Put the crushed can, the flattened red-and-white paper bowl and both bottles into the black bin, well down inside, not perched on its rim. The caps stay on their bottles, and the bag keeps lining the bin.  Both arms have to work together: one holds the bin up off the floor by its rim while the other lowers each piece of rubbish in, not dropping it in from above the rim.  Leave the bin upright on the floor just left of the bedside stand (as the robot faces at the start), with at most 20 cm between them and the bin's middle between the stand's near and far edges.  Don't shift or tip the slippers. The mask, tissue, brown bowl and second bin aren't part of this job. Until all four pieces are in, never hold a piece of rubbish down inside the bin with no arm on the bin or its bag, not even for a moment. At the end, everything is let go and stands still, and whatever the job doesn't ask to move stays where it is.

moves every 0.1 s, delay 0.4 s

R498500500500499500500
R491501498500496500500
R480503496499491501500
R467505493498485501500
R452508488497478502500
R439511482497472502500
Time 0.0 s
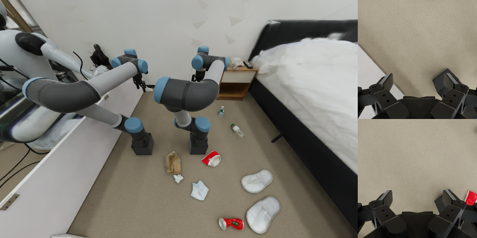C547 R546627458502600501574500433085 L420631455501600498576498435085

R427513474496465502500
R418515465495460502500
R411517454494454502500
R407518443494450503500
R406520431493446503500
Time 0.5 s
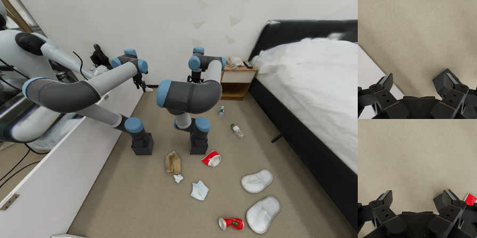C547 R533629456501600500586500450085 L420631455501600498576498435085

R408521418493442503500
R414521407492440502500
R422522396492437502500
R444517416493452501500
R453517410493451501500
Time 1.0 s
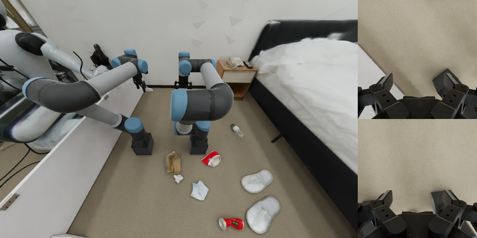C547 R505634441499600494600500498085 L420631455501600498576498435085

R462517403493449500500
R468519392492444500500
R477520382491439499500
R488520378491438499500
R500520379491438499500
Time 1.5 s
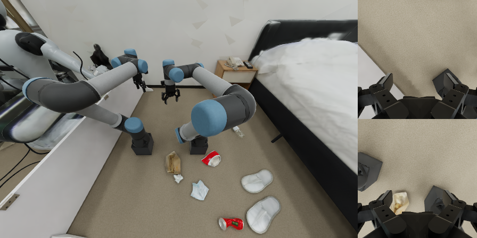C547 R486638417502599488588504548085 L420631455501600498576498435085

R512519383491439498500
R523518390492441498500
R532517399492444497500
R538516409493448497500
R542515420493452497500
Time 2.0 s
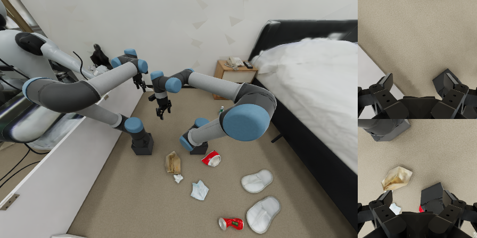C547 R479644379512598484538510592085 L420631455501600498576498435085

R543514432494457497500
R542512443494463497500
R538510454495469497500
R532509465496475497500
R524507476498482497500
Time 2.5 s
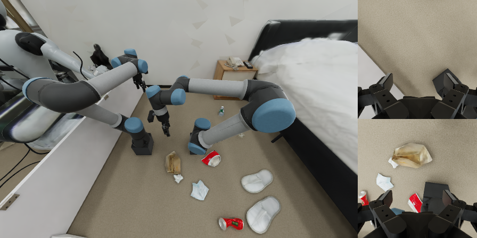C547 R487648353522597487489516598085 L420631455501600498576498435085

R516505485499488498500
R511504491499493499500
R507503496500497499500
R505502498
R503502499
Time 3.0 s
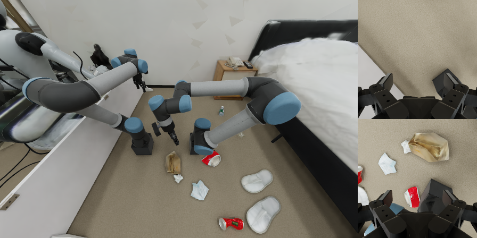C547 R497651340528596490458521588085 L420631455501600498576498435085

R503502499
R502502500
R502501500
hold
hold
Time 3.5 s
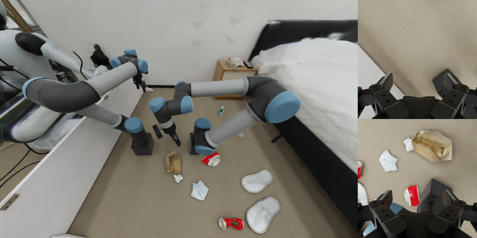C547 R498651338529595491456521587085 L420631455501600498576498435085

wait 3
R499500499500499500500
R498500498500496500500
R496500495501492500500
R493500491502486500500
R491501486503480501500
R488502479504474501500
R486504472505469501500
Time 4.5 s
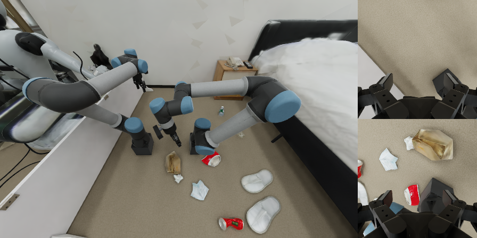C547 R499651338530595492455522587085 L420631455501600498576498435085

R485506463506464501500
R485509454507459502500
R486512444508455502500
R490516432508451503500
R496520421509447504500
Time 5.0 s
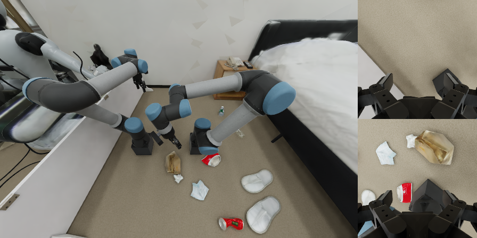C547 R496652333530595503435518574085 L420631455501600498576498435085

R504525409509445505500
R515531399509442505500
R529536391509441506500
R544542385509440506500
R539534411507454505500
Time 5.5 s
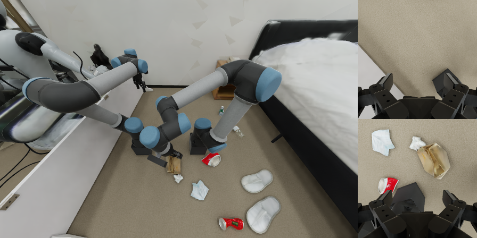C547 R493656317522595522409512540085 L420631455501600498576498435085

R553538410506454506500
R567542409506453506500
R586549405506449507500
R573540425505459506500
R586545427505457507500
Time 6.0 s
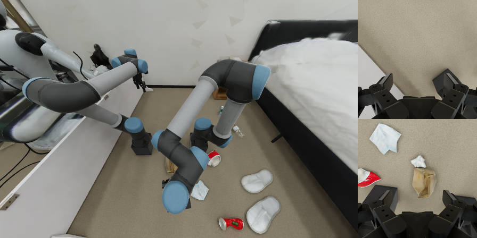C547 R502667284497592538402505479085 L420631455501600498576498435085

R599549432505456507500
R581539448503466506500
R595544450503463506500
R606548456503462507500
R586539467502470505500
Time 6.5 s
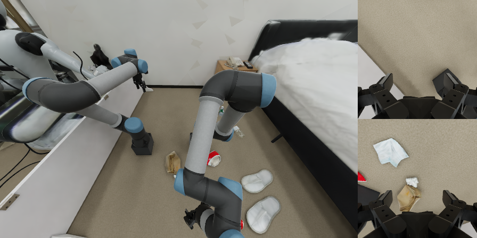C547 R522679261475589537420502441085 L420631455501600498576498435085

R596543472502467506500
R602545478502467506500
R609548484502465507500
R611549490502466507500
R604547496502468507500
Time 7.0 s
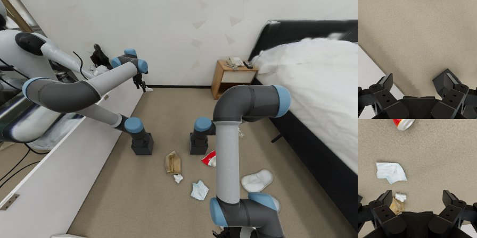C547 R550692247457586527448500415085 L420631455501600498576498435085

R591541501501473506500
R574534504501478505500
R554525504500484503500
R535516503500490502500
R520510502500494501500
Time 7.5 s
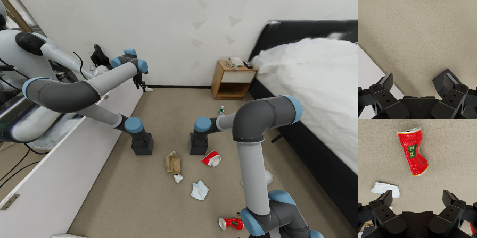C547 R584707242443582510483500402085 L420631455501600498576498435085

R510505500500497501500
R505503500
R502502499
R501502499
hold
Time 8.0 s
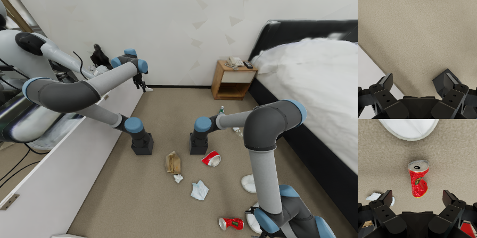C547 R597712243440580503496500400085 L420631455501600498576498435085

hold
hold
hold
hold
hold
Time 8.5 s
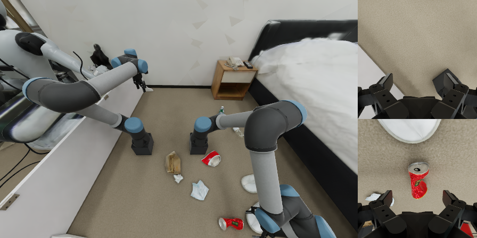C547 R597713243440580502496500400085 L420631455501600498576498435085

L497500500500498500500
L487498498500494501500
L471496495499487503500
L452494490498478505500
L433490483498469507500
L415487474497460510500
L401483461497452512500
L391480446496445513500
L385477429495440515500
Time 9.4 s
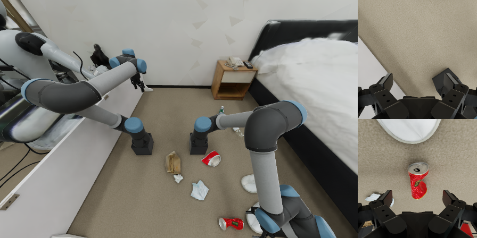C547 R597713243440580502496500400085 L412630454498600496583499445085

L411481440496452512500
L413479426495449513500
L416476411495445514500
L416472390493438515500
L435477408495450512500
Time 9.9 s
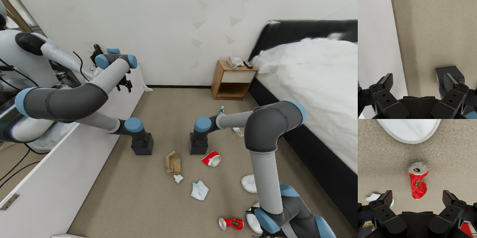C547 R597713243440580502496500400085 L381625440489599488599510494085

L443474394493447513500
L453472382492445514500
L466477405493456511500
L474475392492451513500
L485473383491449513500
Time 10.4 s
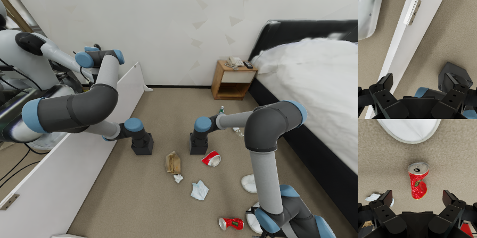C547 R597713243440580502496500400085 L359620416486596476588523542085

L496470372489445514500
L501475397491456511500
L511474397490456511500
L520474400490457511500
L528473401489457511500
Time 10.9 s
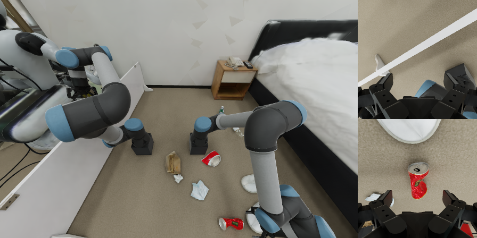C547 R597713243440580502496500400085 L347612380491591460547539579085

L533474406489458510500
L535476417490463509500
L533480433492469507500
L526485452494478506500
L518490470496486504500
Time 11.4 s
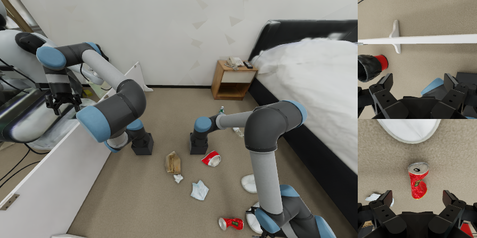C547 R597713243440580502496500400085 L352604349503586448503552586085

L511493483498492503500
L506495491499496502500
L503497496
L501497498
L500498499
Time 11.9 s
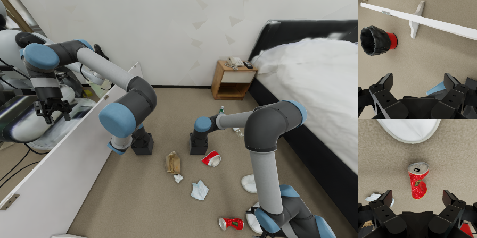C547 R597713243440580502496500400085 L360600333512582444478557579085

L500498499
hold
hold
hold
hold
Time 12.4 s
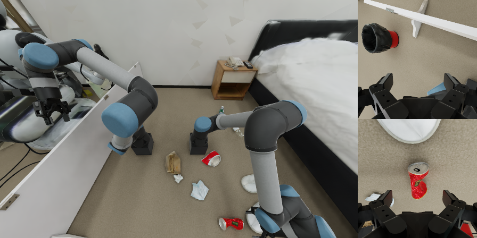C547 R597713243440580502496500400085 L360599332512582444476557579085

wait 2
L499500500500499500500
L496499499501495501500
L492498497502490503500
L487496495503482505500
L480495491504475507500
L473495485505467510500
L466496476505460512500
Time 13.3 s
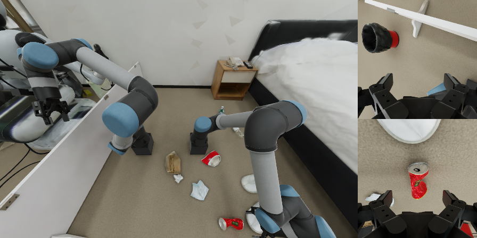C547 R597713243440580502496500400085 L360599331512582445474557578085

L459497465505454514500
L453500451505448516500
L450504434505444518500
L449509415505439519500
L452515395504436520500
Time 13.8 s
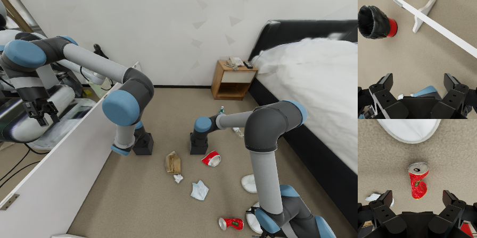C547 R597713243440580502496500400085 L354597328519586452450550570085

L460522374503433521500
L472519397502449516500
L483525383501448516500
L496530368500446516500
L501525393500457513500
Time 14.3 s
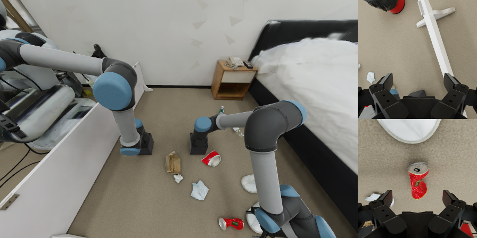C547 R597713243440580502496500400085 L338599304526593473408532523085

L514532374499452514500
L531538359498449515500
L529532386499459512500
L546539371498455513500
L538530406499468509500
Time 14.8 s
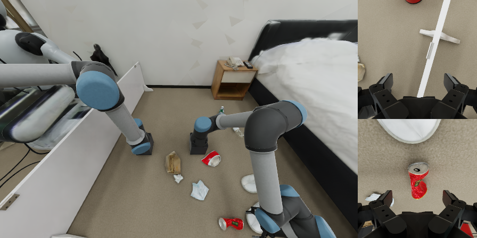C547 R597713243440580502496500400085 L334606269521597487405517472085

L555536391498463510500
L574543380497459511500
L563536403498466509500
L579541396497463510500
L561531425498473508500
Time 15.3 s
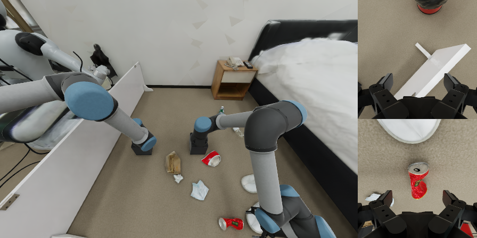C547 R597713243440580502496500400085 L343615236514599492423506437085

L574535420497470508500
L585539419497469509500
L570532436498475507500
L576534437497475507500
L575532444498477506500
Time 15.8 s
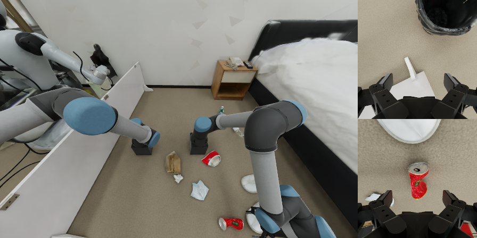C547 R597713243440580502496500400085 L365627204506600493453497412085

L570530451498479506500
L557524462498483505500
L538517475499488503500
L522511485499493502500
L511507492500496501500
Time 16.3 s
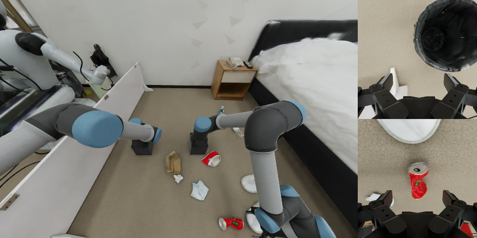C547 R597713243440580502496500400085 L388636184501600491479491403085

L505505496
L502504498
L500503499
L500503499
L499502500
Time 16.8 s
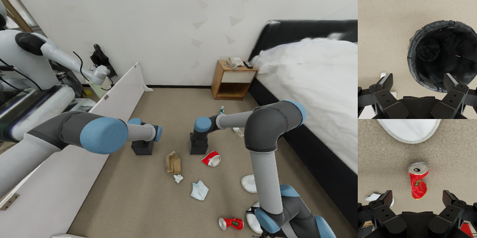C547 R597713243440580502496500400085 L397640178499599490488490401085

hold
hold
hold
hold
L499513499
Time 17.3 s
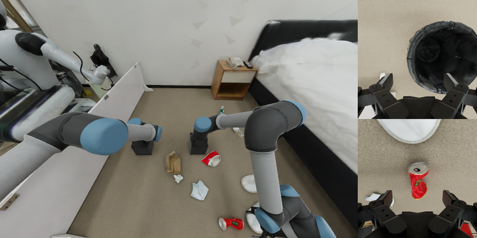C547 R597713243440580502496500400085 L398641178499599490489490401085

L496545497
L494586499
L494621504
L495605505
L496609512
L498589514
L499565512
L499542509
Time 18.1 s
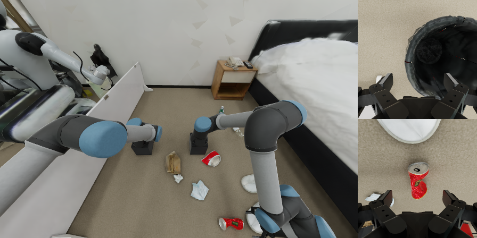C547 R597713243440580502496500400085 L396661177499599490489490401085

L499524506
L499513504
L499506503
hold
L500498500
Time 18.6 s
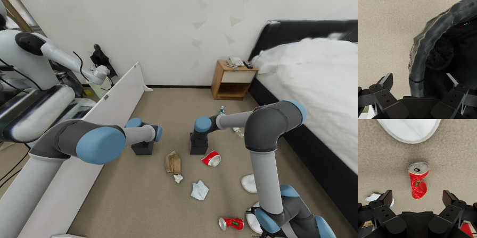C547 R597713243440580502496500400085 L396681180499599490489490401085

L500496499
L500495499
L500495499
L500496498
L500496498
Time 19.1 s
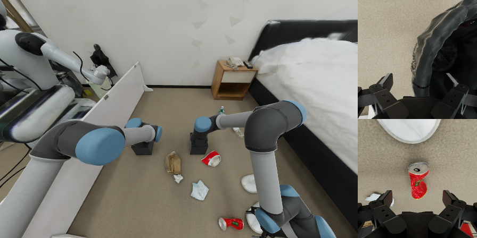C547 R597713243440580502496500400085 L396684181499599490489490401085

L500497499
L500498499
hold
hold
L501499500500500500460
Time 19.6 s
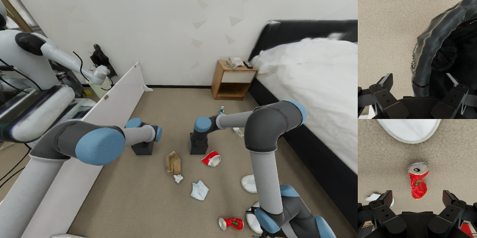C547 R597713243440580502496500400085 L396684181499600490489490401085

L501499500500500500460
L501499500500500500460
hold
L500500500500500500460
L500500500500500500460
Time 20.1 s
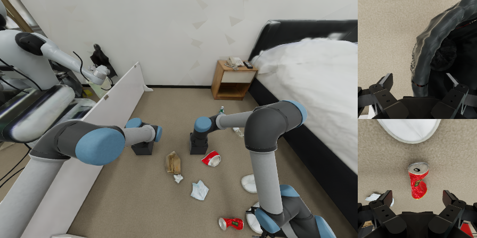C547 R597713243440580502496500400085 L396683180499600490489490401085

L500500500500500500460
L500500500500500500460
L500500500500500500460
L500500500500500500470
L500500500500500500485
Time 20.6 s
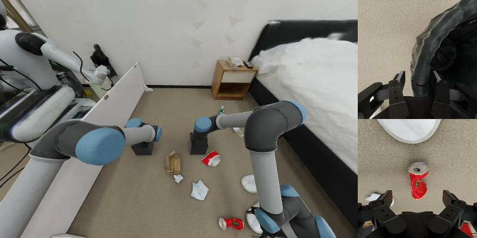C547 R597713243440580502496500400085 L396683180499600490489490401043

L500500500500500500493
L500495501500500500494
L500489502500500500494
L502474509500498500494
L504460515500495500494
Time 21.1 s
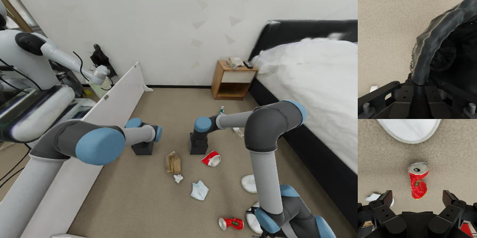C547 R597713243440580502496500400085 L396683180499600490489490401006

L508445527500491500494
L512436537501488500494
L515434544501487500494
L516435547501486500494
L514447541500488500494
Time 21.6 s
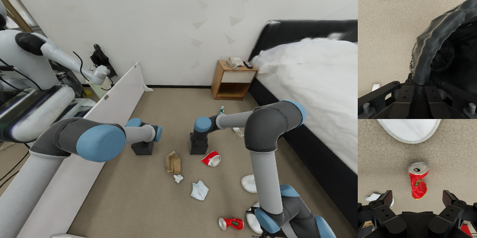C547 R597713243440580502496500400085 L397677183499600490491490401006

L512458533500490500494
L508473523500494500494
L505484514500496500494
L503492508
L502497504
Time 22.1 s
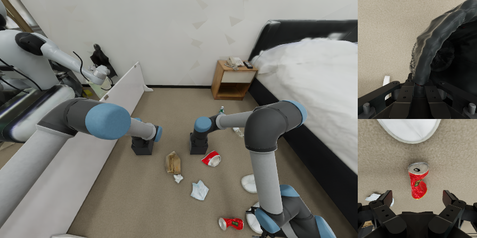C547 R597713243440580502496500400085 L401659194500600491503491400006

L501499502
hold
hold
hold
hold
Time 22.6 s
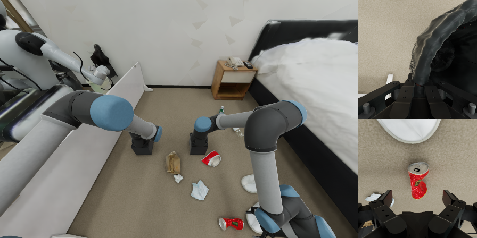C547 R597713243440580502496500400085 L402654198500600491508491401006

L501498504
L505492514500497500494
L511484531500492500494
L519476552501486500494
L527470574501481500494
L535467596501475500494
L542469616501471500494
L534477594500477500494
L538483605500474500494
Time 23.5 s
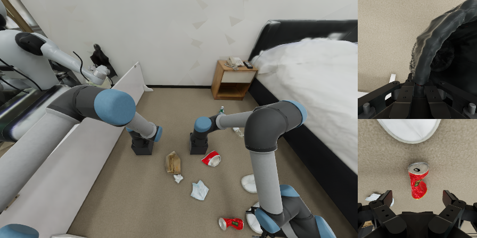C547 R597713243440580502496500400085 L406650207501600491516491402006

L542492616500472500494
L547501632500468499494
L538504607500474499494
L540514613500472499494
L540525614500472499494
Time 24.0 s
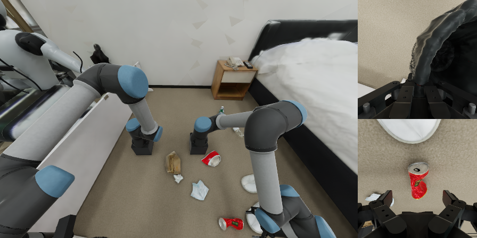C547 R597713243440580502496500400085 L417641238504600492541492409006

L542535620499470499494
L533531594499476500494
L532538591499476500494
L529541583499477500494
L527544578500478499494
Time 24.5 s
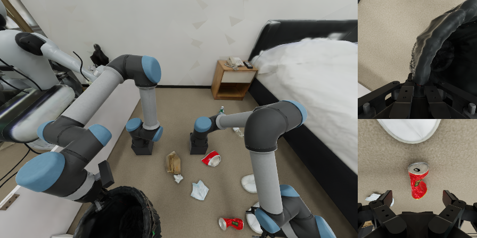C547 R597713243440580502496500400085 L430644274507600494567491426006

L524542568500481499494
L518534552500485499494
L512524533500490499494
L507514519500494500494
L503508510
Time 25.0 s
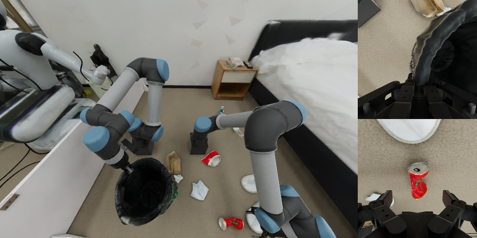C547 R597713243440580502496500400085 L439655298508600494582490443006

L501504504
L501502502
hold
hold
hold
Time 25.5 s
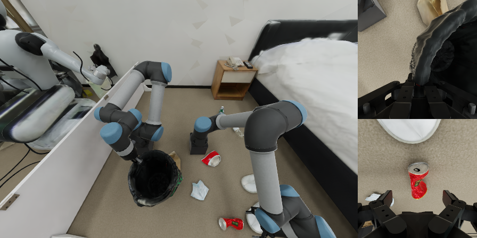C547 R597713243440580502496500400085 L442661308509599495587489452006

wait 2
R496512499
R487540498500498500500
R478566499500496500500
R475573501500496500500
R479559502500497500500
R485539502
R491522502
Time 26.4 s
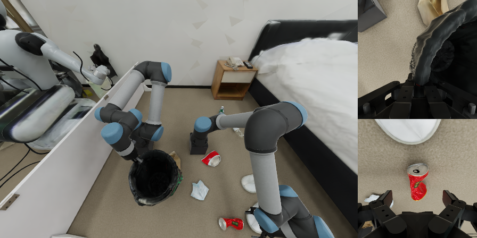C547 R596718242440580502497500400085 L443662309509599495587490452006

R495512502
R497506502
R498504502
R498502501
hold
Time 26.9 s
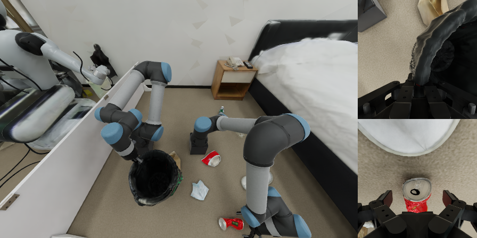C547 R591731242440580500500499400085 L443662309509599495587490452006

hold
hold
hold
hold
R500499500500500500460
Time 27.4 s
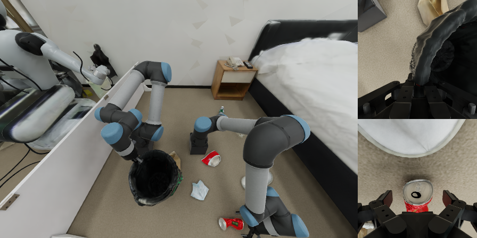C547 R591733243440580500500500400085 L443662309509599495587490452006

R500500500500500500460
R500499500500500500460
hold
R500499500500500500460
R500500500500500500460
R500494500500500500460
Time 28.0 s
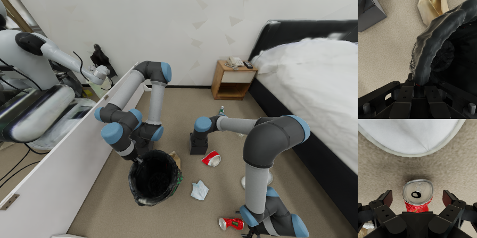C547 R590733243440580500500500400074 L443662309509599495587490452006

R500489500500500500460
R498473498500500499460
R496458496500501499490
R490441493500502498490
R485428490500504497490
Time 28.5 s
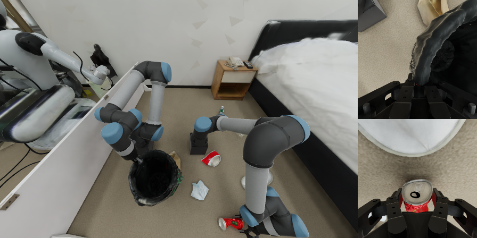C547 R590732243439580500500500400048 L443662309509599495587490452006

R479419488501505496490
R475413486501506495490
R480432489500505496490
R477431488500506495490
R474430487500506495490
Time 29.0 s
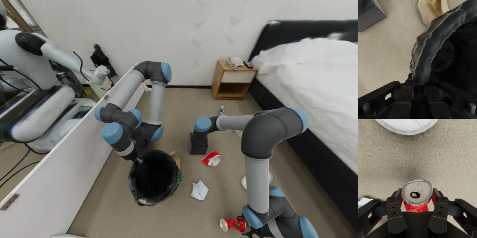C547 R588720241440580501498500400048 L443662309509599495587490452006

R465428484500508493490
R457427482500510492490
R447430481499512490490
R457448485499510492490
R450451486499511491490
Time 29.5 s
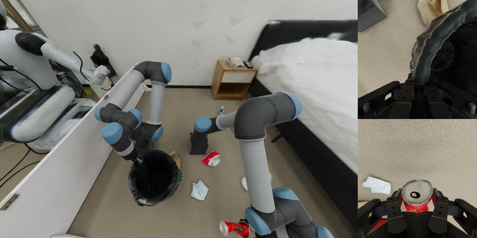C547 R580696238445583506492502400048 L443662309509599495587490452006

R445453488498512491490
R436451488498513489490
R429448491497514488490
R444459494497511491490
R442458497497512491490
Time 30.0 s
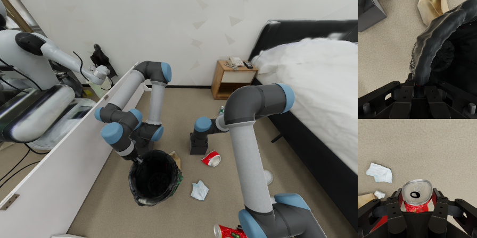C547 R566679233453588512481503402048 L443662309509599495587490452006

R440456501496512490490
R434452504495513489490
R428448509494514489490
R444458508495511491490
R443457512495511491490
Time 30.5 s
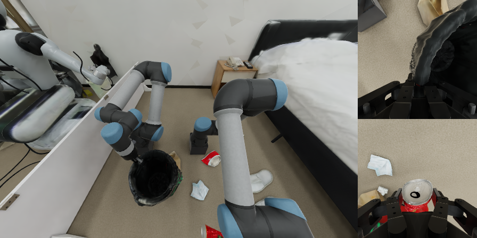C547 R547666231465592515468503405048 L443662309509599495587490452006

R442456517494512491490
R437452522493513491490
R434448528491514490490
R449459523493511493490
R449458527492511493490
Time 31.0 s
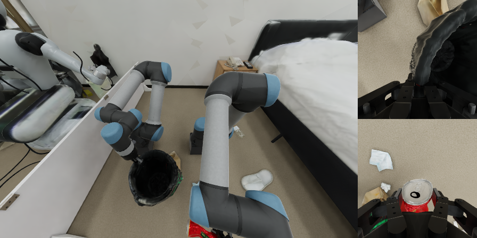C547 R528653234476596515457503410048 L443662309509599495587490452006

R450457533492512493490
R447453539490513492490
R446449547489514492490
R447447553488515492490
R461459542490511494490
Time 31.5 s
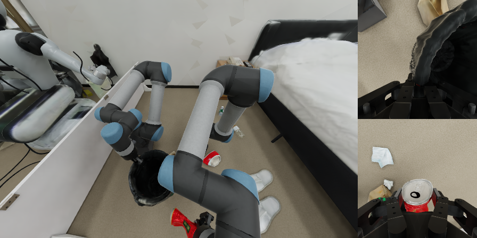C547 R511639242486599510446501416048 L443662309509599495587490452006

R464459546490511495490
R467458550489512495490
R468454558487513495490
R470450565485515496490
R476451565485515497490
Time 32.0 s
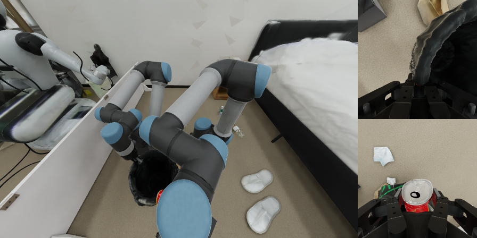C547 R497626255494600501435497424048 L443662309509599495587490452006

R481453563485514497490
R487462552488511498490
R492470541490509499490
R496480527493506500490
R498488516496504500490
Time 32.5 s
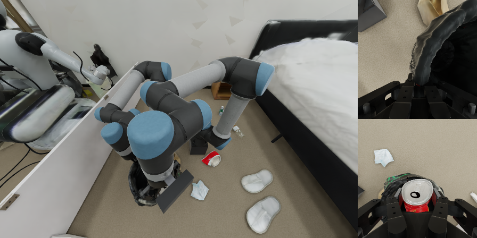C547 R487611274498599487424490436048 L443662309509599495587490452006

R500494508498502500490
R500497504
R500499502
R500499501
R501499500
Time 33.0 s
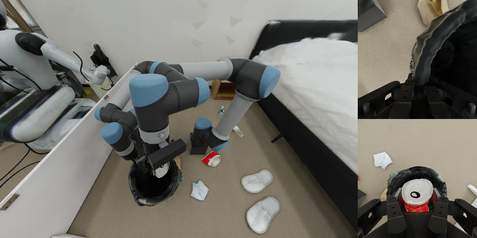C547 R484604284497598479419486443048 L443662309509599495587490452006

hold
R498504498
R491516496
R480535494
R470557492
R461580492
R457600494
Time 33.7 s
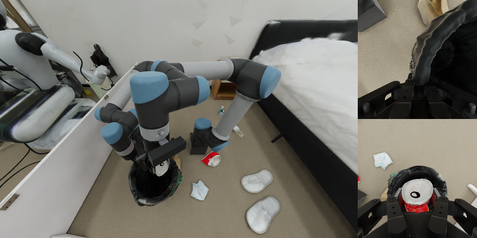C547 R484604284497598479419486443048 L443662309509599495587490452006

R457617498
R461628504
R473601506
R480602511
R488602515
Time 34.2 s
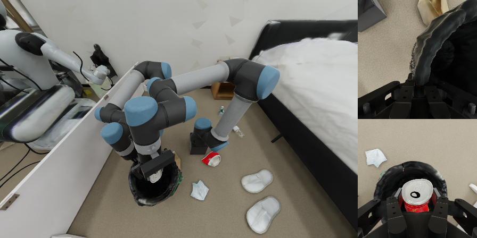C547 R474625282497598479419485443048 L443662309509599495587490452006

R495605519
R501603522
R507593523
R510577522
R510557517
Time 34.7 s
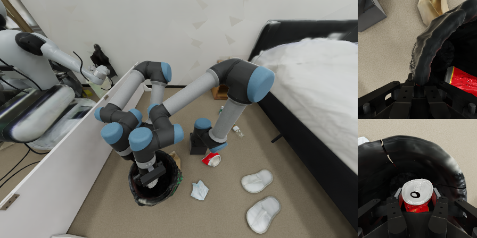C547 R467658285497598479419485443048 L443662309509599495587490452006

R507537512
R505521507
R502511503
R501506501
R500503501
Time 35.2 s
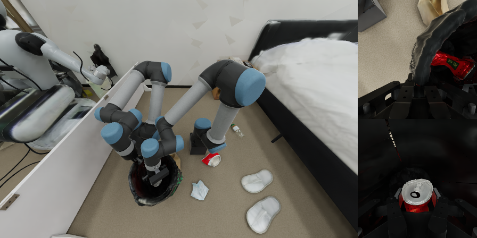C547 R469682291497598479419485443048 L443662309509599495587490452006

R500502500
hold
hold
hold
hold
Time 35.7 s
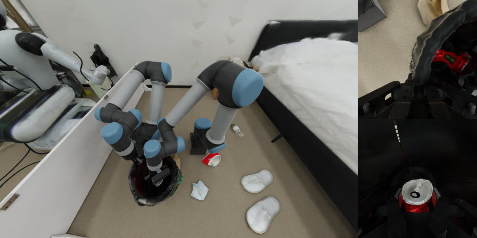C547 R469684292497598479419485443048 L443662309509599495587490452006

R500500500500500500537
R500500500500500500537
R500500500500500500537
R500500500500500500537
R501494500500500500535
R502488499500500500520
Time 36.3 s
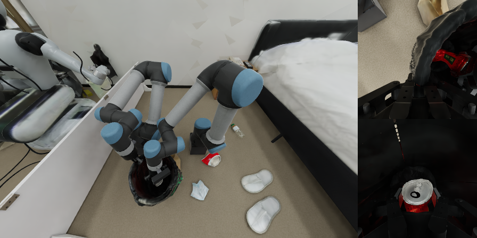C547 R469685292498598479419486443048 L443662309509599495587490452006

R505472497
R507458496
R511440494
R513427493
R516417492
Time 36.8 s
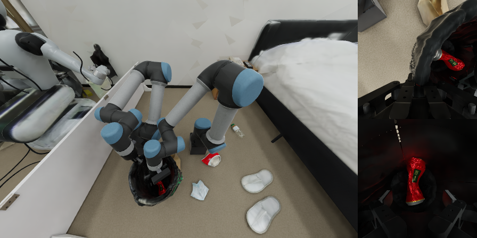C547 R470684292498598479419486443085 L443662309509599495587490452006

R517412492
R514430494
R517431492
R521432490501499500500
R531431485503497498500
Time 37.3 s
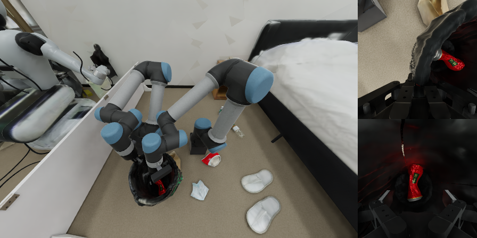C547 R473667290498598479419486443085 L443662309509599495587490452006

R540430481505496497500
R550432478508494497500
R558435476510493496500
R547451481508494497500
R551453483509494498500
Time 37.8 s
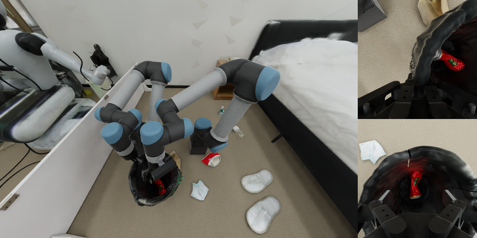C547 R480643287499598480420488442085 L443662309509599495587490452006

R554453484510494498500
R561450486511493499500
R567446487512492499500
R571444490513491500500
R555456493510493500500
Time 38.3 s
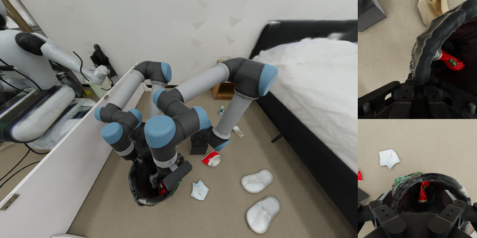C547 R493628281503599488423495437085 L443662309509599495587490452006

R556456496510493501500
R557454499510493502500
R562450502511492503500
R567446506512491504500
R570444509513490505500
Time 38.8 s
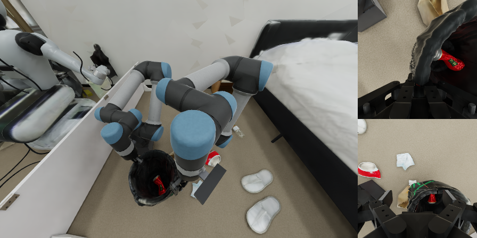C547 R514612277505600502428505430085 L443662309509599495587490452006

R566446512512490505500
R562450513511491506500
R549459512508493505500
R538468511506494504500
R525479507504496503500
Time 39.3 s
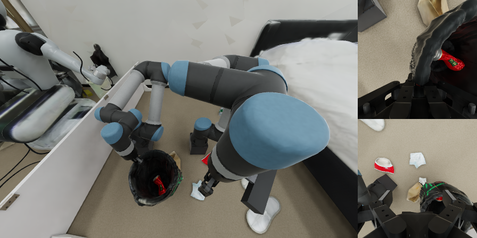C547 R531599277502599513434511426085 L443662309509599495587490452006

R515487505503497502500
R508493503
R504496502
R502497501
R501498500
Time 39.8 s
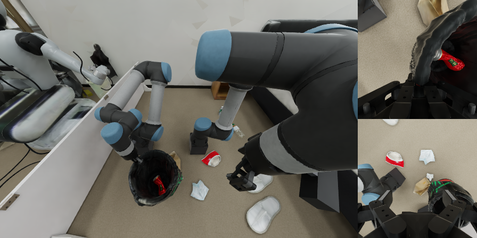C547 R545587280496598521439514422085 L443662309509599495587490452006

hold
hold
hold
hold
hold
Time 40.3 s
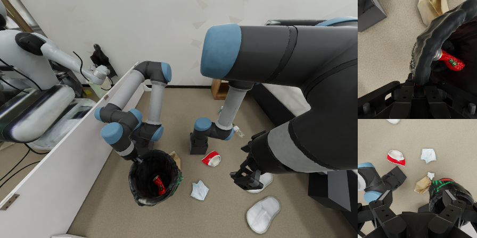C547 R546586281495597522440515422085 L443662309509599495587490452006

R501503499
R506511496501499501500
R514523491502497502500
R525539486504495504500
R537556482506493507500
R551574481508490509500
R565590483509488512500
R578606490509485515500
R564585496507488513500
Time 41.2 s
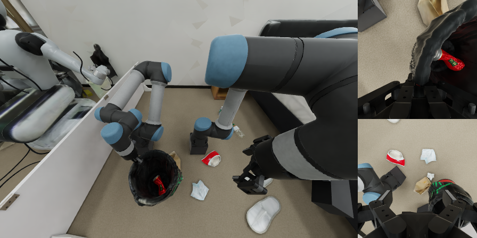C547 R550592278492597524441515420085 L443662309509599495587490452006

R572595506506486515500
R579605519505484517500
R564585519504487514500
R572599533503484517500
R576609550501481519500
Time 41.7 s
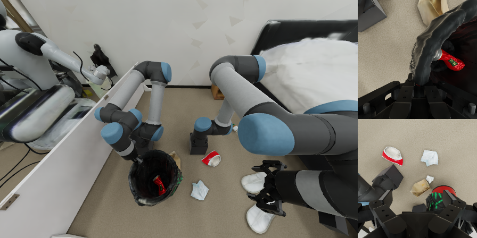C547 R567616274478593530449515415085 L443662309509599495587490452006

R560589544500484516500
R562600562498481518500
R558607579496478520500
R544586567496482516500
R539593583493479518500
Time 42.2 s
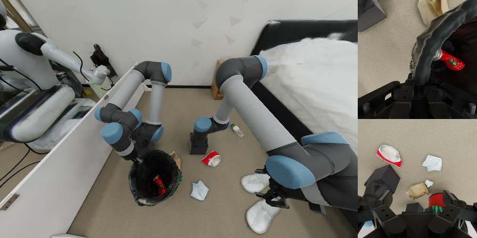C547 R589644281458586529461511409085 L443662309509599495587490452006

R528595596491476518500
R518575579492481514500
R508578590489478515500
R495576596487476515500
R482577603484472515500
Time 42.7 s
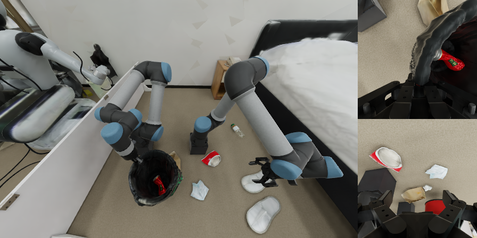C547 R607676303436576513481501402085 L443662309509599495587490452006

R481559581487477512500
R470554578486476511500
R461546572485476509500
R453542569484475508500
R447537563484474507500
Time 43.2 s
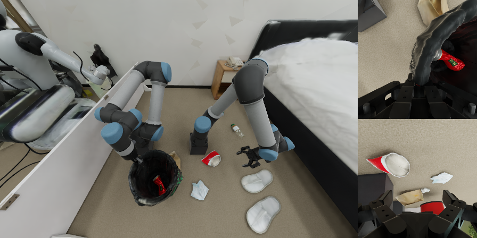C547 R609700331425565486507487401085 L443662309509599495587490452006

R447529552485476505500
R450522541487478504500
R458515530489482502500
R468509520492487502500
R479505512495492501500
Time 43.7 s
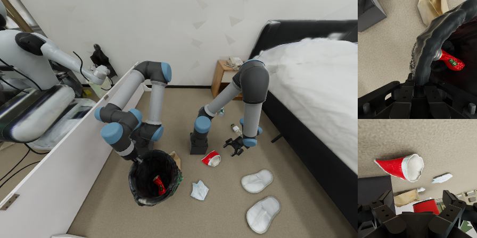C547 R597713352427554458533474409085 L443662309509599495587490452006

R487503506497495501500
R493501503
R496501501
R497500501
R498500500
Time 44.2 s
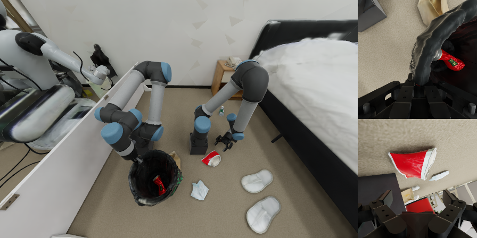C547 R587716360433548443547467418085 L443662309509599495587490452006

hold
hold
hold
L503494500
L506488499
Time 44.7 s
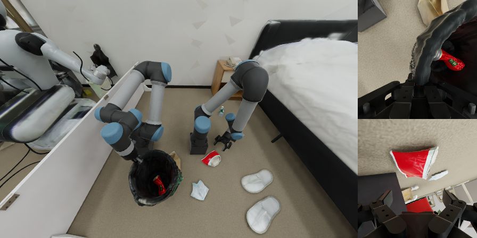C547 R586716360434547442548467419085 L443662309509599495587490452006

L515472499500499500494
L523457499501498500494
L532441500501496500494
L539428501501496501494
L543420503501495501494
L534436504500496501494
L535434506500496501494
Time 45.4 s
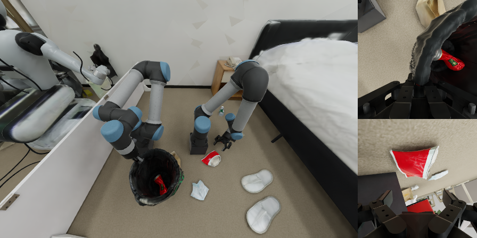C547 R586716360434547441548467419085 L446655308509599496588490453006

L538433509500496501494
L543427512501496501494
L550426519501495501494
L540443517501496501494
L544446522500495501494
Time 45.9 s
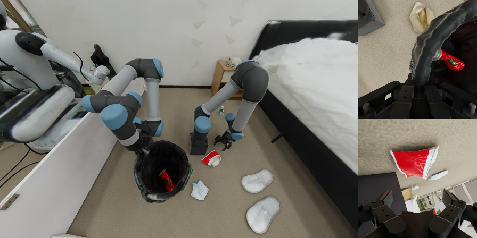C547 R586716360434547441548467419085 L458634309508600496590491457006

L547449529500495501494
L554448537500494501494
L557446547500493501494
L545459539500495500494
L544458544500494500494
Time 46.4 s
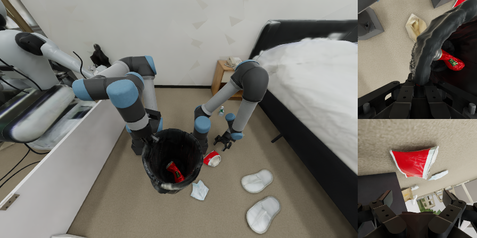C547 R586716360434547441548467419085 L470617314508600498592492461006

L541457550500494500494
L542453557500494500494
L540450566499494501494
L530460553499495501494
L527459557499495500494
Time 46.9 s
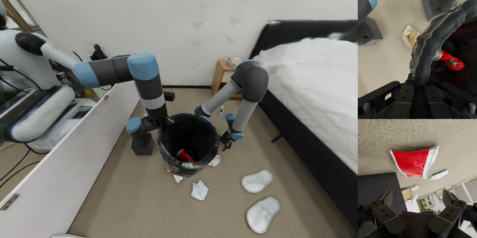C547 R586716360434547441548467419085 L485603325507600498594492466006

L522458561499495500494
L520453568500494500494
L516450576500494500494
L510460560500495500494
L506459562499495500494
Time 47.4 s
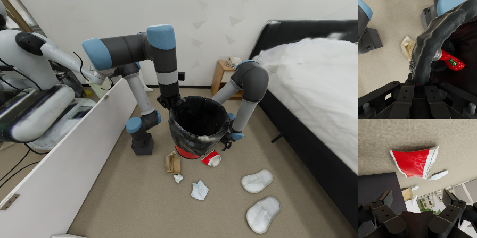C547 R586716360434547442548467419085 L497589344507600498596493472006

L501458565499495500494
L497454571499495499494
L491450577499494499494
L490461560500495499494
L486459561500495499494
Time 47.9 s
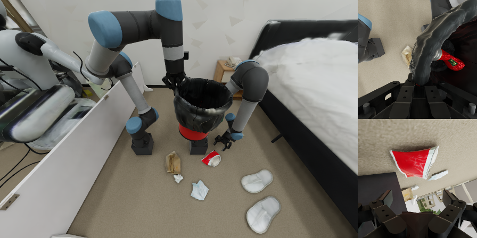C547 R586716360434547442548467419085 L501576363507600498597493478006

L480458562500495499494
L474454567500495499494
L466450570500494499494
L472461554499495499494
L467460553499495499494
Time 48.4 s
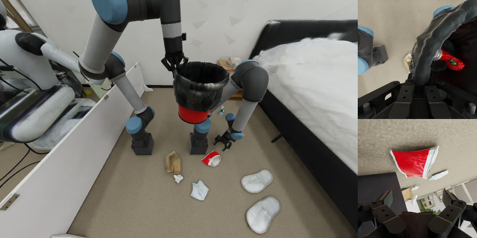C547 R586716360434547442548467419085 L498563383508600498598492483006

L461458552500495499494
L454454555500495499494
L450453553500495499494
L448454549500495499494
L455462539500495499494
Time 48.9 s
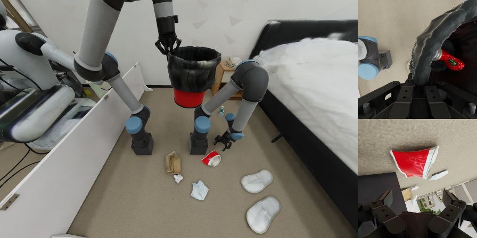C547 R586716360434547442548467419085 L491551400509600498599491488006

L463470529500496499494
L475480518
L484488511
L491493505
L495497502
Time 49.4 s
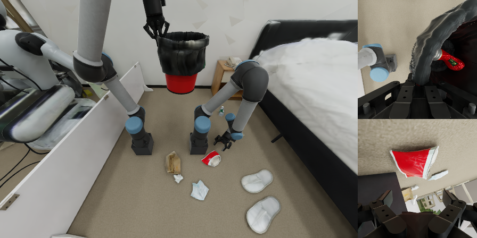C547 R586716360434547442548467419085 L477538416510599499599490493006

L498498501
hold
hold
hold
hold
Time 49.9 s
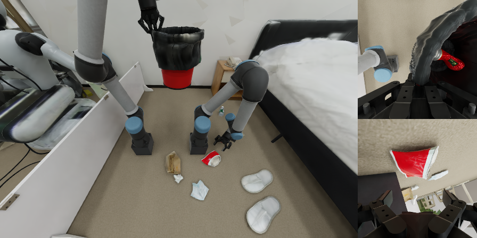C547 R586716360434547442548467419085 L472534419510599500599489495006

L503502501
L512507505
L526515513500498500494
L542526522500496500494
L558540532500494500494
L571555543500493500494
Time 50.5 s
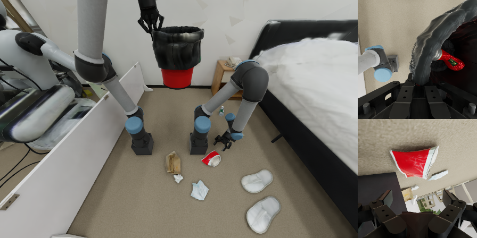C547 R586716360434547442548467419085 L472534420511599499599489495006

L579571553500492500494
L583587562500491500494
L564572551500493500494
L561585556500492500494
L556598562500491500494
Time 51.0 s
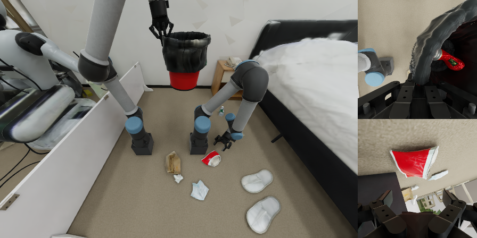C547 R586716360434547442548467419085 L488544428511599500599489500006

L542581550500493500494
L539597557500492500494
L532612561500491501494
L523592549500492501494
L517607553500491501494
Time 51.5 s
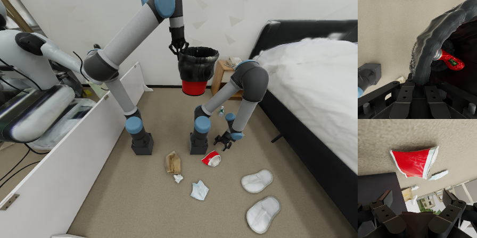C547 R586716360434547442548467419085 L506567443511599501599489508006

L508617554500491500494
L503595542500493500494
L495606543500492500494
L486611541500492500494
L478618539500491500494
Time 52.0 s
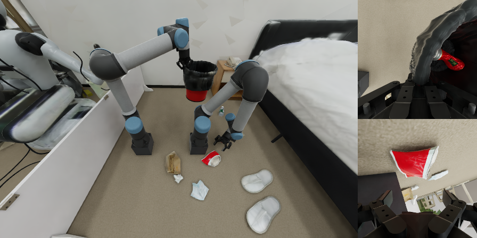C547 R586716360434547442548467419085 L516596460510599501598490516006

L471618535500491500494
L466610529500492500494
L465596521500493500494
L468578515500494500494
L475557509500495501494
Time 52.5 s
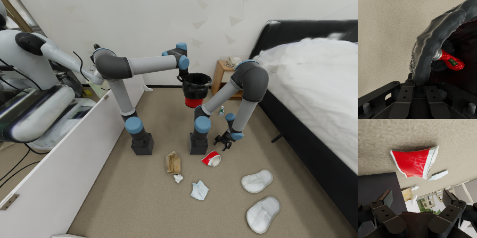C547 R586716360434547442548467419085 L514632475510599502596489526006

L483537505500497501494
L490522502
L494512500
L497507500
L498504499
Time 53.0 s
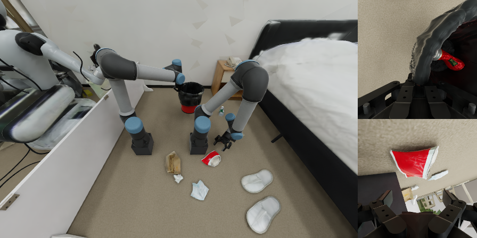C547 R586716360434547442548467419085 L505656480510599503594490532006

L499503500
hold
hold
hold
hold
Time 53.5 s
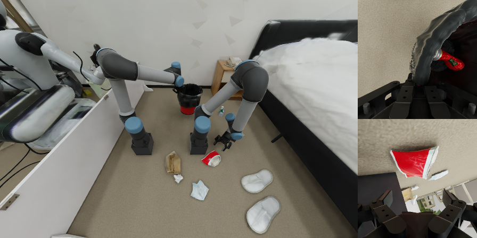C547 R586716360434547442548467419085 L503659481509600503594490533006

hold
R499503499
R497512494
R493523489
R488534482
R482542478500501500500
R477544476
R473542477
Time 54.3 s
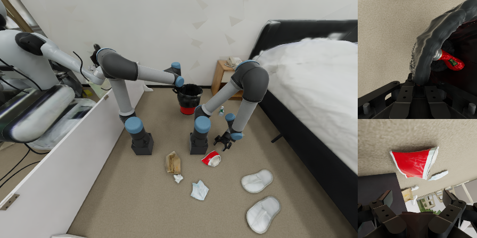C547 R586718359434547441548466419085 L503659481509600503594490533006

R473536480
R477526485
R484517490
R490510494
R494505497
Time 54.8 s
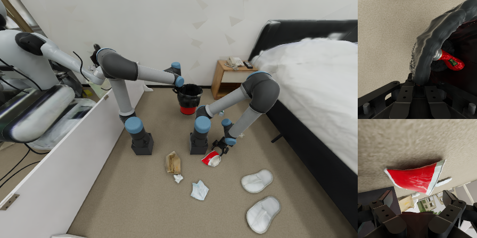C547 R581729353434547442547466419085 L503659481509600503594490533006

R496503499
R498501500
R498501500
hold
hold
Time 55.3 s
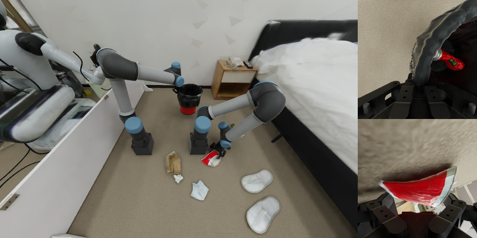C547 R577734350434547442547466419085 L503659481509600503594490533006

hold
hold
hold
hold
R500500500500500500460
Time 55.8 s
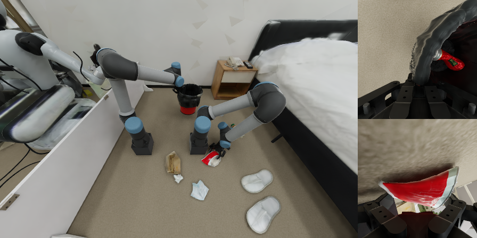C547 R576734350434547442547466419085 L503659481509600503594490533006

R500500500500500500460
R500500500500500500460
hold
R501497501500500500460
R501498501500500500460
R501493501500500500460
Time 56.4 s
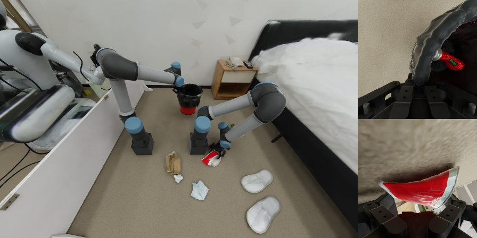C547 R576734350433547442547466419080 L503659481509600503594490533006

R501489501500500499460
R501482501
R501476501
R501475500
R500476500
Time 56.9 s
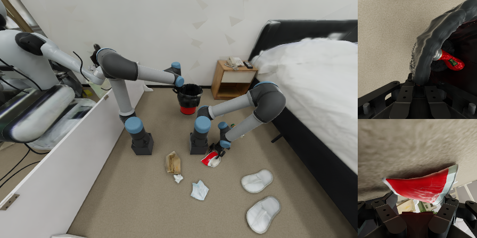C547 R576733350433547442547467418070 L503659481509600503594490533006

R500482500
R501488500
R501493500
R501496500
R501498500
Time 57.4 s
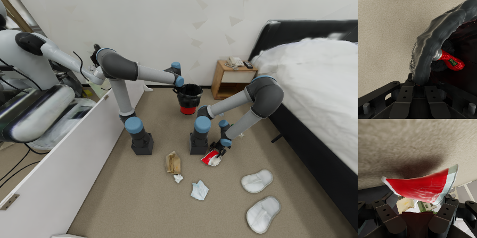C547 R576727351433547442547467418070 L503659481509600503594490533006

hold
hold
hold
hold
hold
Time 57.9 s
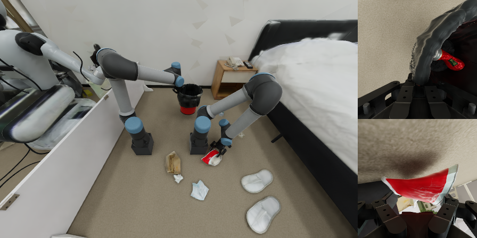C547 R575725351433547442547467418070 L503659481509600503594490533006

hold
R500503500
R500506500
R500508500
R500508500
R500508500
R500508500
R500508500
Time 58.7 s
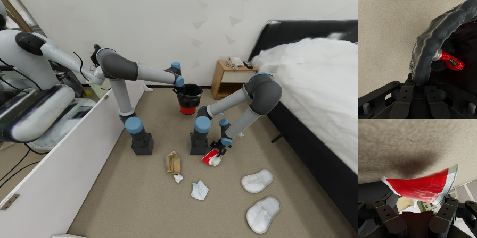C547 R576726351434547442547466418070 L503659481509600503594490533006

R500508500
R501507500
R501507500
R501506500
R500506500
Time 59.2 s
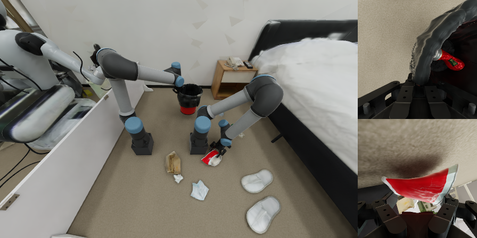C547 R576728351434547442547466418070 L503659481509600503594490533006

R500505500
R500505500
R500504500
R500505500
R500505500
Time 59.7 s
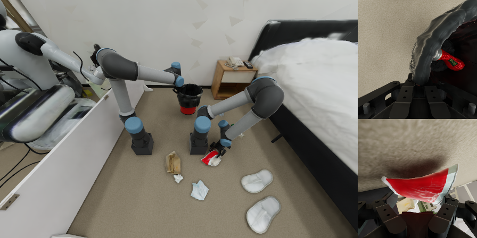C547 R576729351434547442547466418070 L503659481509600503594490533006

R500505500
R500505500
R500505500
R500505500
R500505500
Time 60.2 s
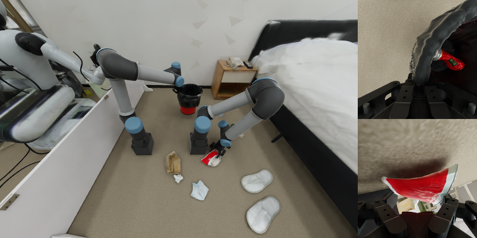C547 R576730351434547442547466418070 L503659481509600503594490533006

R500504500500500501515
R500503500500500501515
R501502500500500500515
R501501500500500500515
R500501500500500500515
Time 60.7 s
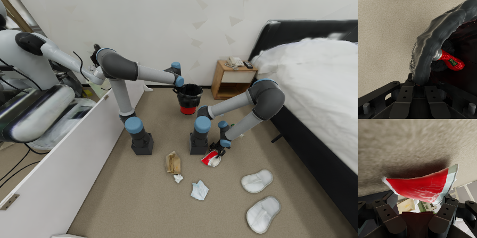C547 R576732351434547442547466418070 L503659481509600503594490533006

hold
hold
hold
hold
hold
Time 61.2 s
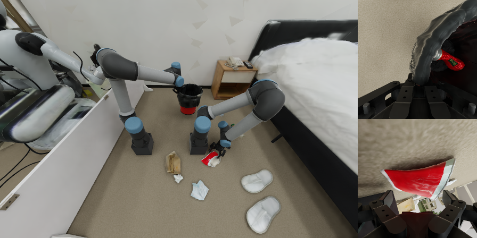C547 R576732351434547442547466418085 L503659481509600503594490533006

hold
R501500499
R501501499501500500500
R501502499502500500500
R501503499503499499500
R501503499504499499500
R501503499504499499500
R500503499504499499500
R500504499504500500500
R500504499504500500500
R500504499504500500500
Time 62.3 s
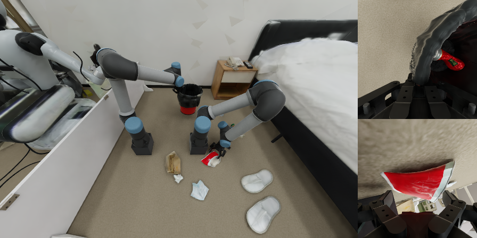C547 R576733350434549443548468418085 L503659481509600503594490533006

R500503499504500500500
R499503499504499500500
R499503500503499500500
R499503500
R499503500
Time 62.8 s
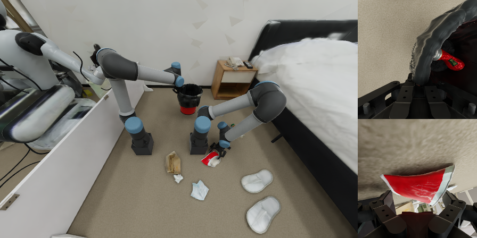C547 R577734350435552444548471417085 L503659481509600503594490533006

R499504500
R500500500
R500500500
R500499500
hold
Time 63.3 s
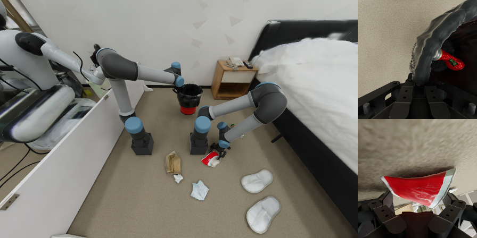C547 R577735350436553445549473417085 L503659481509600503594490533006

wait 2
R499500499
R498500499
R497501499
R497502499
R497502499
R496502499
R496502499
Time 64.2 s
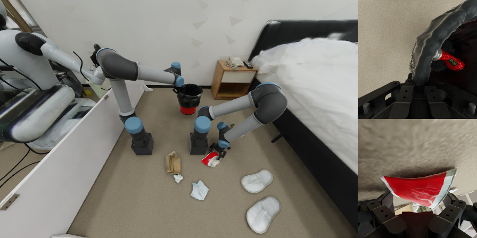C547 R577735350436554445548473417085 L503659481509600503594490533006

R497502499
R497501499
R498501499
hold
hold
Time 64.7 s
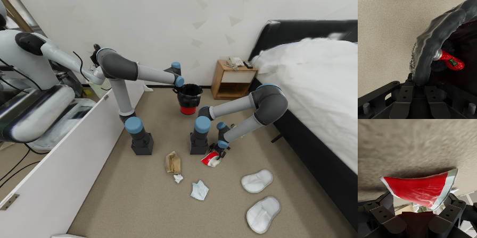C547 R576736349436554445548473417085 L503659481509600503594490533006

hold
hold
hold
hold
hold
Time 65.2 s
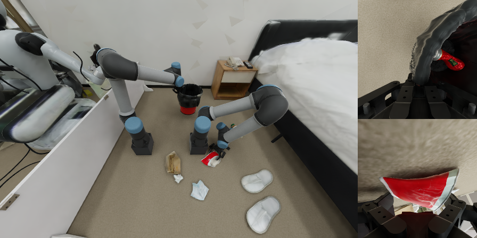C547 R576736349436554445548473417085 L503659481509600503594490533006

R500500501500500500460
R500500501500500500460
R500500501500500500460
hold
R501499501500500500460
R501499501500500500460
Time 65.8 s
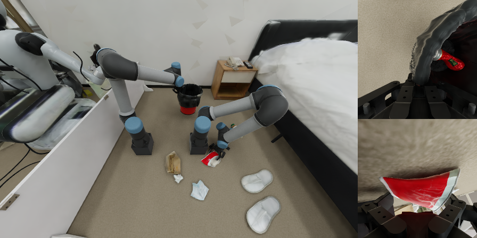C547 R575736349435553445549473417085 L503659481509600503594490533006

R501495500500500500460
R501490500
R500483500
R500477500500500499460
R499475500500500499460
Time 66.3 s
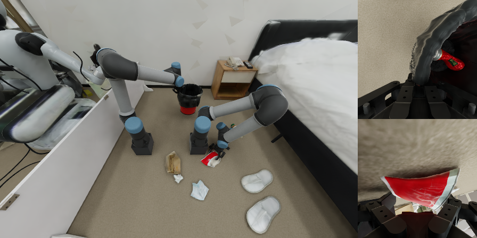C547 R575735349435553445549473417076 L503659481509600503594490533006

R499476500500500499460
R499482500500500500460
R499488500500500500460
R500493500
R500496500
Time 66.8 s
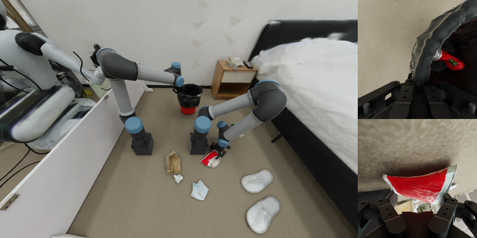C547 R575731349435553445549473417068 L503659481509600503594490533006

hold
hold
hold
hold
hold
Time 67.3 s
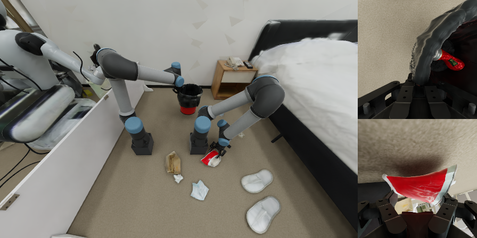C547 R575727349435553445549473417068 L503659481509600503594490533006

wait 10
R507493499501500499490
R513485499
R529469501503500496490
R542455504505501494490
R550445515507501492490
R555439525509501490490
R551436538510501489490
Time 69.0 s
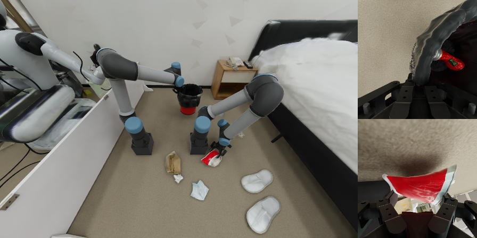C547 R576725349436554445549473417068 L503659481509600503594490533006

R538450533508501491490
R534449541509501491490
R528449548509501490490
R526445557510501489490
R522441565511501488490
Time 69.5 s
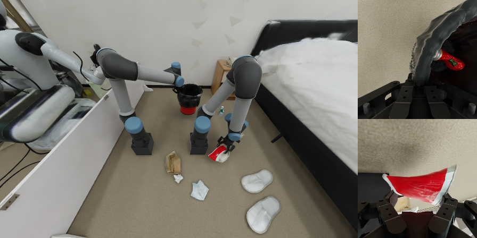C547 R592709355441564451545476414068 L503659481509600503594490533006

R515454552509501490490
R512452555509501490490
R508451558509501490490
R506447564510501489490
R503443570510501489490
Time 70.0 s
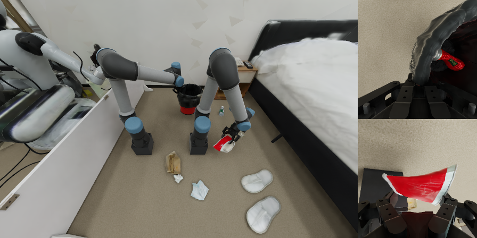C547 R599695369446573457542479412068 L503659481509600503594490533006

R501455555508501491490
R498454557508501491490
R495453560508501491490
R492448566509501490490
R488444571510501489490
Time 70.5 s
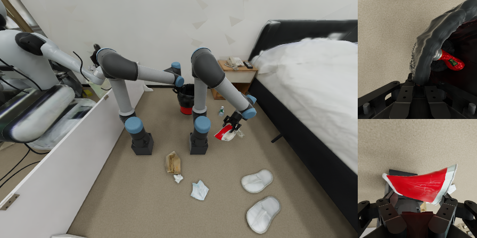C547 R602679389455583466539484409068 L503659481509600503594490533006

R489456555508500492490
R486455556508500492490
R483454558508500492490
R479449563508501491490
R474445568509501490490
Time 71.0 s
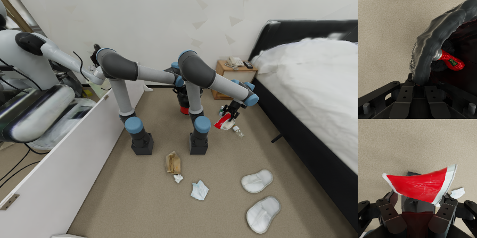C547 R601666405462589473537488408068 L503659481509600503594490533006

R479456553507501492490
R476455553507501492490
R472454554507501493490
R467450558508501492490
R462446562508501492490
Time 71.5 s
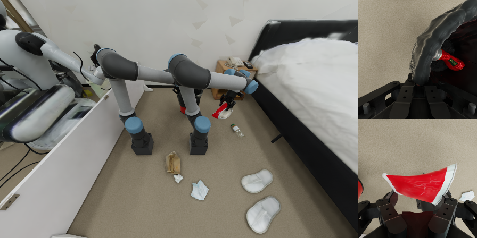C547 R595651425471594482535492407068 L503659481509600503594490533006

R469457548507500494490
R466456548506500493490
R462454548506500493490
R457450552507501493490
R451446554507501492490
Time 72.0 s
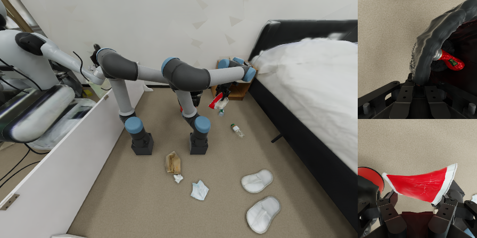C547 R586637442479597489534497406068 L503659481509600503594490533006

R460457542506501494490
R458456542506500494490
R454457542506500494490
R447454545506500494490
R452464539505500495490
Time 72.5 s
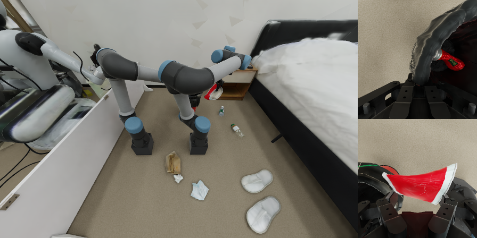C547 R575623457486599495533500406068 L503659481509600503594490533006

R459474532504500496490
R467484524503500497490
R473491519503500498490
R476495516502500498490
R478497515
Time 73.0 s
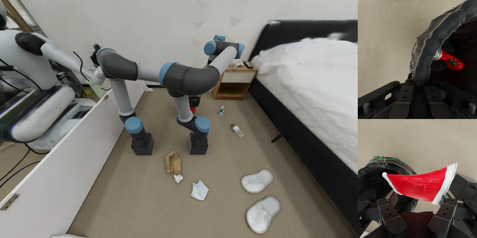C547 R561612469492600501533503406068 L503659481509600503594490533006

R479497515502500498490
R482498513
R482501512
R482504511
R482506511
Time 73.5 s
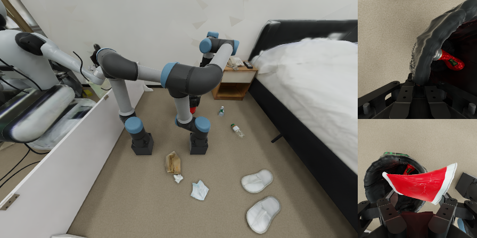C547 R554610474494600503533505406068 L503659481509600503594490533006

R481508511
R481510510
R480511510
R480511510
R482510509
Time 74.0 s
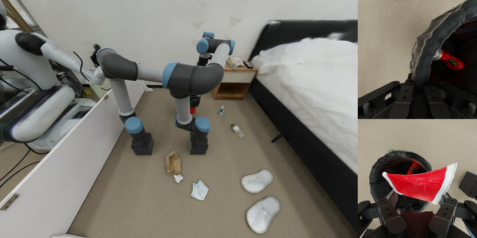C547 R548611478495600504533505406068 L503659481509600503594490533006

R484512508
R485515507
R486517507
R486519507
R486520507
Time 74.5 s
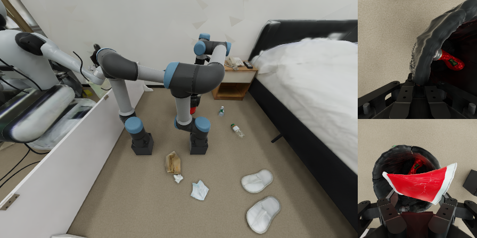C547 R543614481495600504533505406068 L503659481509600503594490533006

R486520506
R486520506
R487518505
R489519505
R492521504
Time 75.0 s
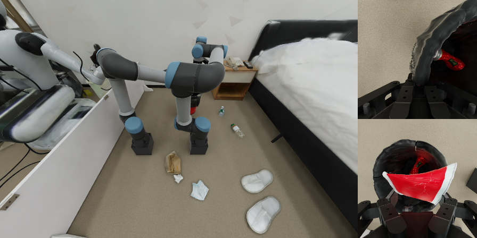C547 R539619483495600504533505406068 L503659481509600503594490533006

R494522504
R495524503
R495524503
R495525503
R495525503
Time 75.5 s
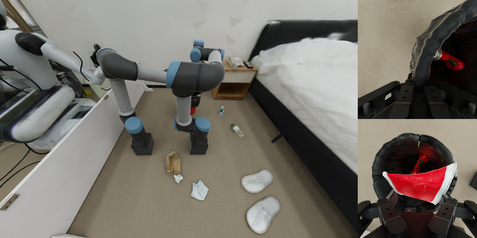C547 R535625485495600504533505406067 L503659481509600503594490533006

R496523502
R497523502
R497523502
R498523502
R498524502
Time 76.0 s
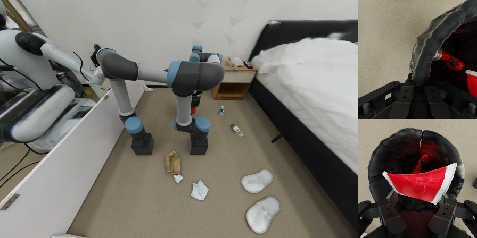C547 R534631486495600504533505406067 L503659481509600503594490533006

R498525502
R498525502
R498525502
R498524502
R498524502
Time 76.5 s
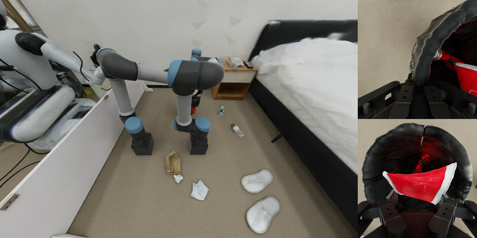C547 R533639487495600504533505406067 L503659481509600503594490533006

R498524502
R498524502
R498525502
R498525502
R498525502
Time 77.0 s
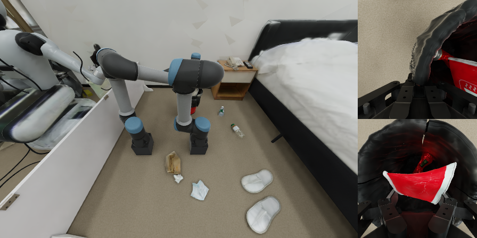C547 R533646488495600504533505406067 L503659481509600503594490533006

R498525502
R498524502
R498523502
R498521502
R498519502
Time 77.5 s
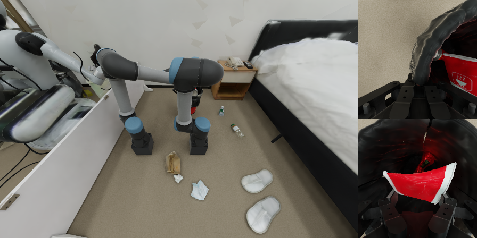C547 R533653488495600504533505406067 L503659481509600503594490533006

R498517501
R499516501
R499514501
R499513501
R499512501
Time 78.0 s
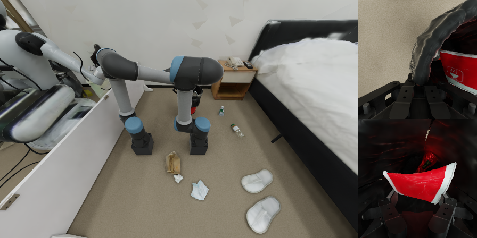C547 R532659489495600504533505406067 L503659481509600503594490533006

R499511500
R499510500
R499509500
R499508500
R499507500
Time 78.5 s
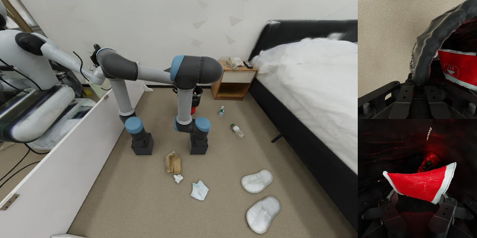C547 R532663490495600504533505406067 L503659481509600503594490533006

R499506500
R499506500
R499505500
R499505500
R499505500
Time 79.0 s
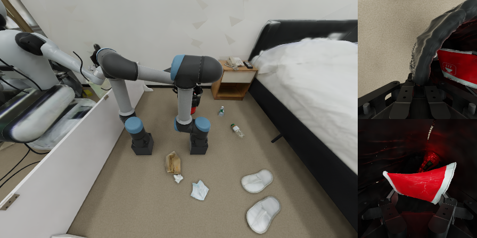C547 R532666490495600504533505406067 L503659481509600503594490533006

R499505500
R499505500
R499505500
R500505500
R500505500
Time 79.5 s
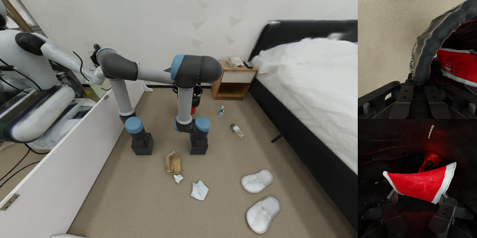C547 R532667490495600504533505406067 L503659481509600503594490533006

R500504500
R500504500
R500503499
R500502499
hold
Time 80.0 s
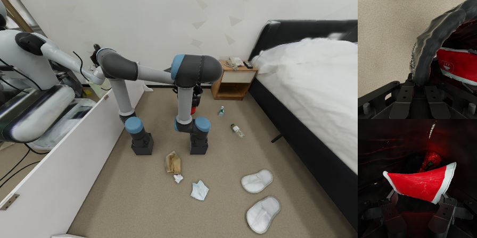C547 R531668490495600504533505406066 L503659481509600503594490533006

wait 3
R499503500
R499507500498500500490
R498511500497500499490
R498514499496500499490
R498514500496500499490
R498514500496500499490
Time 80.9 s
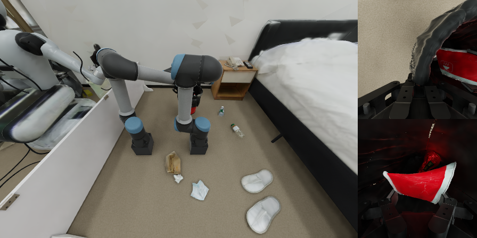C547 R531669490495600504533505406066 L503659481509600503594490533006

R499510501497500499519
R499506501498500499519
R500502501499500500519
R500500501500500500519
R500495500500501500518
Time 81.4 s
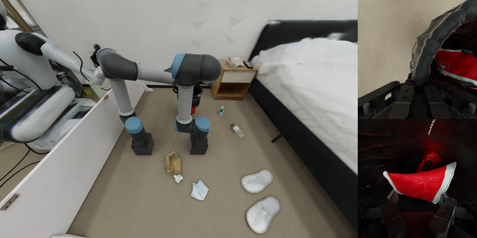C547 R531674489496600499533501406066 L503659481509600503594490533006

R501490499
R503476496
R504462492
R507444488
R508431485
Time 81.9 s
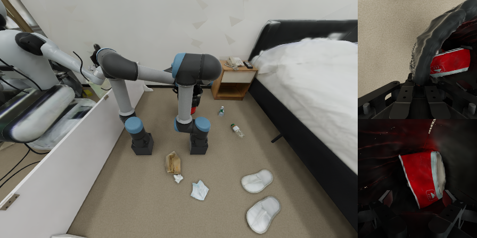C547 R531675489496600498533500406085 L503659481509600503594490533006

R510421484
R512416483500499500500
R518415487500497499500
R523415490499495498500
R533418497498492497500
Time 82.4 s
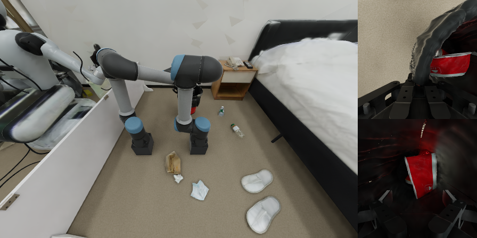C547 R532663487496600498532499405085 L503659481509600503594490533006

R541421502497490496500
R544428506497489495500
R544434507497488495500
R537448506497490496500
R530460505497492497500
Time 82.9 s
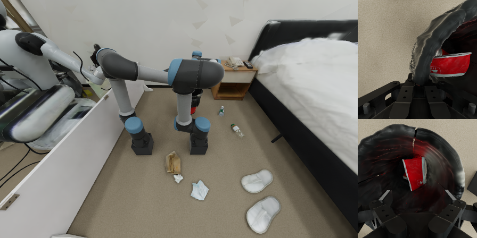C547 R538639483497600497536498407085 L503659481509600503594490533006

R520474503498495498500
R513484502499497499500
R507491501
R504495501
R502497500
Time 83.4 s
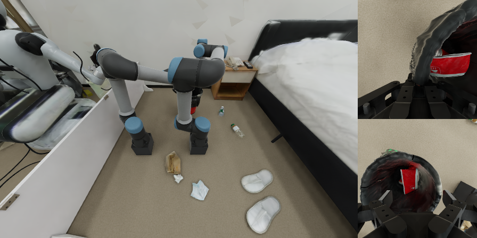C547 R550620485503600493546493412085 L503659481509600503594490533006

R502498500
R501498500
hold
hold
hold
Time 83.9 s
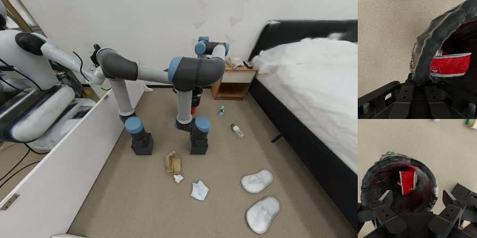C547 R552618486503600493548492412085 L503659481509600503594490533006

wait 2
R502502501
R508506503499498499500
R517513505498496498500
R529522509496492498500
R541531511495489497500
R554540512493486496500
R566549512491483496500
R577558510489480496500
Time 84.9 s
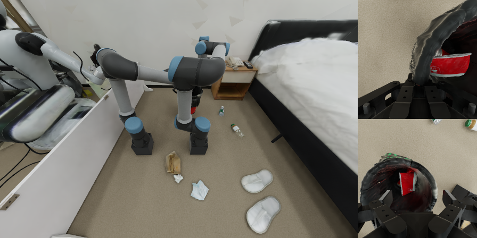C547 R554619486504600492549491413085 L503659481509600503594490533006

R586565506487477497500
R593572501485475497500
R599577494483473499500
R603582486481472500500
R579564486485479501500
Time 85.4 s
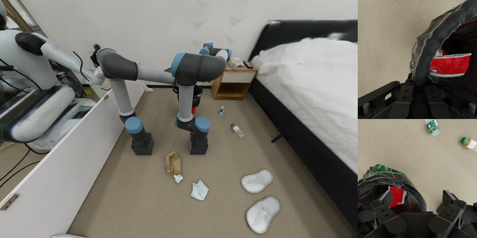C547 R573632490510598485562482424085 L503659481509600503594490533006

R580566479484478502500
R580569471482477503500
R586577462480475505500
R590583453477473507500
R569565460482479507500
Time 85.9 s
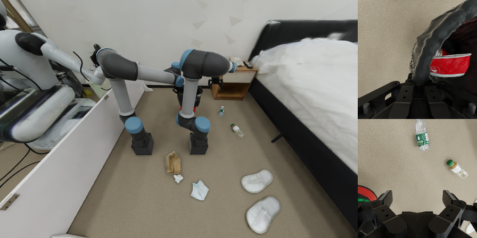C547 R599652488516595473578471445085 L503659481509600503594490533006

R566565454481479509500
R563566449481479510500
R564570441479478512500
R563572434478477514500
R558570430478478516500
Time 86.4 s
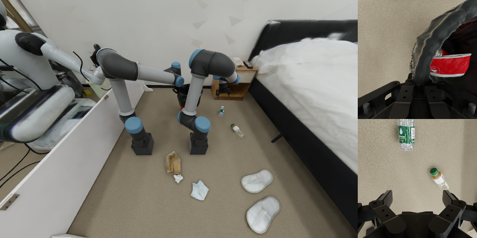C547 R625675477520589459591467474085 L503659481509600503594490533006

R551566429479479517500
R543561431480481517500
R535554435482483516500
R527547442484485515500
R521540450487488513500
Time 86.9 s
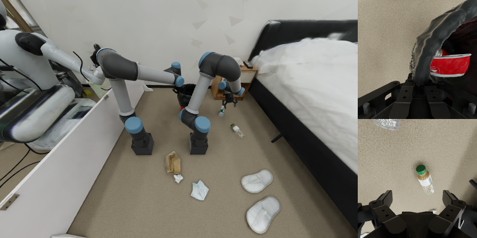C547 R644695459520581445597478502085 L503659481509600503594490533006

R515532459490490511500
R510523470493493508500
R505515480495496505500
R502509488497498503500
R500506493
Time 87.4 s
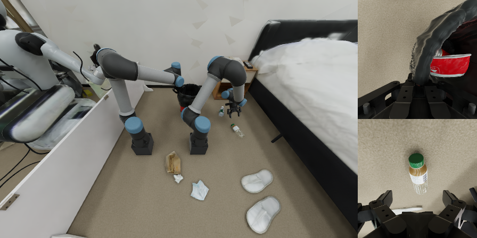C547 R653708442518574436598493519085 L503659481509600503594490533006

R499504496
R499503498
R499502499
R499502499
hold
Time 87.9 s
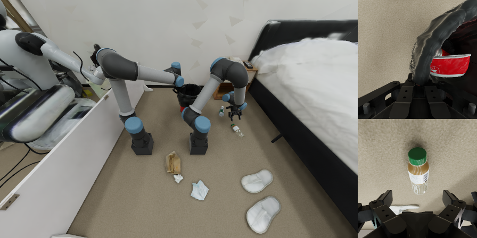C547 R656712436517572433597499524085 L503659481509600503594490533006

hold
hold
hold
hold
hold
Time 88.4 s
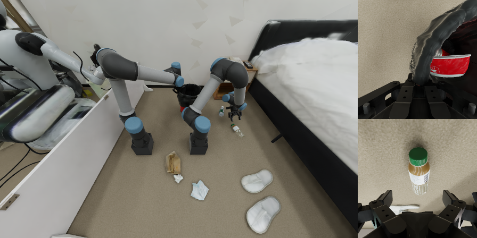C547 R655713436517572432597500524085 L503659481509600503594490533006

R502506498
R506523491500498500500
R510545482500497500500
R512562473500495500500
R511569469500495500500
R508561471500496500500
R505543479
R502526486
R501514493
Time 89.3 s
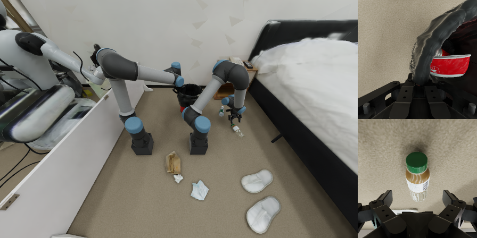C547 R658724432519572433596500527085 L503659481509600503594490533006

R500506496
R500503498
hold
hold
hold
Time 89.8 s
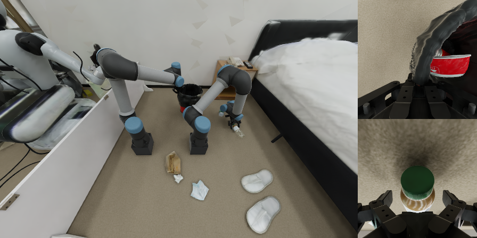C547 R659734427520572433596500529085 L503659481509600503594490533006

hold
hold
R500500500500500500460
R500500500500500500460
R500500500500500500460
R500500501
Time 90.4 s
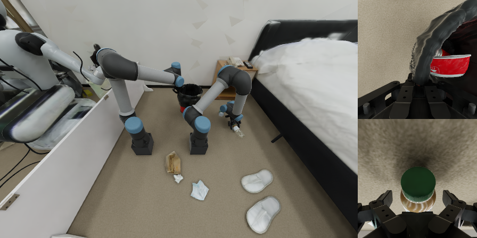C547 R659735426520572433596500529085 L503659481509600503594490533006

R500500500500500500460
R500500500500500500460
R500494501500500500460
R500488501500500500460
R500471504501500499460
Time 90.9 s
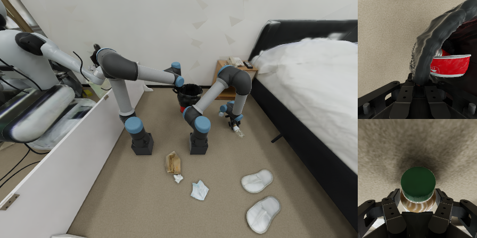C547 R659735426520572433596500529051 L503659481509600503594490533006

R501456507502501498490
R501438515504502496490
R500424521505504495490
R499415527507505493490
R499432523506504494490
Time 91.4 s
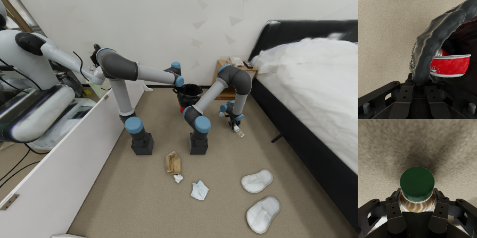C547 R659731426520572433596500529050 L503659481509600503594490533006

R499429526507505493490
R498428530508506492490
R497422536510507491490
R493421546512509489490
R493439538510508491490
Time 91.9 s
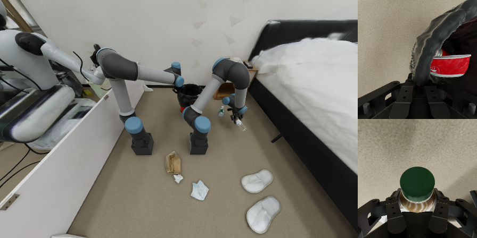C547 R659710432521574436597493525050 L503659481509600503594490533006

R491442545512509490490
R486446552515512488490
R481445562518514486490
R473443569521517485490
R477455555517513489490
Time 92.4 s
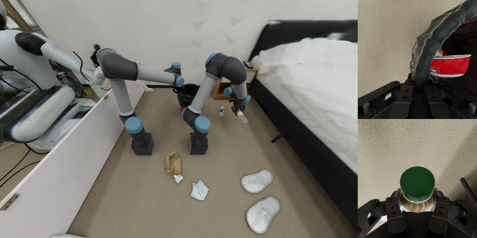C547 R658692442523578441597483517050 L503659481509600503594490533006

R473455556518514489490
R467454556519515490490
R461450560521517489490
R467459548517514492490
R461456548518515492490
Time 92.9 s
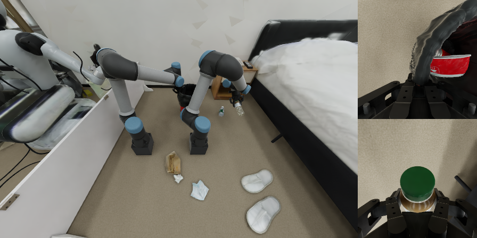C547 R651676460526584452595469497050 L503659481509600503594490533006

R456454547518516493490
R447450548520518494490
R456459537516514495490
R451457537517515496490
R445455534518516497490
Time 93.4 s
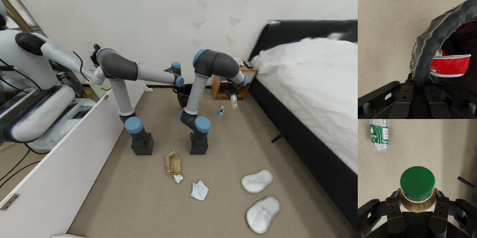C547 R641664475528589464590462476050 L503659481509600503594490533006

R437450535520518497490
R449459527516514498490
R444456524516515499490
R440454521517516500490
R431450518518517501490
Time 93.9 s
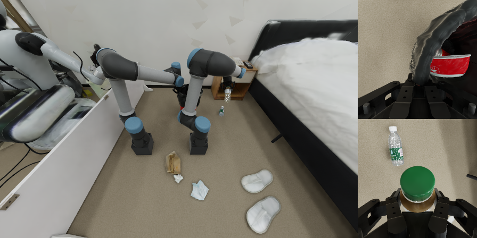C547 R628652486527593475583464457050 L503659481509600503594490533006

R444459513514514501490
R440457511515514501490
R436455507515515502490
R429450504516517503490
R442459502513513503490
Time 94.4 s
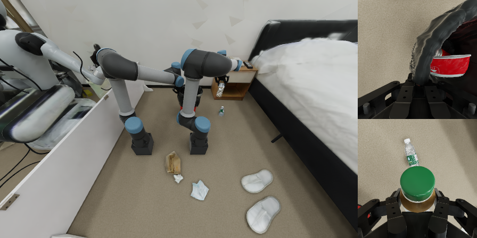C547 R608638494524596488572474436050 L503659481509600503594490533006

R439457498513514504490
R436455495513514505490
R429450490514516506490
R443459491511512505490
R440457487511513506490
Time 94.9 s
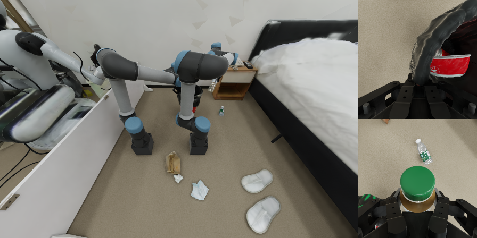C547 R590626495521598498562485423050 L503659481509600503594490533006

R438455482511513507490
R432450478512515508490
R445459481510512507490
R447460479509511507490
R449461478508511507490
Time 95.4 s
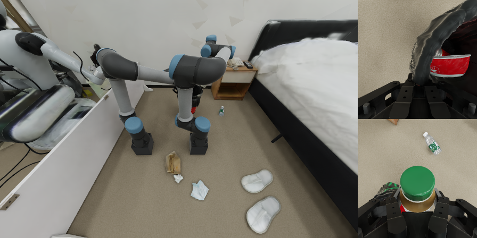C547 R574615493516598506552497414050 L503659481509600503594490533006

R456466480507509506490
R463471482506508505490
R474479487504505504490
R484486492503503502490
R490491495
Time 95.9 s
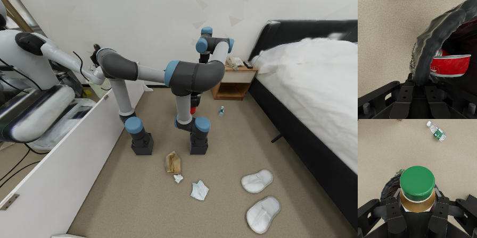C547 R555602487510598515539510408050 L503659481509600503594490533006

R494494498
R496495499
R498496499
R498497499
R499498500
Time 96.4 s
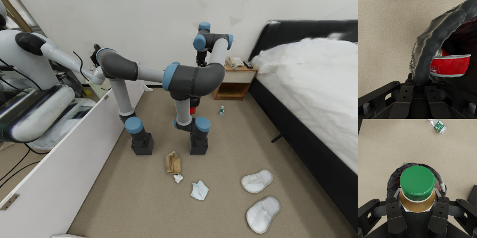C547 R550598484508598517534513407050 L503659481509600503594490533006

hold
hold
hold
hold
R501506503
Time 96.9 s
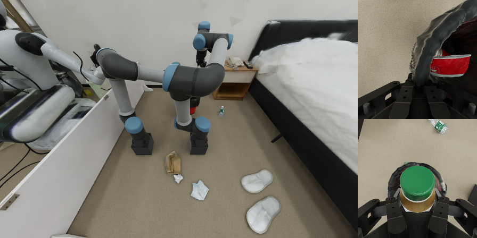C547 R549597484508598518534514407050 L503659481509600503594490533006

R500519510
R498540520501500501490
R495565530
R491589536
R486609537502500502490
R481622532
R484597522
R481599514501499501490
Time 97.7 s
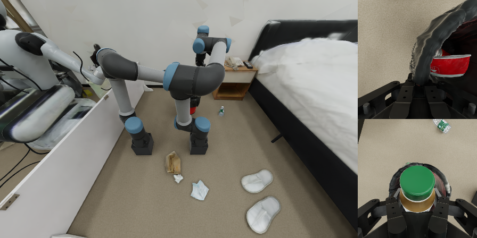C547 R548607489507598519534515407050 L503659481509600503594490533006

R479596506501499501490
R477596500
R478587495501500501490
R482569493
R488547493
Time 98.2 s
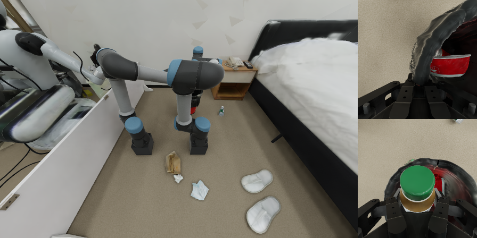C547 R543638497506598521534518408050 L503659481509600503594490533006

R492529495
R496516496
R498509497
R499506498
R499504498
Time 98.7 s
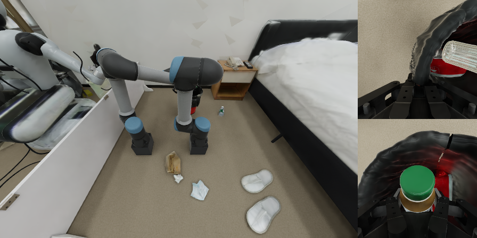C547 R538657497505597522534519408050 L503659481509600503594490533006

R500504499
R500502499
hold
hold
hold
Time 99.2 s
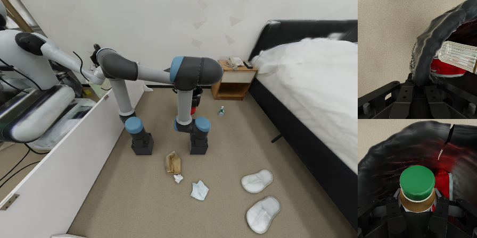C547 R537660496505597522534519408050 L503659481509600503594490533006

hold
R499504499
R497508498501500501490
R496514497
R494518496
R494518496
R494518495
R494517495
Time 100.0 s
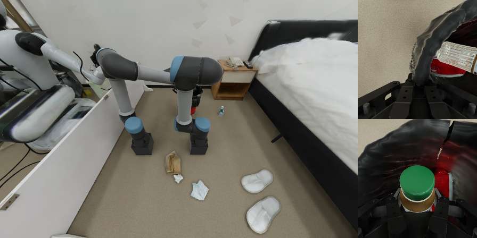C547 R537661496505597522534519408050 L503659481509600503594490533006

R495513497501499501535
R496509498501499501535
R498505499501499500535
R499503500500500500535
R501495499500500500533
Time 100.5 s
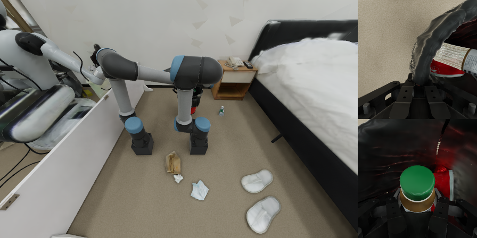C547 R536667494504597523534520408050 L503659481509600503594490533006

R502489498500500500518
R505472496
R508456494
R513438493
R516425491
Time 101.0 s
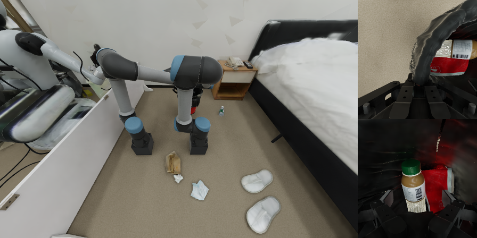C547 R535668494504597523534520408085 L503659481509600503594490533006

R520418494499503500500
R523414496498506501500
R527416504496512502500
R531419510495517503500
R533426515494520503500
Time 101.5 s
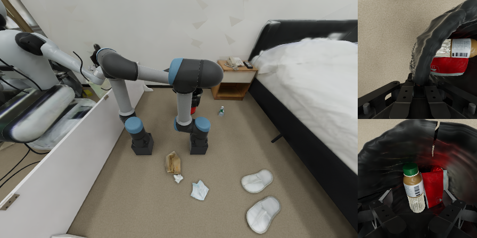C547 R538653492504597523534520408085 L503659481509600503594490533006

R534433517494522503500
R529447515494519502500
R523459513495516502500
R516473509497511501500
R510483505498507501500
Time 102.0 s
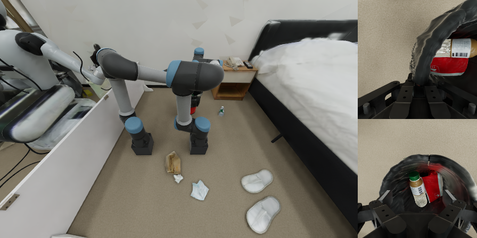C547 R546630494504598517520516403085 L503659481509600503594490533006

R506490503499504500500
R504494501
R503496500
R502497500
R502498500
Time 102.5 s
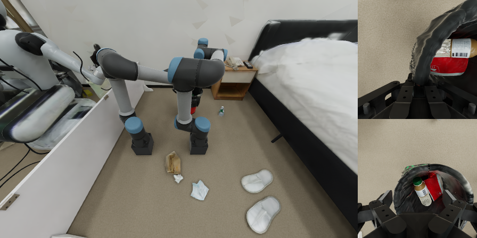C547 R551621497504599513507512401085 L503659481509600503594490533006

R501498500
hold
hold
hold
hold
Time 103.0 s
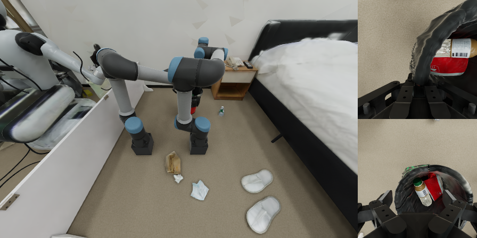C547 R552620497505599512506512401085 L503659481509600503594490533006

hold
R501502501500501500500
R506505504499504501500
R514509509497509501500
R524515515495516502500
R534522521492523502500
R545529526490530502500
R555537530488536502500
R564545532486541502500
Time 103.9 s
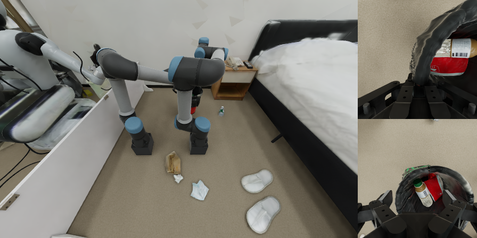C547 R554621498505599511503511401085 L503659481509600503594490533006

R573553532485546501500
R580562531483549500500
R586570528482552499500
R590577524480555498500
R593584519479556496500
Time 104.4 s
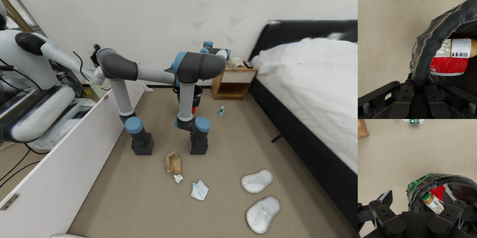C547 R570631507504600498467499406085 L503659481509600503594490533006

R594590513478556495500
R572570507483543495500
R571574502483542494500
R570577497482541493500
R573585492480544492500
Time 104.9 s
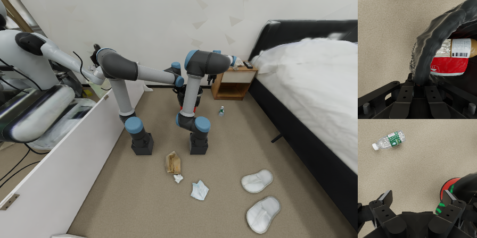C547 R596653515498597477422484440085 L503659481509600503594490533006

R574591487479545491500
R571592482478544490500
R565590478479541490500
R558585476480537490500
R549577476482532491500
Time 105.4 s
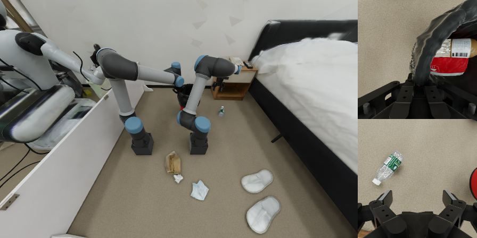C547 R618677515490592461403483484085 L503659481509600503594490533006

R540566477484527492500
R531554480487522494500
R522539485490515496500
R514525490494510497500
R508515494496505499500
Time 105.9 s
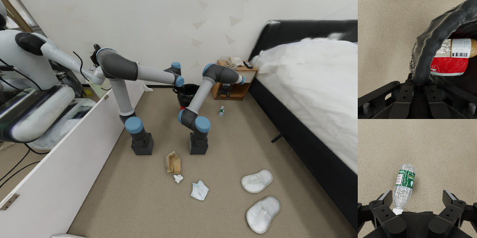C547 R636702508481584449404494526085 L503659481509600503594490533006

R504508497498503499500
R502505498
R501503499
R500502499
hold
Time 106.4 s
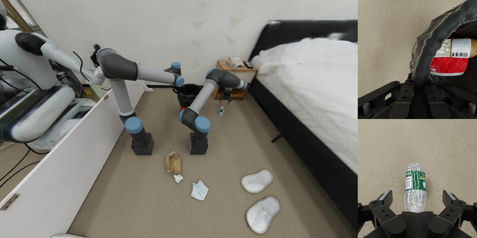C547 R642711505477580445408500538085 L503659481509600503594490533006

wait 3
R499515497
R497548488500498500500
R493578479500497500500
R492585476500496500500
R492568480500497500500
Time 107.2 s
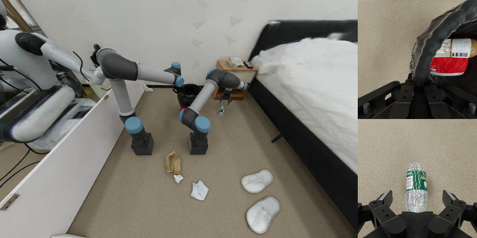C547 R642712504477580445408500539085 L503659481509600503594490533006

R494545486
R496524492
R498512495
R499505498
R499502499
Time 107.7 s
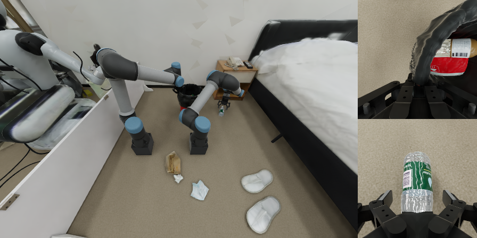C547 R640732499478580444407501537085 L503659481509600503594490533006

hold
hold
R500498501
R500498501
R500498501
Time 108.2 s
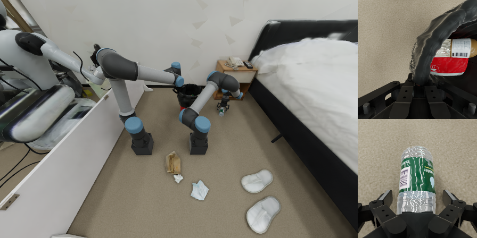C547 R640735498478580444407500536085 L503659481509600503594490533006

R501498501
R501498501
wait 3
R500499500500500500460
R500499500500500500460
R500499500500500500460
hold
R500500500500500500460
R500500500500500500460
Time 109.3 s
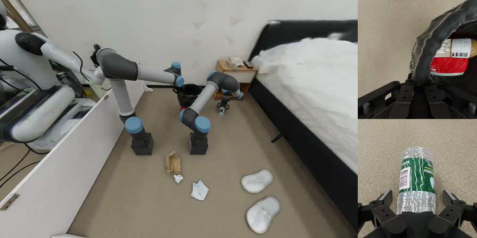C547 R640735498478580444407500536085 L503659481509600503594490533006

R500494500500500500460
R500488500501500500460
R498472503501499501460
R496458505502498501490
R491441509504496503490
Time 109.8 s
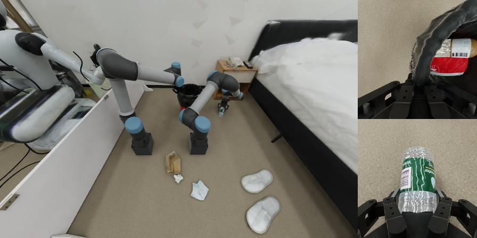C547 R640735498478580444407500536056 L503659481509600503594490533006

R486429513506494504490
R480420516508492505490
R476414518510490505490
R480434514508492504490
R478432514508491504490
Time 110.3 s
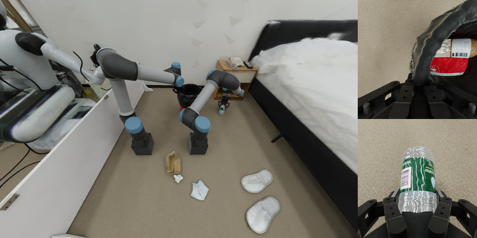C547 R639725499478581445406499535056 L503659481509600503594490533006

R476430514508491505490
R473423515509490505490
R470417515510489505490
R476435512508491504490
R475433511508491504490
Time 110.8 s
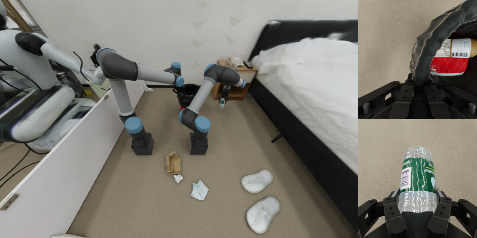C547 R634702504479584451404492527056 L503659481509600503594490533006

R473431510509490504490
R466428510511488505490
R458426511513486506490
R448430509515483507490
R440436508517480507490
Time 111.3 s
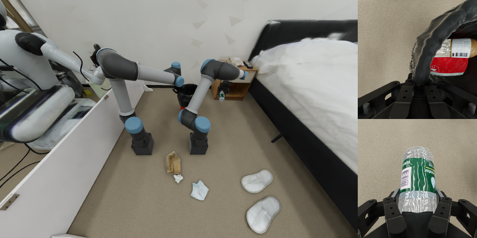C547 R626679508480588457402485515056 L503659481509600503594490533006

R432441504518478508490
R427445500519476508490
R443460498515481506490
R441461494515481506490
R438460491516480505490
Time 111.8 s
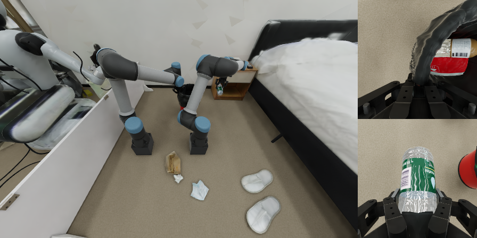C547 R614659511480592466402479498056 L503659481509600503594490533006

R432456486517478506490
R426452482518477506490
R442463485514482504490
R442462481514482504490
R440461478515481504490
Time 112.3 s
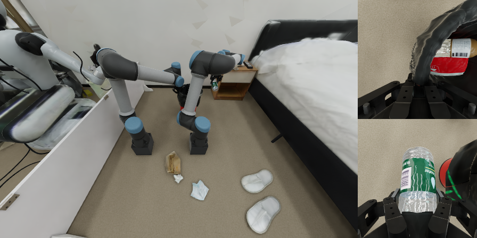C547 R593643510480596480408475471056 L503659481509600503594490533006

R435456473516479504490
R431452469517477504490
R446463475513482503490
R445462472513482503490
R444461469514482503490
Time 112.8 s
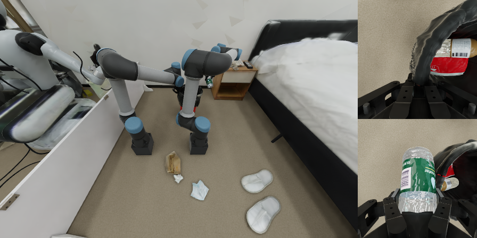C547 R574630505479597491417477449056 L503659481509600503594490533006

R440457464515480503490
R436453459516479503490
R450464467512483502490
R453466468512484502490
R455467468511485502490
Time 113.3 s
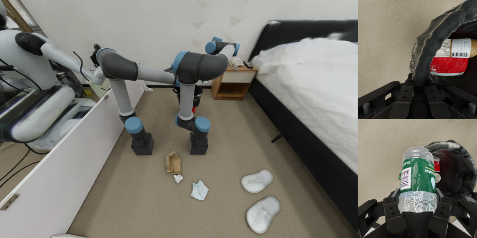C547 R557617496477597502430485431056 L503659481509600503594490533006

R462472472509487501490
R467477476508489501490
R478485484505492501490
R486492490503495501490
R492497495501497501490
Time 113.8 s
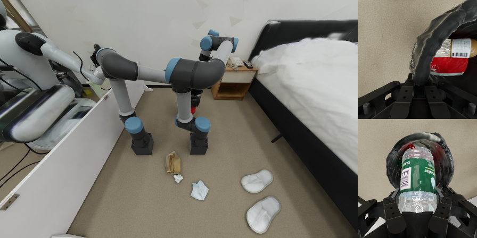C547 R541605486474596511443494418056 L503659481509600503594490533006

R496500497
R498501499
R498502499
R499502500
hold
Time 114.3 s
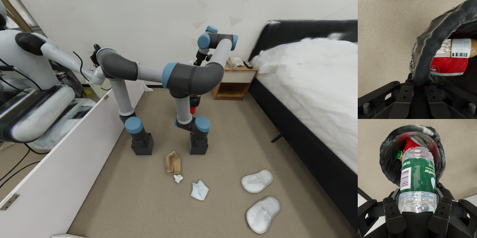C547 R536600482472595514449498414056 L503659481509600503594490533006

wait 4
R501508504
R501528512499500499490
R500558522498500498490
R497591529497499498490
R492619530496499497490
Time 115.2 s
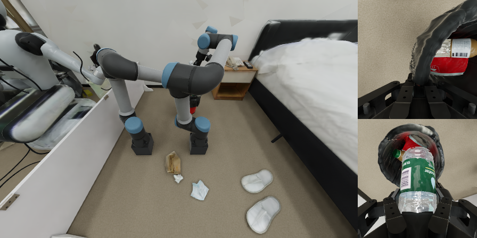C547 R536601482472595513449497414056 L503659481509600503594490533006

R492600523497499498490
R487609516496499498490
R483609508496499498490
R481606502496499498490
R483588498497500498490
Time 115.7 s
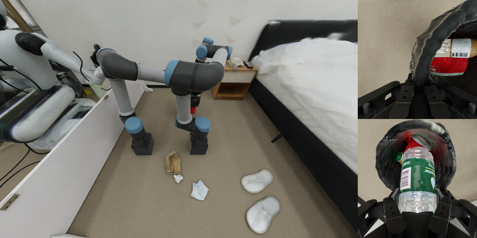C547 R535624490473596510450495414056 L503659481509600503594490533006

R488561497
R493536497
R497519498
R499509499
R500504500
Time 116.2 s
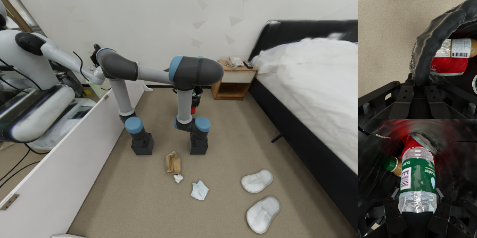C547 R530654491475596506451493413056 L503659481509600503594490533006

hold
hold
hold
hold
R499504499
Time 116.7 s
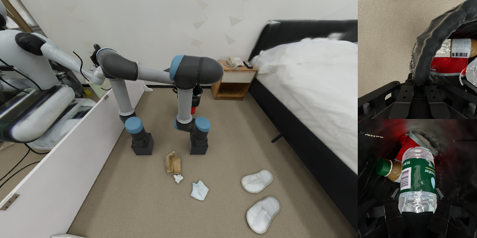C547 R529658491475597506450493414056 L503659481509600503594490533006

R498508498499499499490
R496514497
R495518496
R495519496
R495520496
R495520496
R497515497499500499529
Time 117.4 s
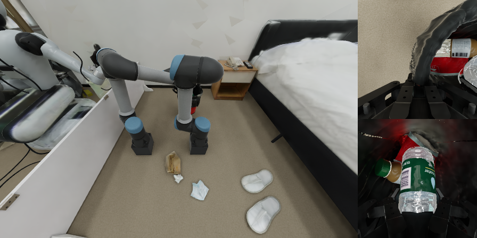C547 R529661490476597506451493413056 L503659481509600503594490533006

R498510498499500499529
R499506499500500499529
R499503499500500500529
R500496499500500500528
R501489498500500500512
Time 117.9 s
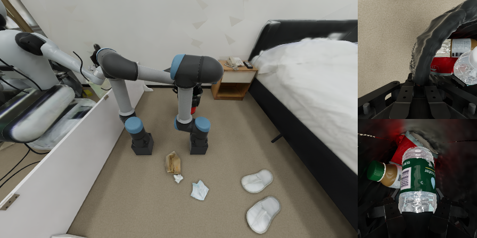C547 R527666489476597505451492413056 L503659481509600503594490533006

R503473497
R505458496
R509440494
R512426493
R519420491500503500500
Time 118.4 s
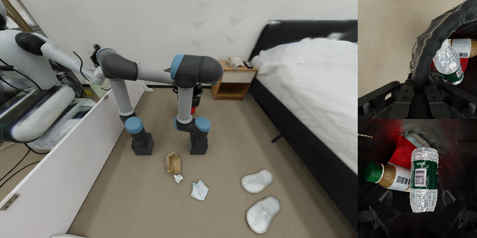C547 R527666489477597504451492413085 L503659481509600503594490533006

R526418490499505500500
R537422488498509500500
R547426485497513500500
R555431481497516500500
R560435478496519500500
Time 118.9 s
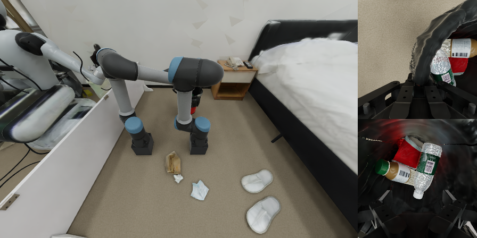C547 R531647487477597504450492414085 L503659481509600503594490533006

R547451482497515500500
R547452478497516501500
R548452474497517501500
R551447467496519501500
R553444461496522501500
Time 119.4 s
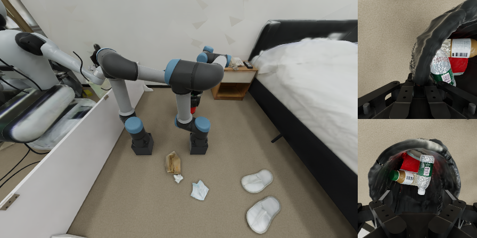C547 R544629483477597504439489421085 L503659481509600503594490533006

R549445459496521501500
R544448459496521501500
R533457465497517501500
R525466471497513501500
R516477480498509501500
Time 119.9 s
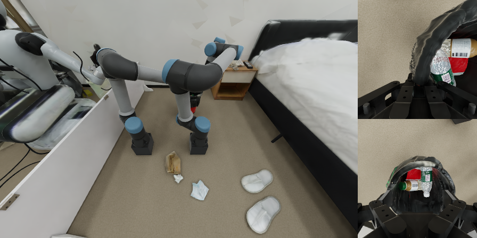C547 R558615474477597504426485434085 L503659481509600503594490533006

R509485488499505500500
R505490493
R502493496
R501495498
R500496498
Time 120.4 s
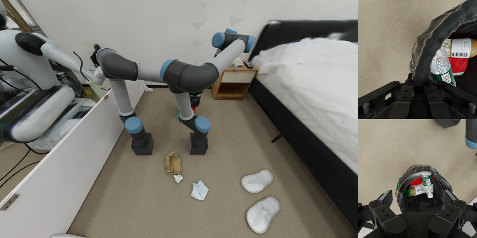C547 R568604465476597504417482448085 L503659481509600503594490533006

R500497499
R500498499
hold
hold
hold
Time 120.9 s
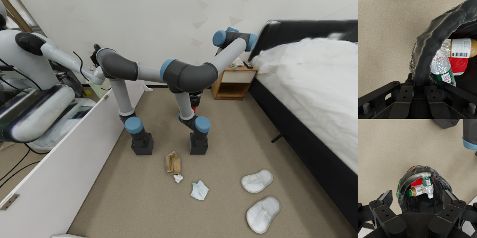C547 R569602464477597505416482449085 L503659481509600503594490533006

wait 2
L502499502
L508498508500499500494
L517495519500497500494
L527492532500495500494
L538490546500492500494
L547490559500490500494
L555491570500489500494
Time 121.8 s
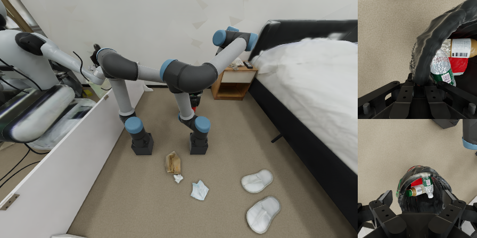C547 R569602463477597505416482449085 L504659481509600503594490533006

L561494580500487500494
L564499588500486500494
L565504593500485500494
L563511596500484500494
L560518597500483500494
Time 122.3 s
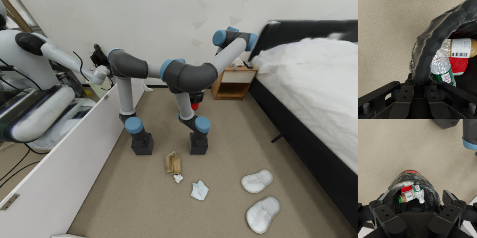C547 R569602464477597505416483449085 L518656497509599504591490541006

L554524595500483500494
L548530592500483500494
L541536587500483500494
L533539580500484500494
L526542572500485501494
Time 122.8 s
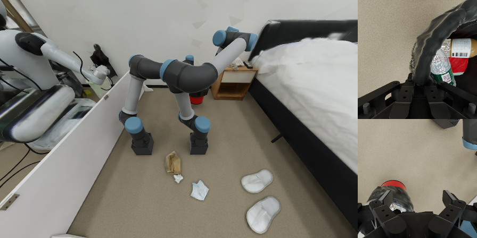C547 R569602464477597505416482449085 L538658525509599505583490555006

L519542563500486501494
L513540553500488501494
L508536543500489500494
L504530533500491500494
L501523524500494500494
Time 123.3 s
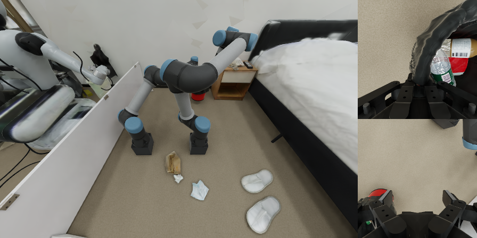C547 R569602464477597505416482449085 L549667547508599507574490567006

L500515515500496500494
L499509509
L499505505
L498503503
L498502502
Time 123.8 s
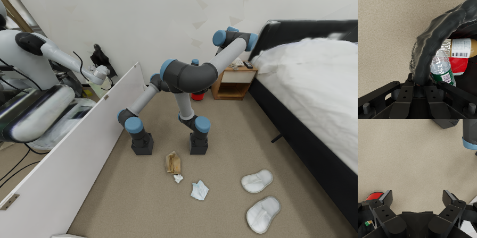C547 R569602464477597505416482449085 L552677560507599507566490574006

L498502502
L499501501
hold
hold
hold
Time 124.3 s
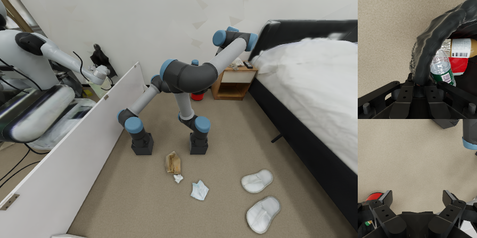C547 R569602464477597505416482449085 L552679561507599508565490575006

hold
L500500500
L500501500
L500504500
L500506500
L500509499
L500510499
L500509499
L500507500
L501504500501500500540
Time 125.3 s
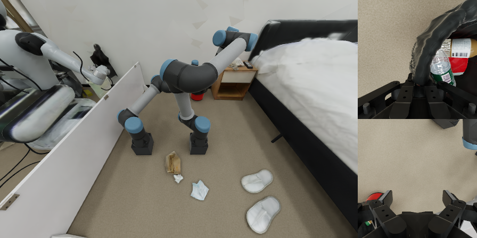C547 R569602464477597505416482449085 L552680562507599508565490575006

L501502500501500500540
L501501500500500500540
L501499499500500500540
L501499499500500500540
L501500499500500500537
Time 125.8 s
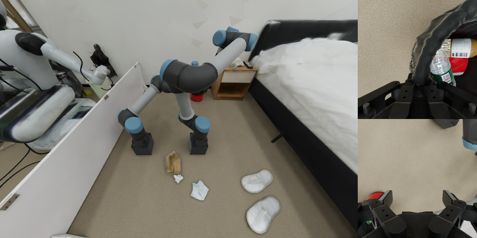C547 R569602464477597505416482449085 L551682562507600508565490575006

L501500499500500500523
L501500499500500500518
L499494498500500500515
L498488497500500500506
L494473493
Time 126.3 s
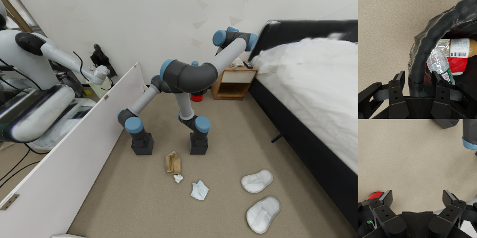C547 R569602464477597505416482449085 L552682562507599508565490575049

L491460489
L484447481
L478437474
L474437469
L471440466
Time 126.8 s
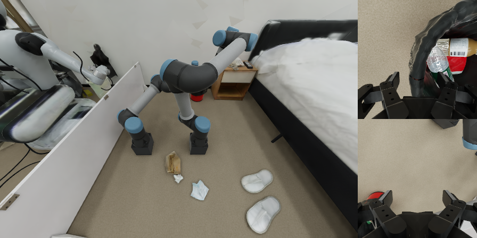C547 R569602464477597505416482449085 L551680561507599508565490575064

L474452470
L479463475
L485476484
L491486490
L495493495
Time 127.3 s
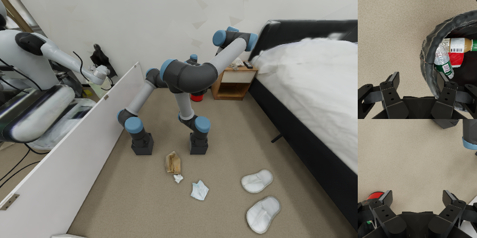C547 R569602464477597505416482449085 L544661553507599508565490575064

L498497498
L499498499
hold
hold
hold
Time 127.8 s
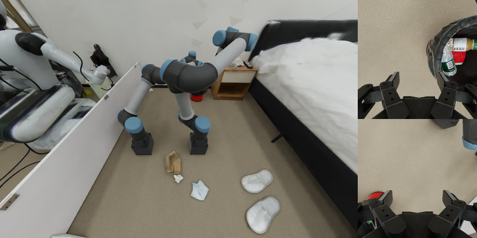C547 R569602464477597505416482449085 L541655549507599508565490575064

hold
hold
hold
hold
hold
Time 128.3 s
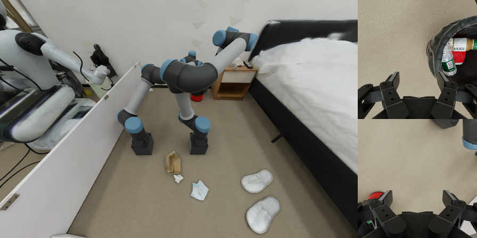C547 R569602464477597505416482449085 L541655549507599508565490575064

hold
hold
hold
hold
hold
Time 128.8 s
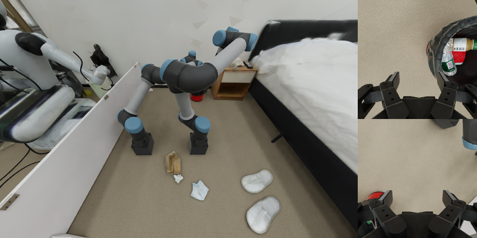C547 R569602464477597505416482449085 L541655549507599508565490575064

hold
hold
hold
hold
hold
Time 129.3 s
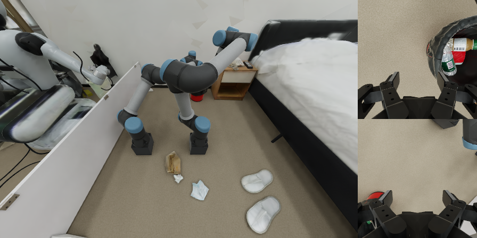C547 R569602464477597505416482449085 L541655549507599508565490575064

done
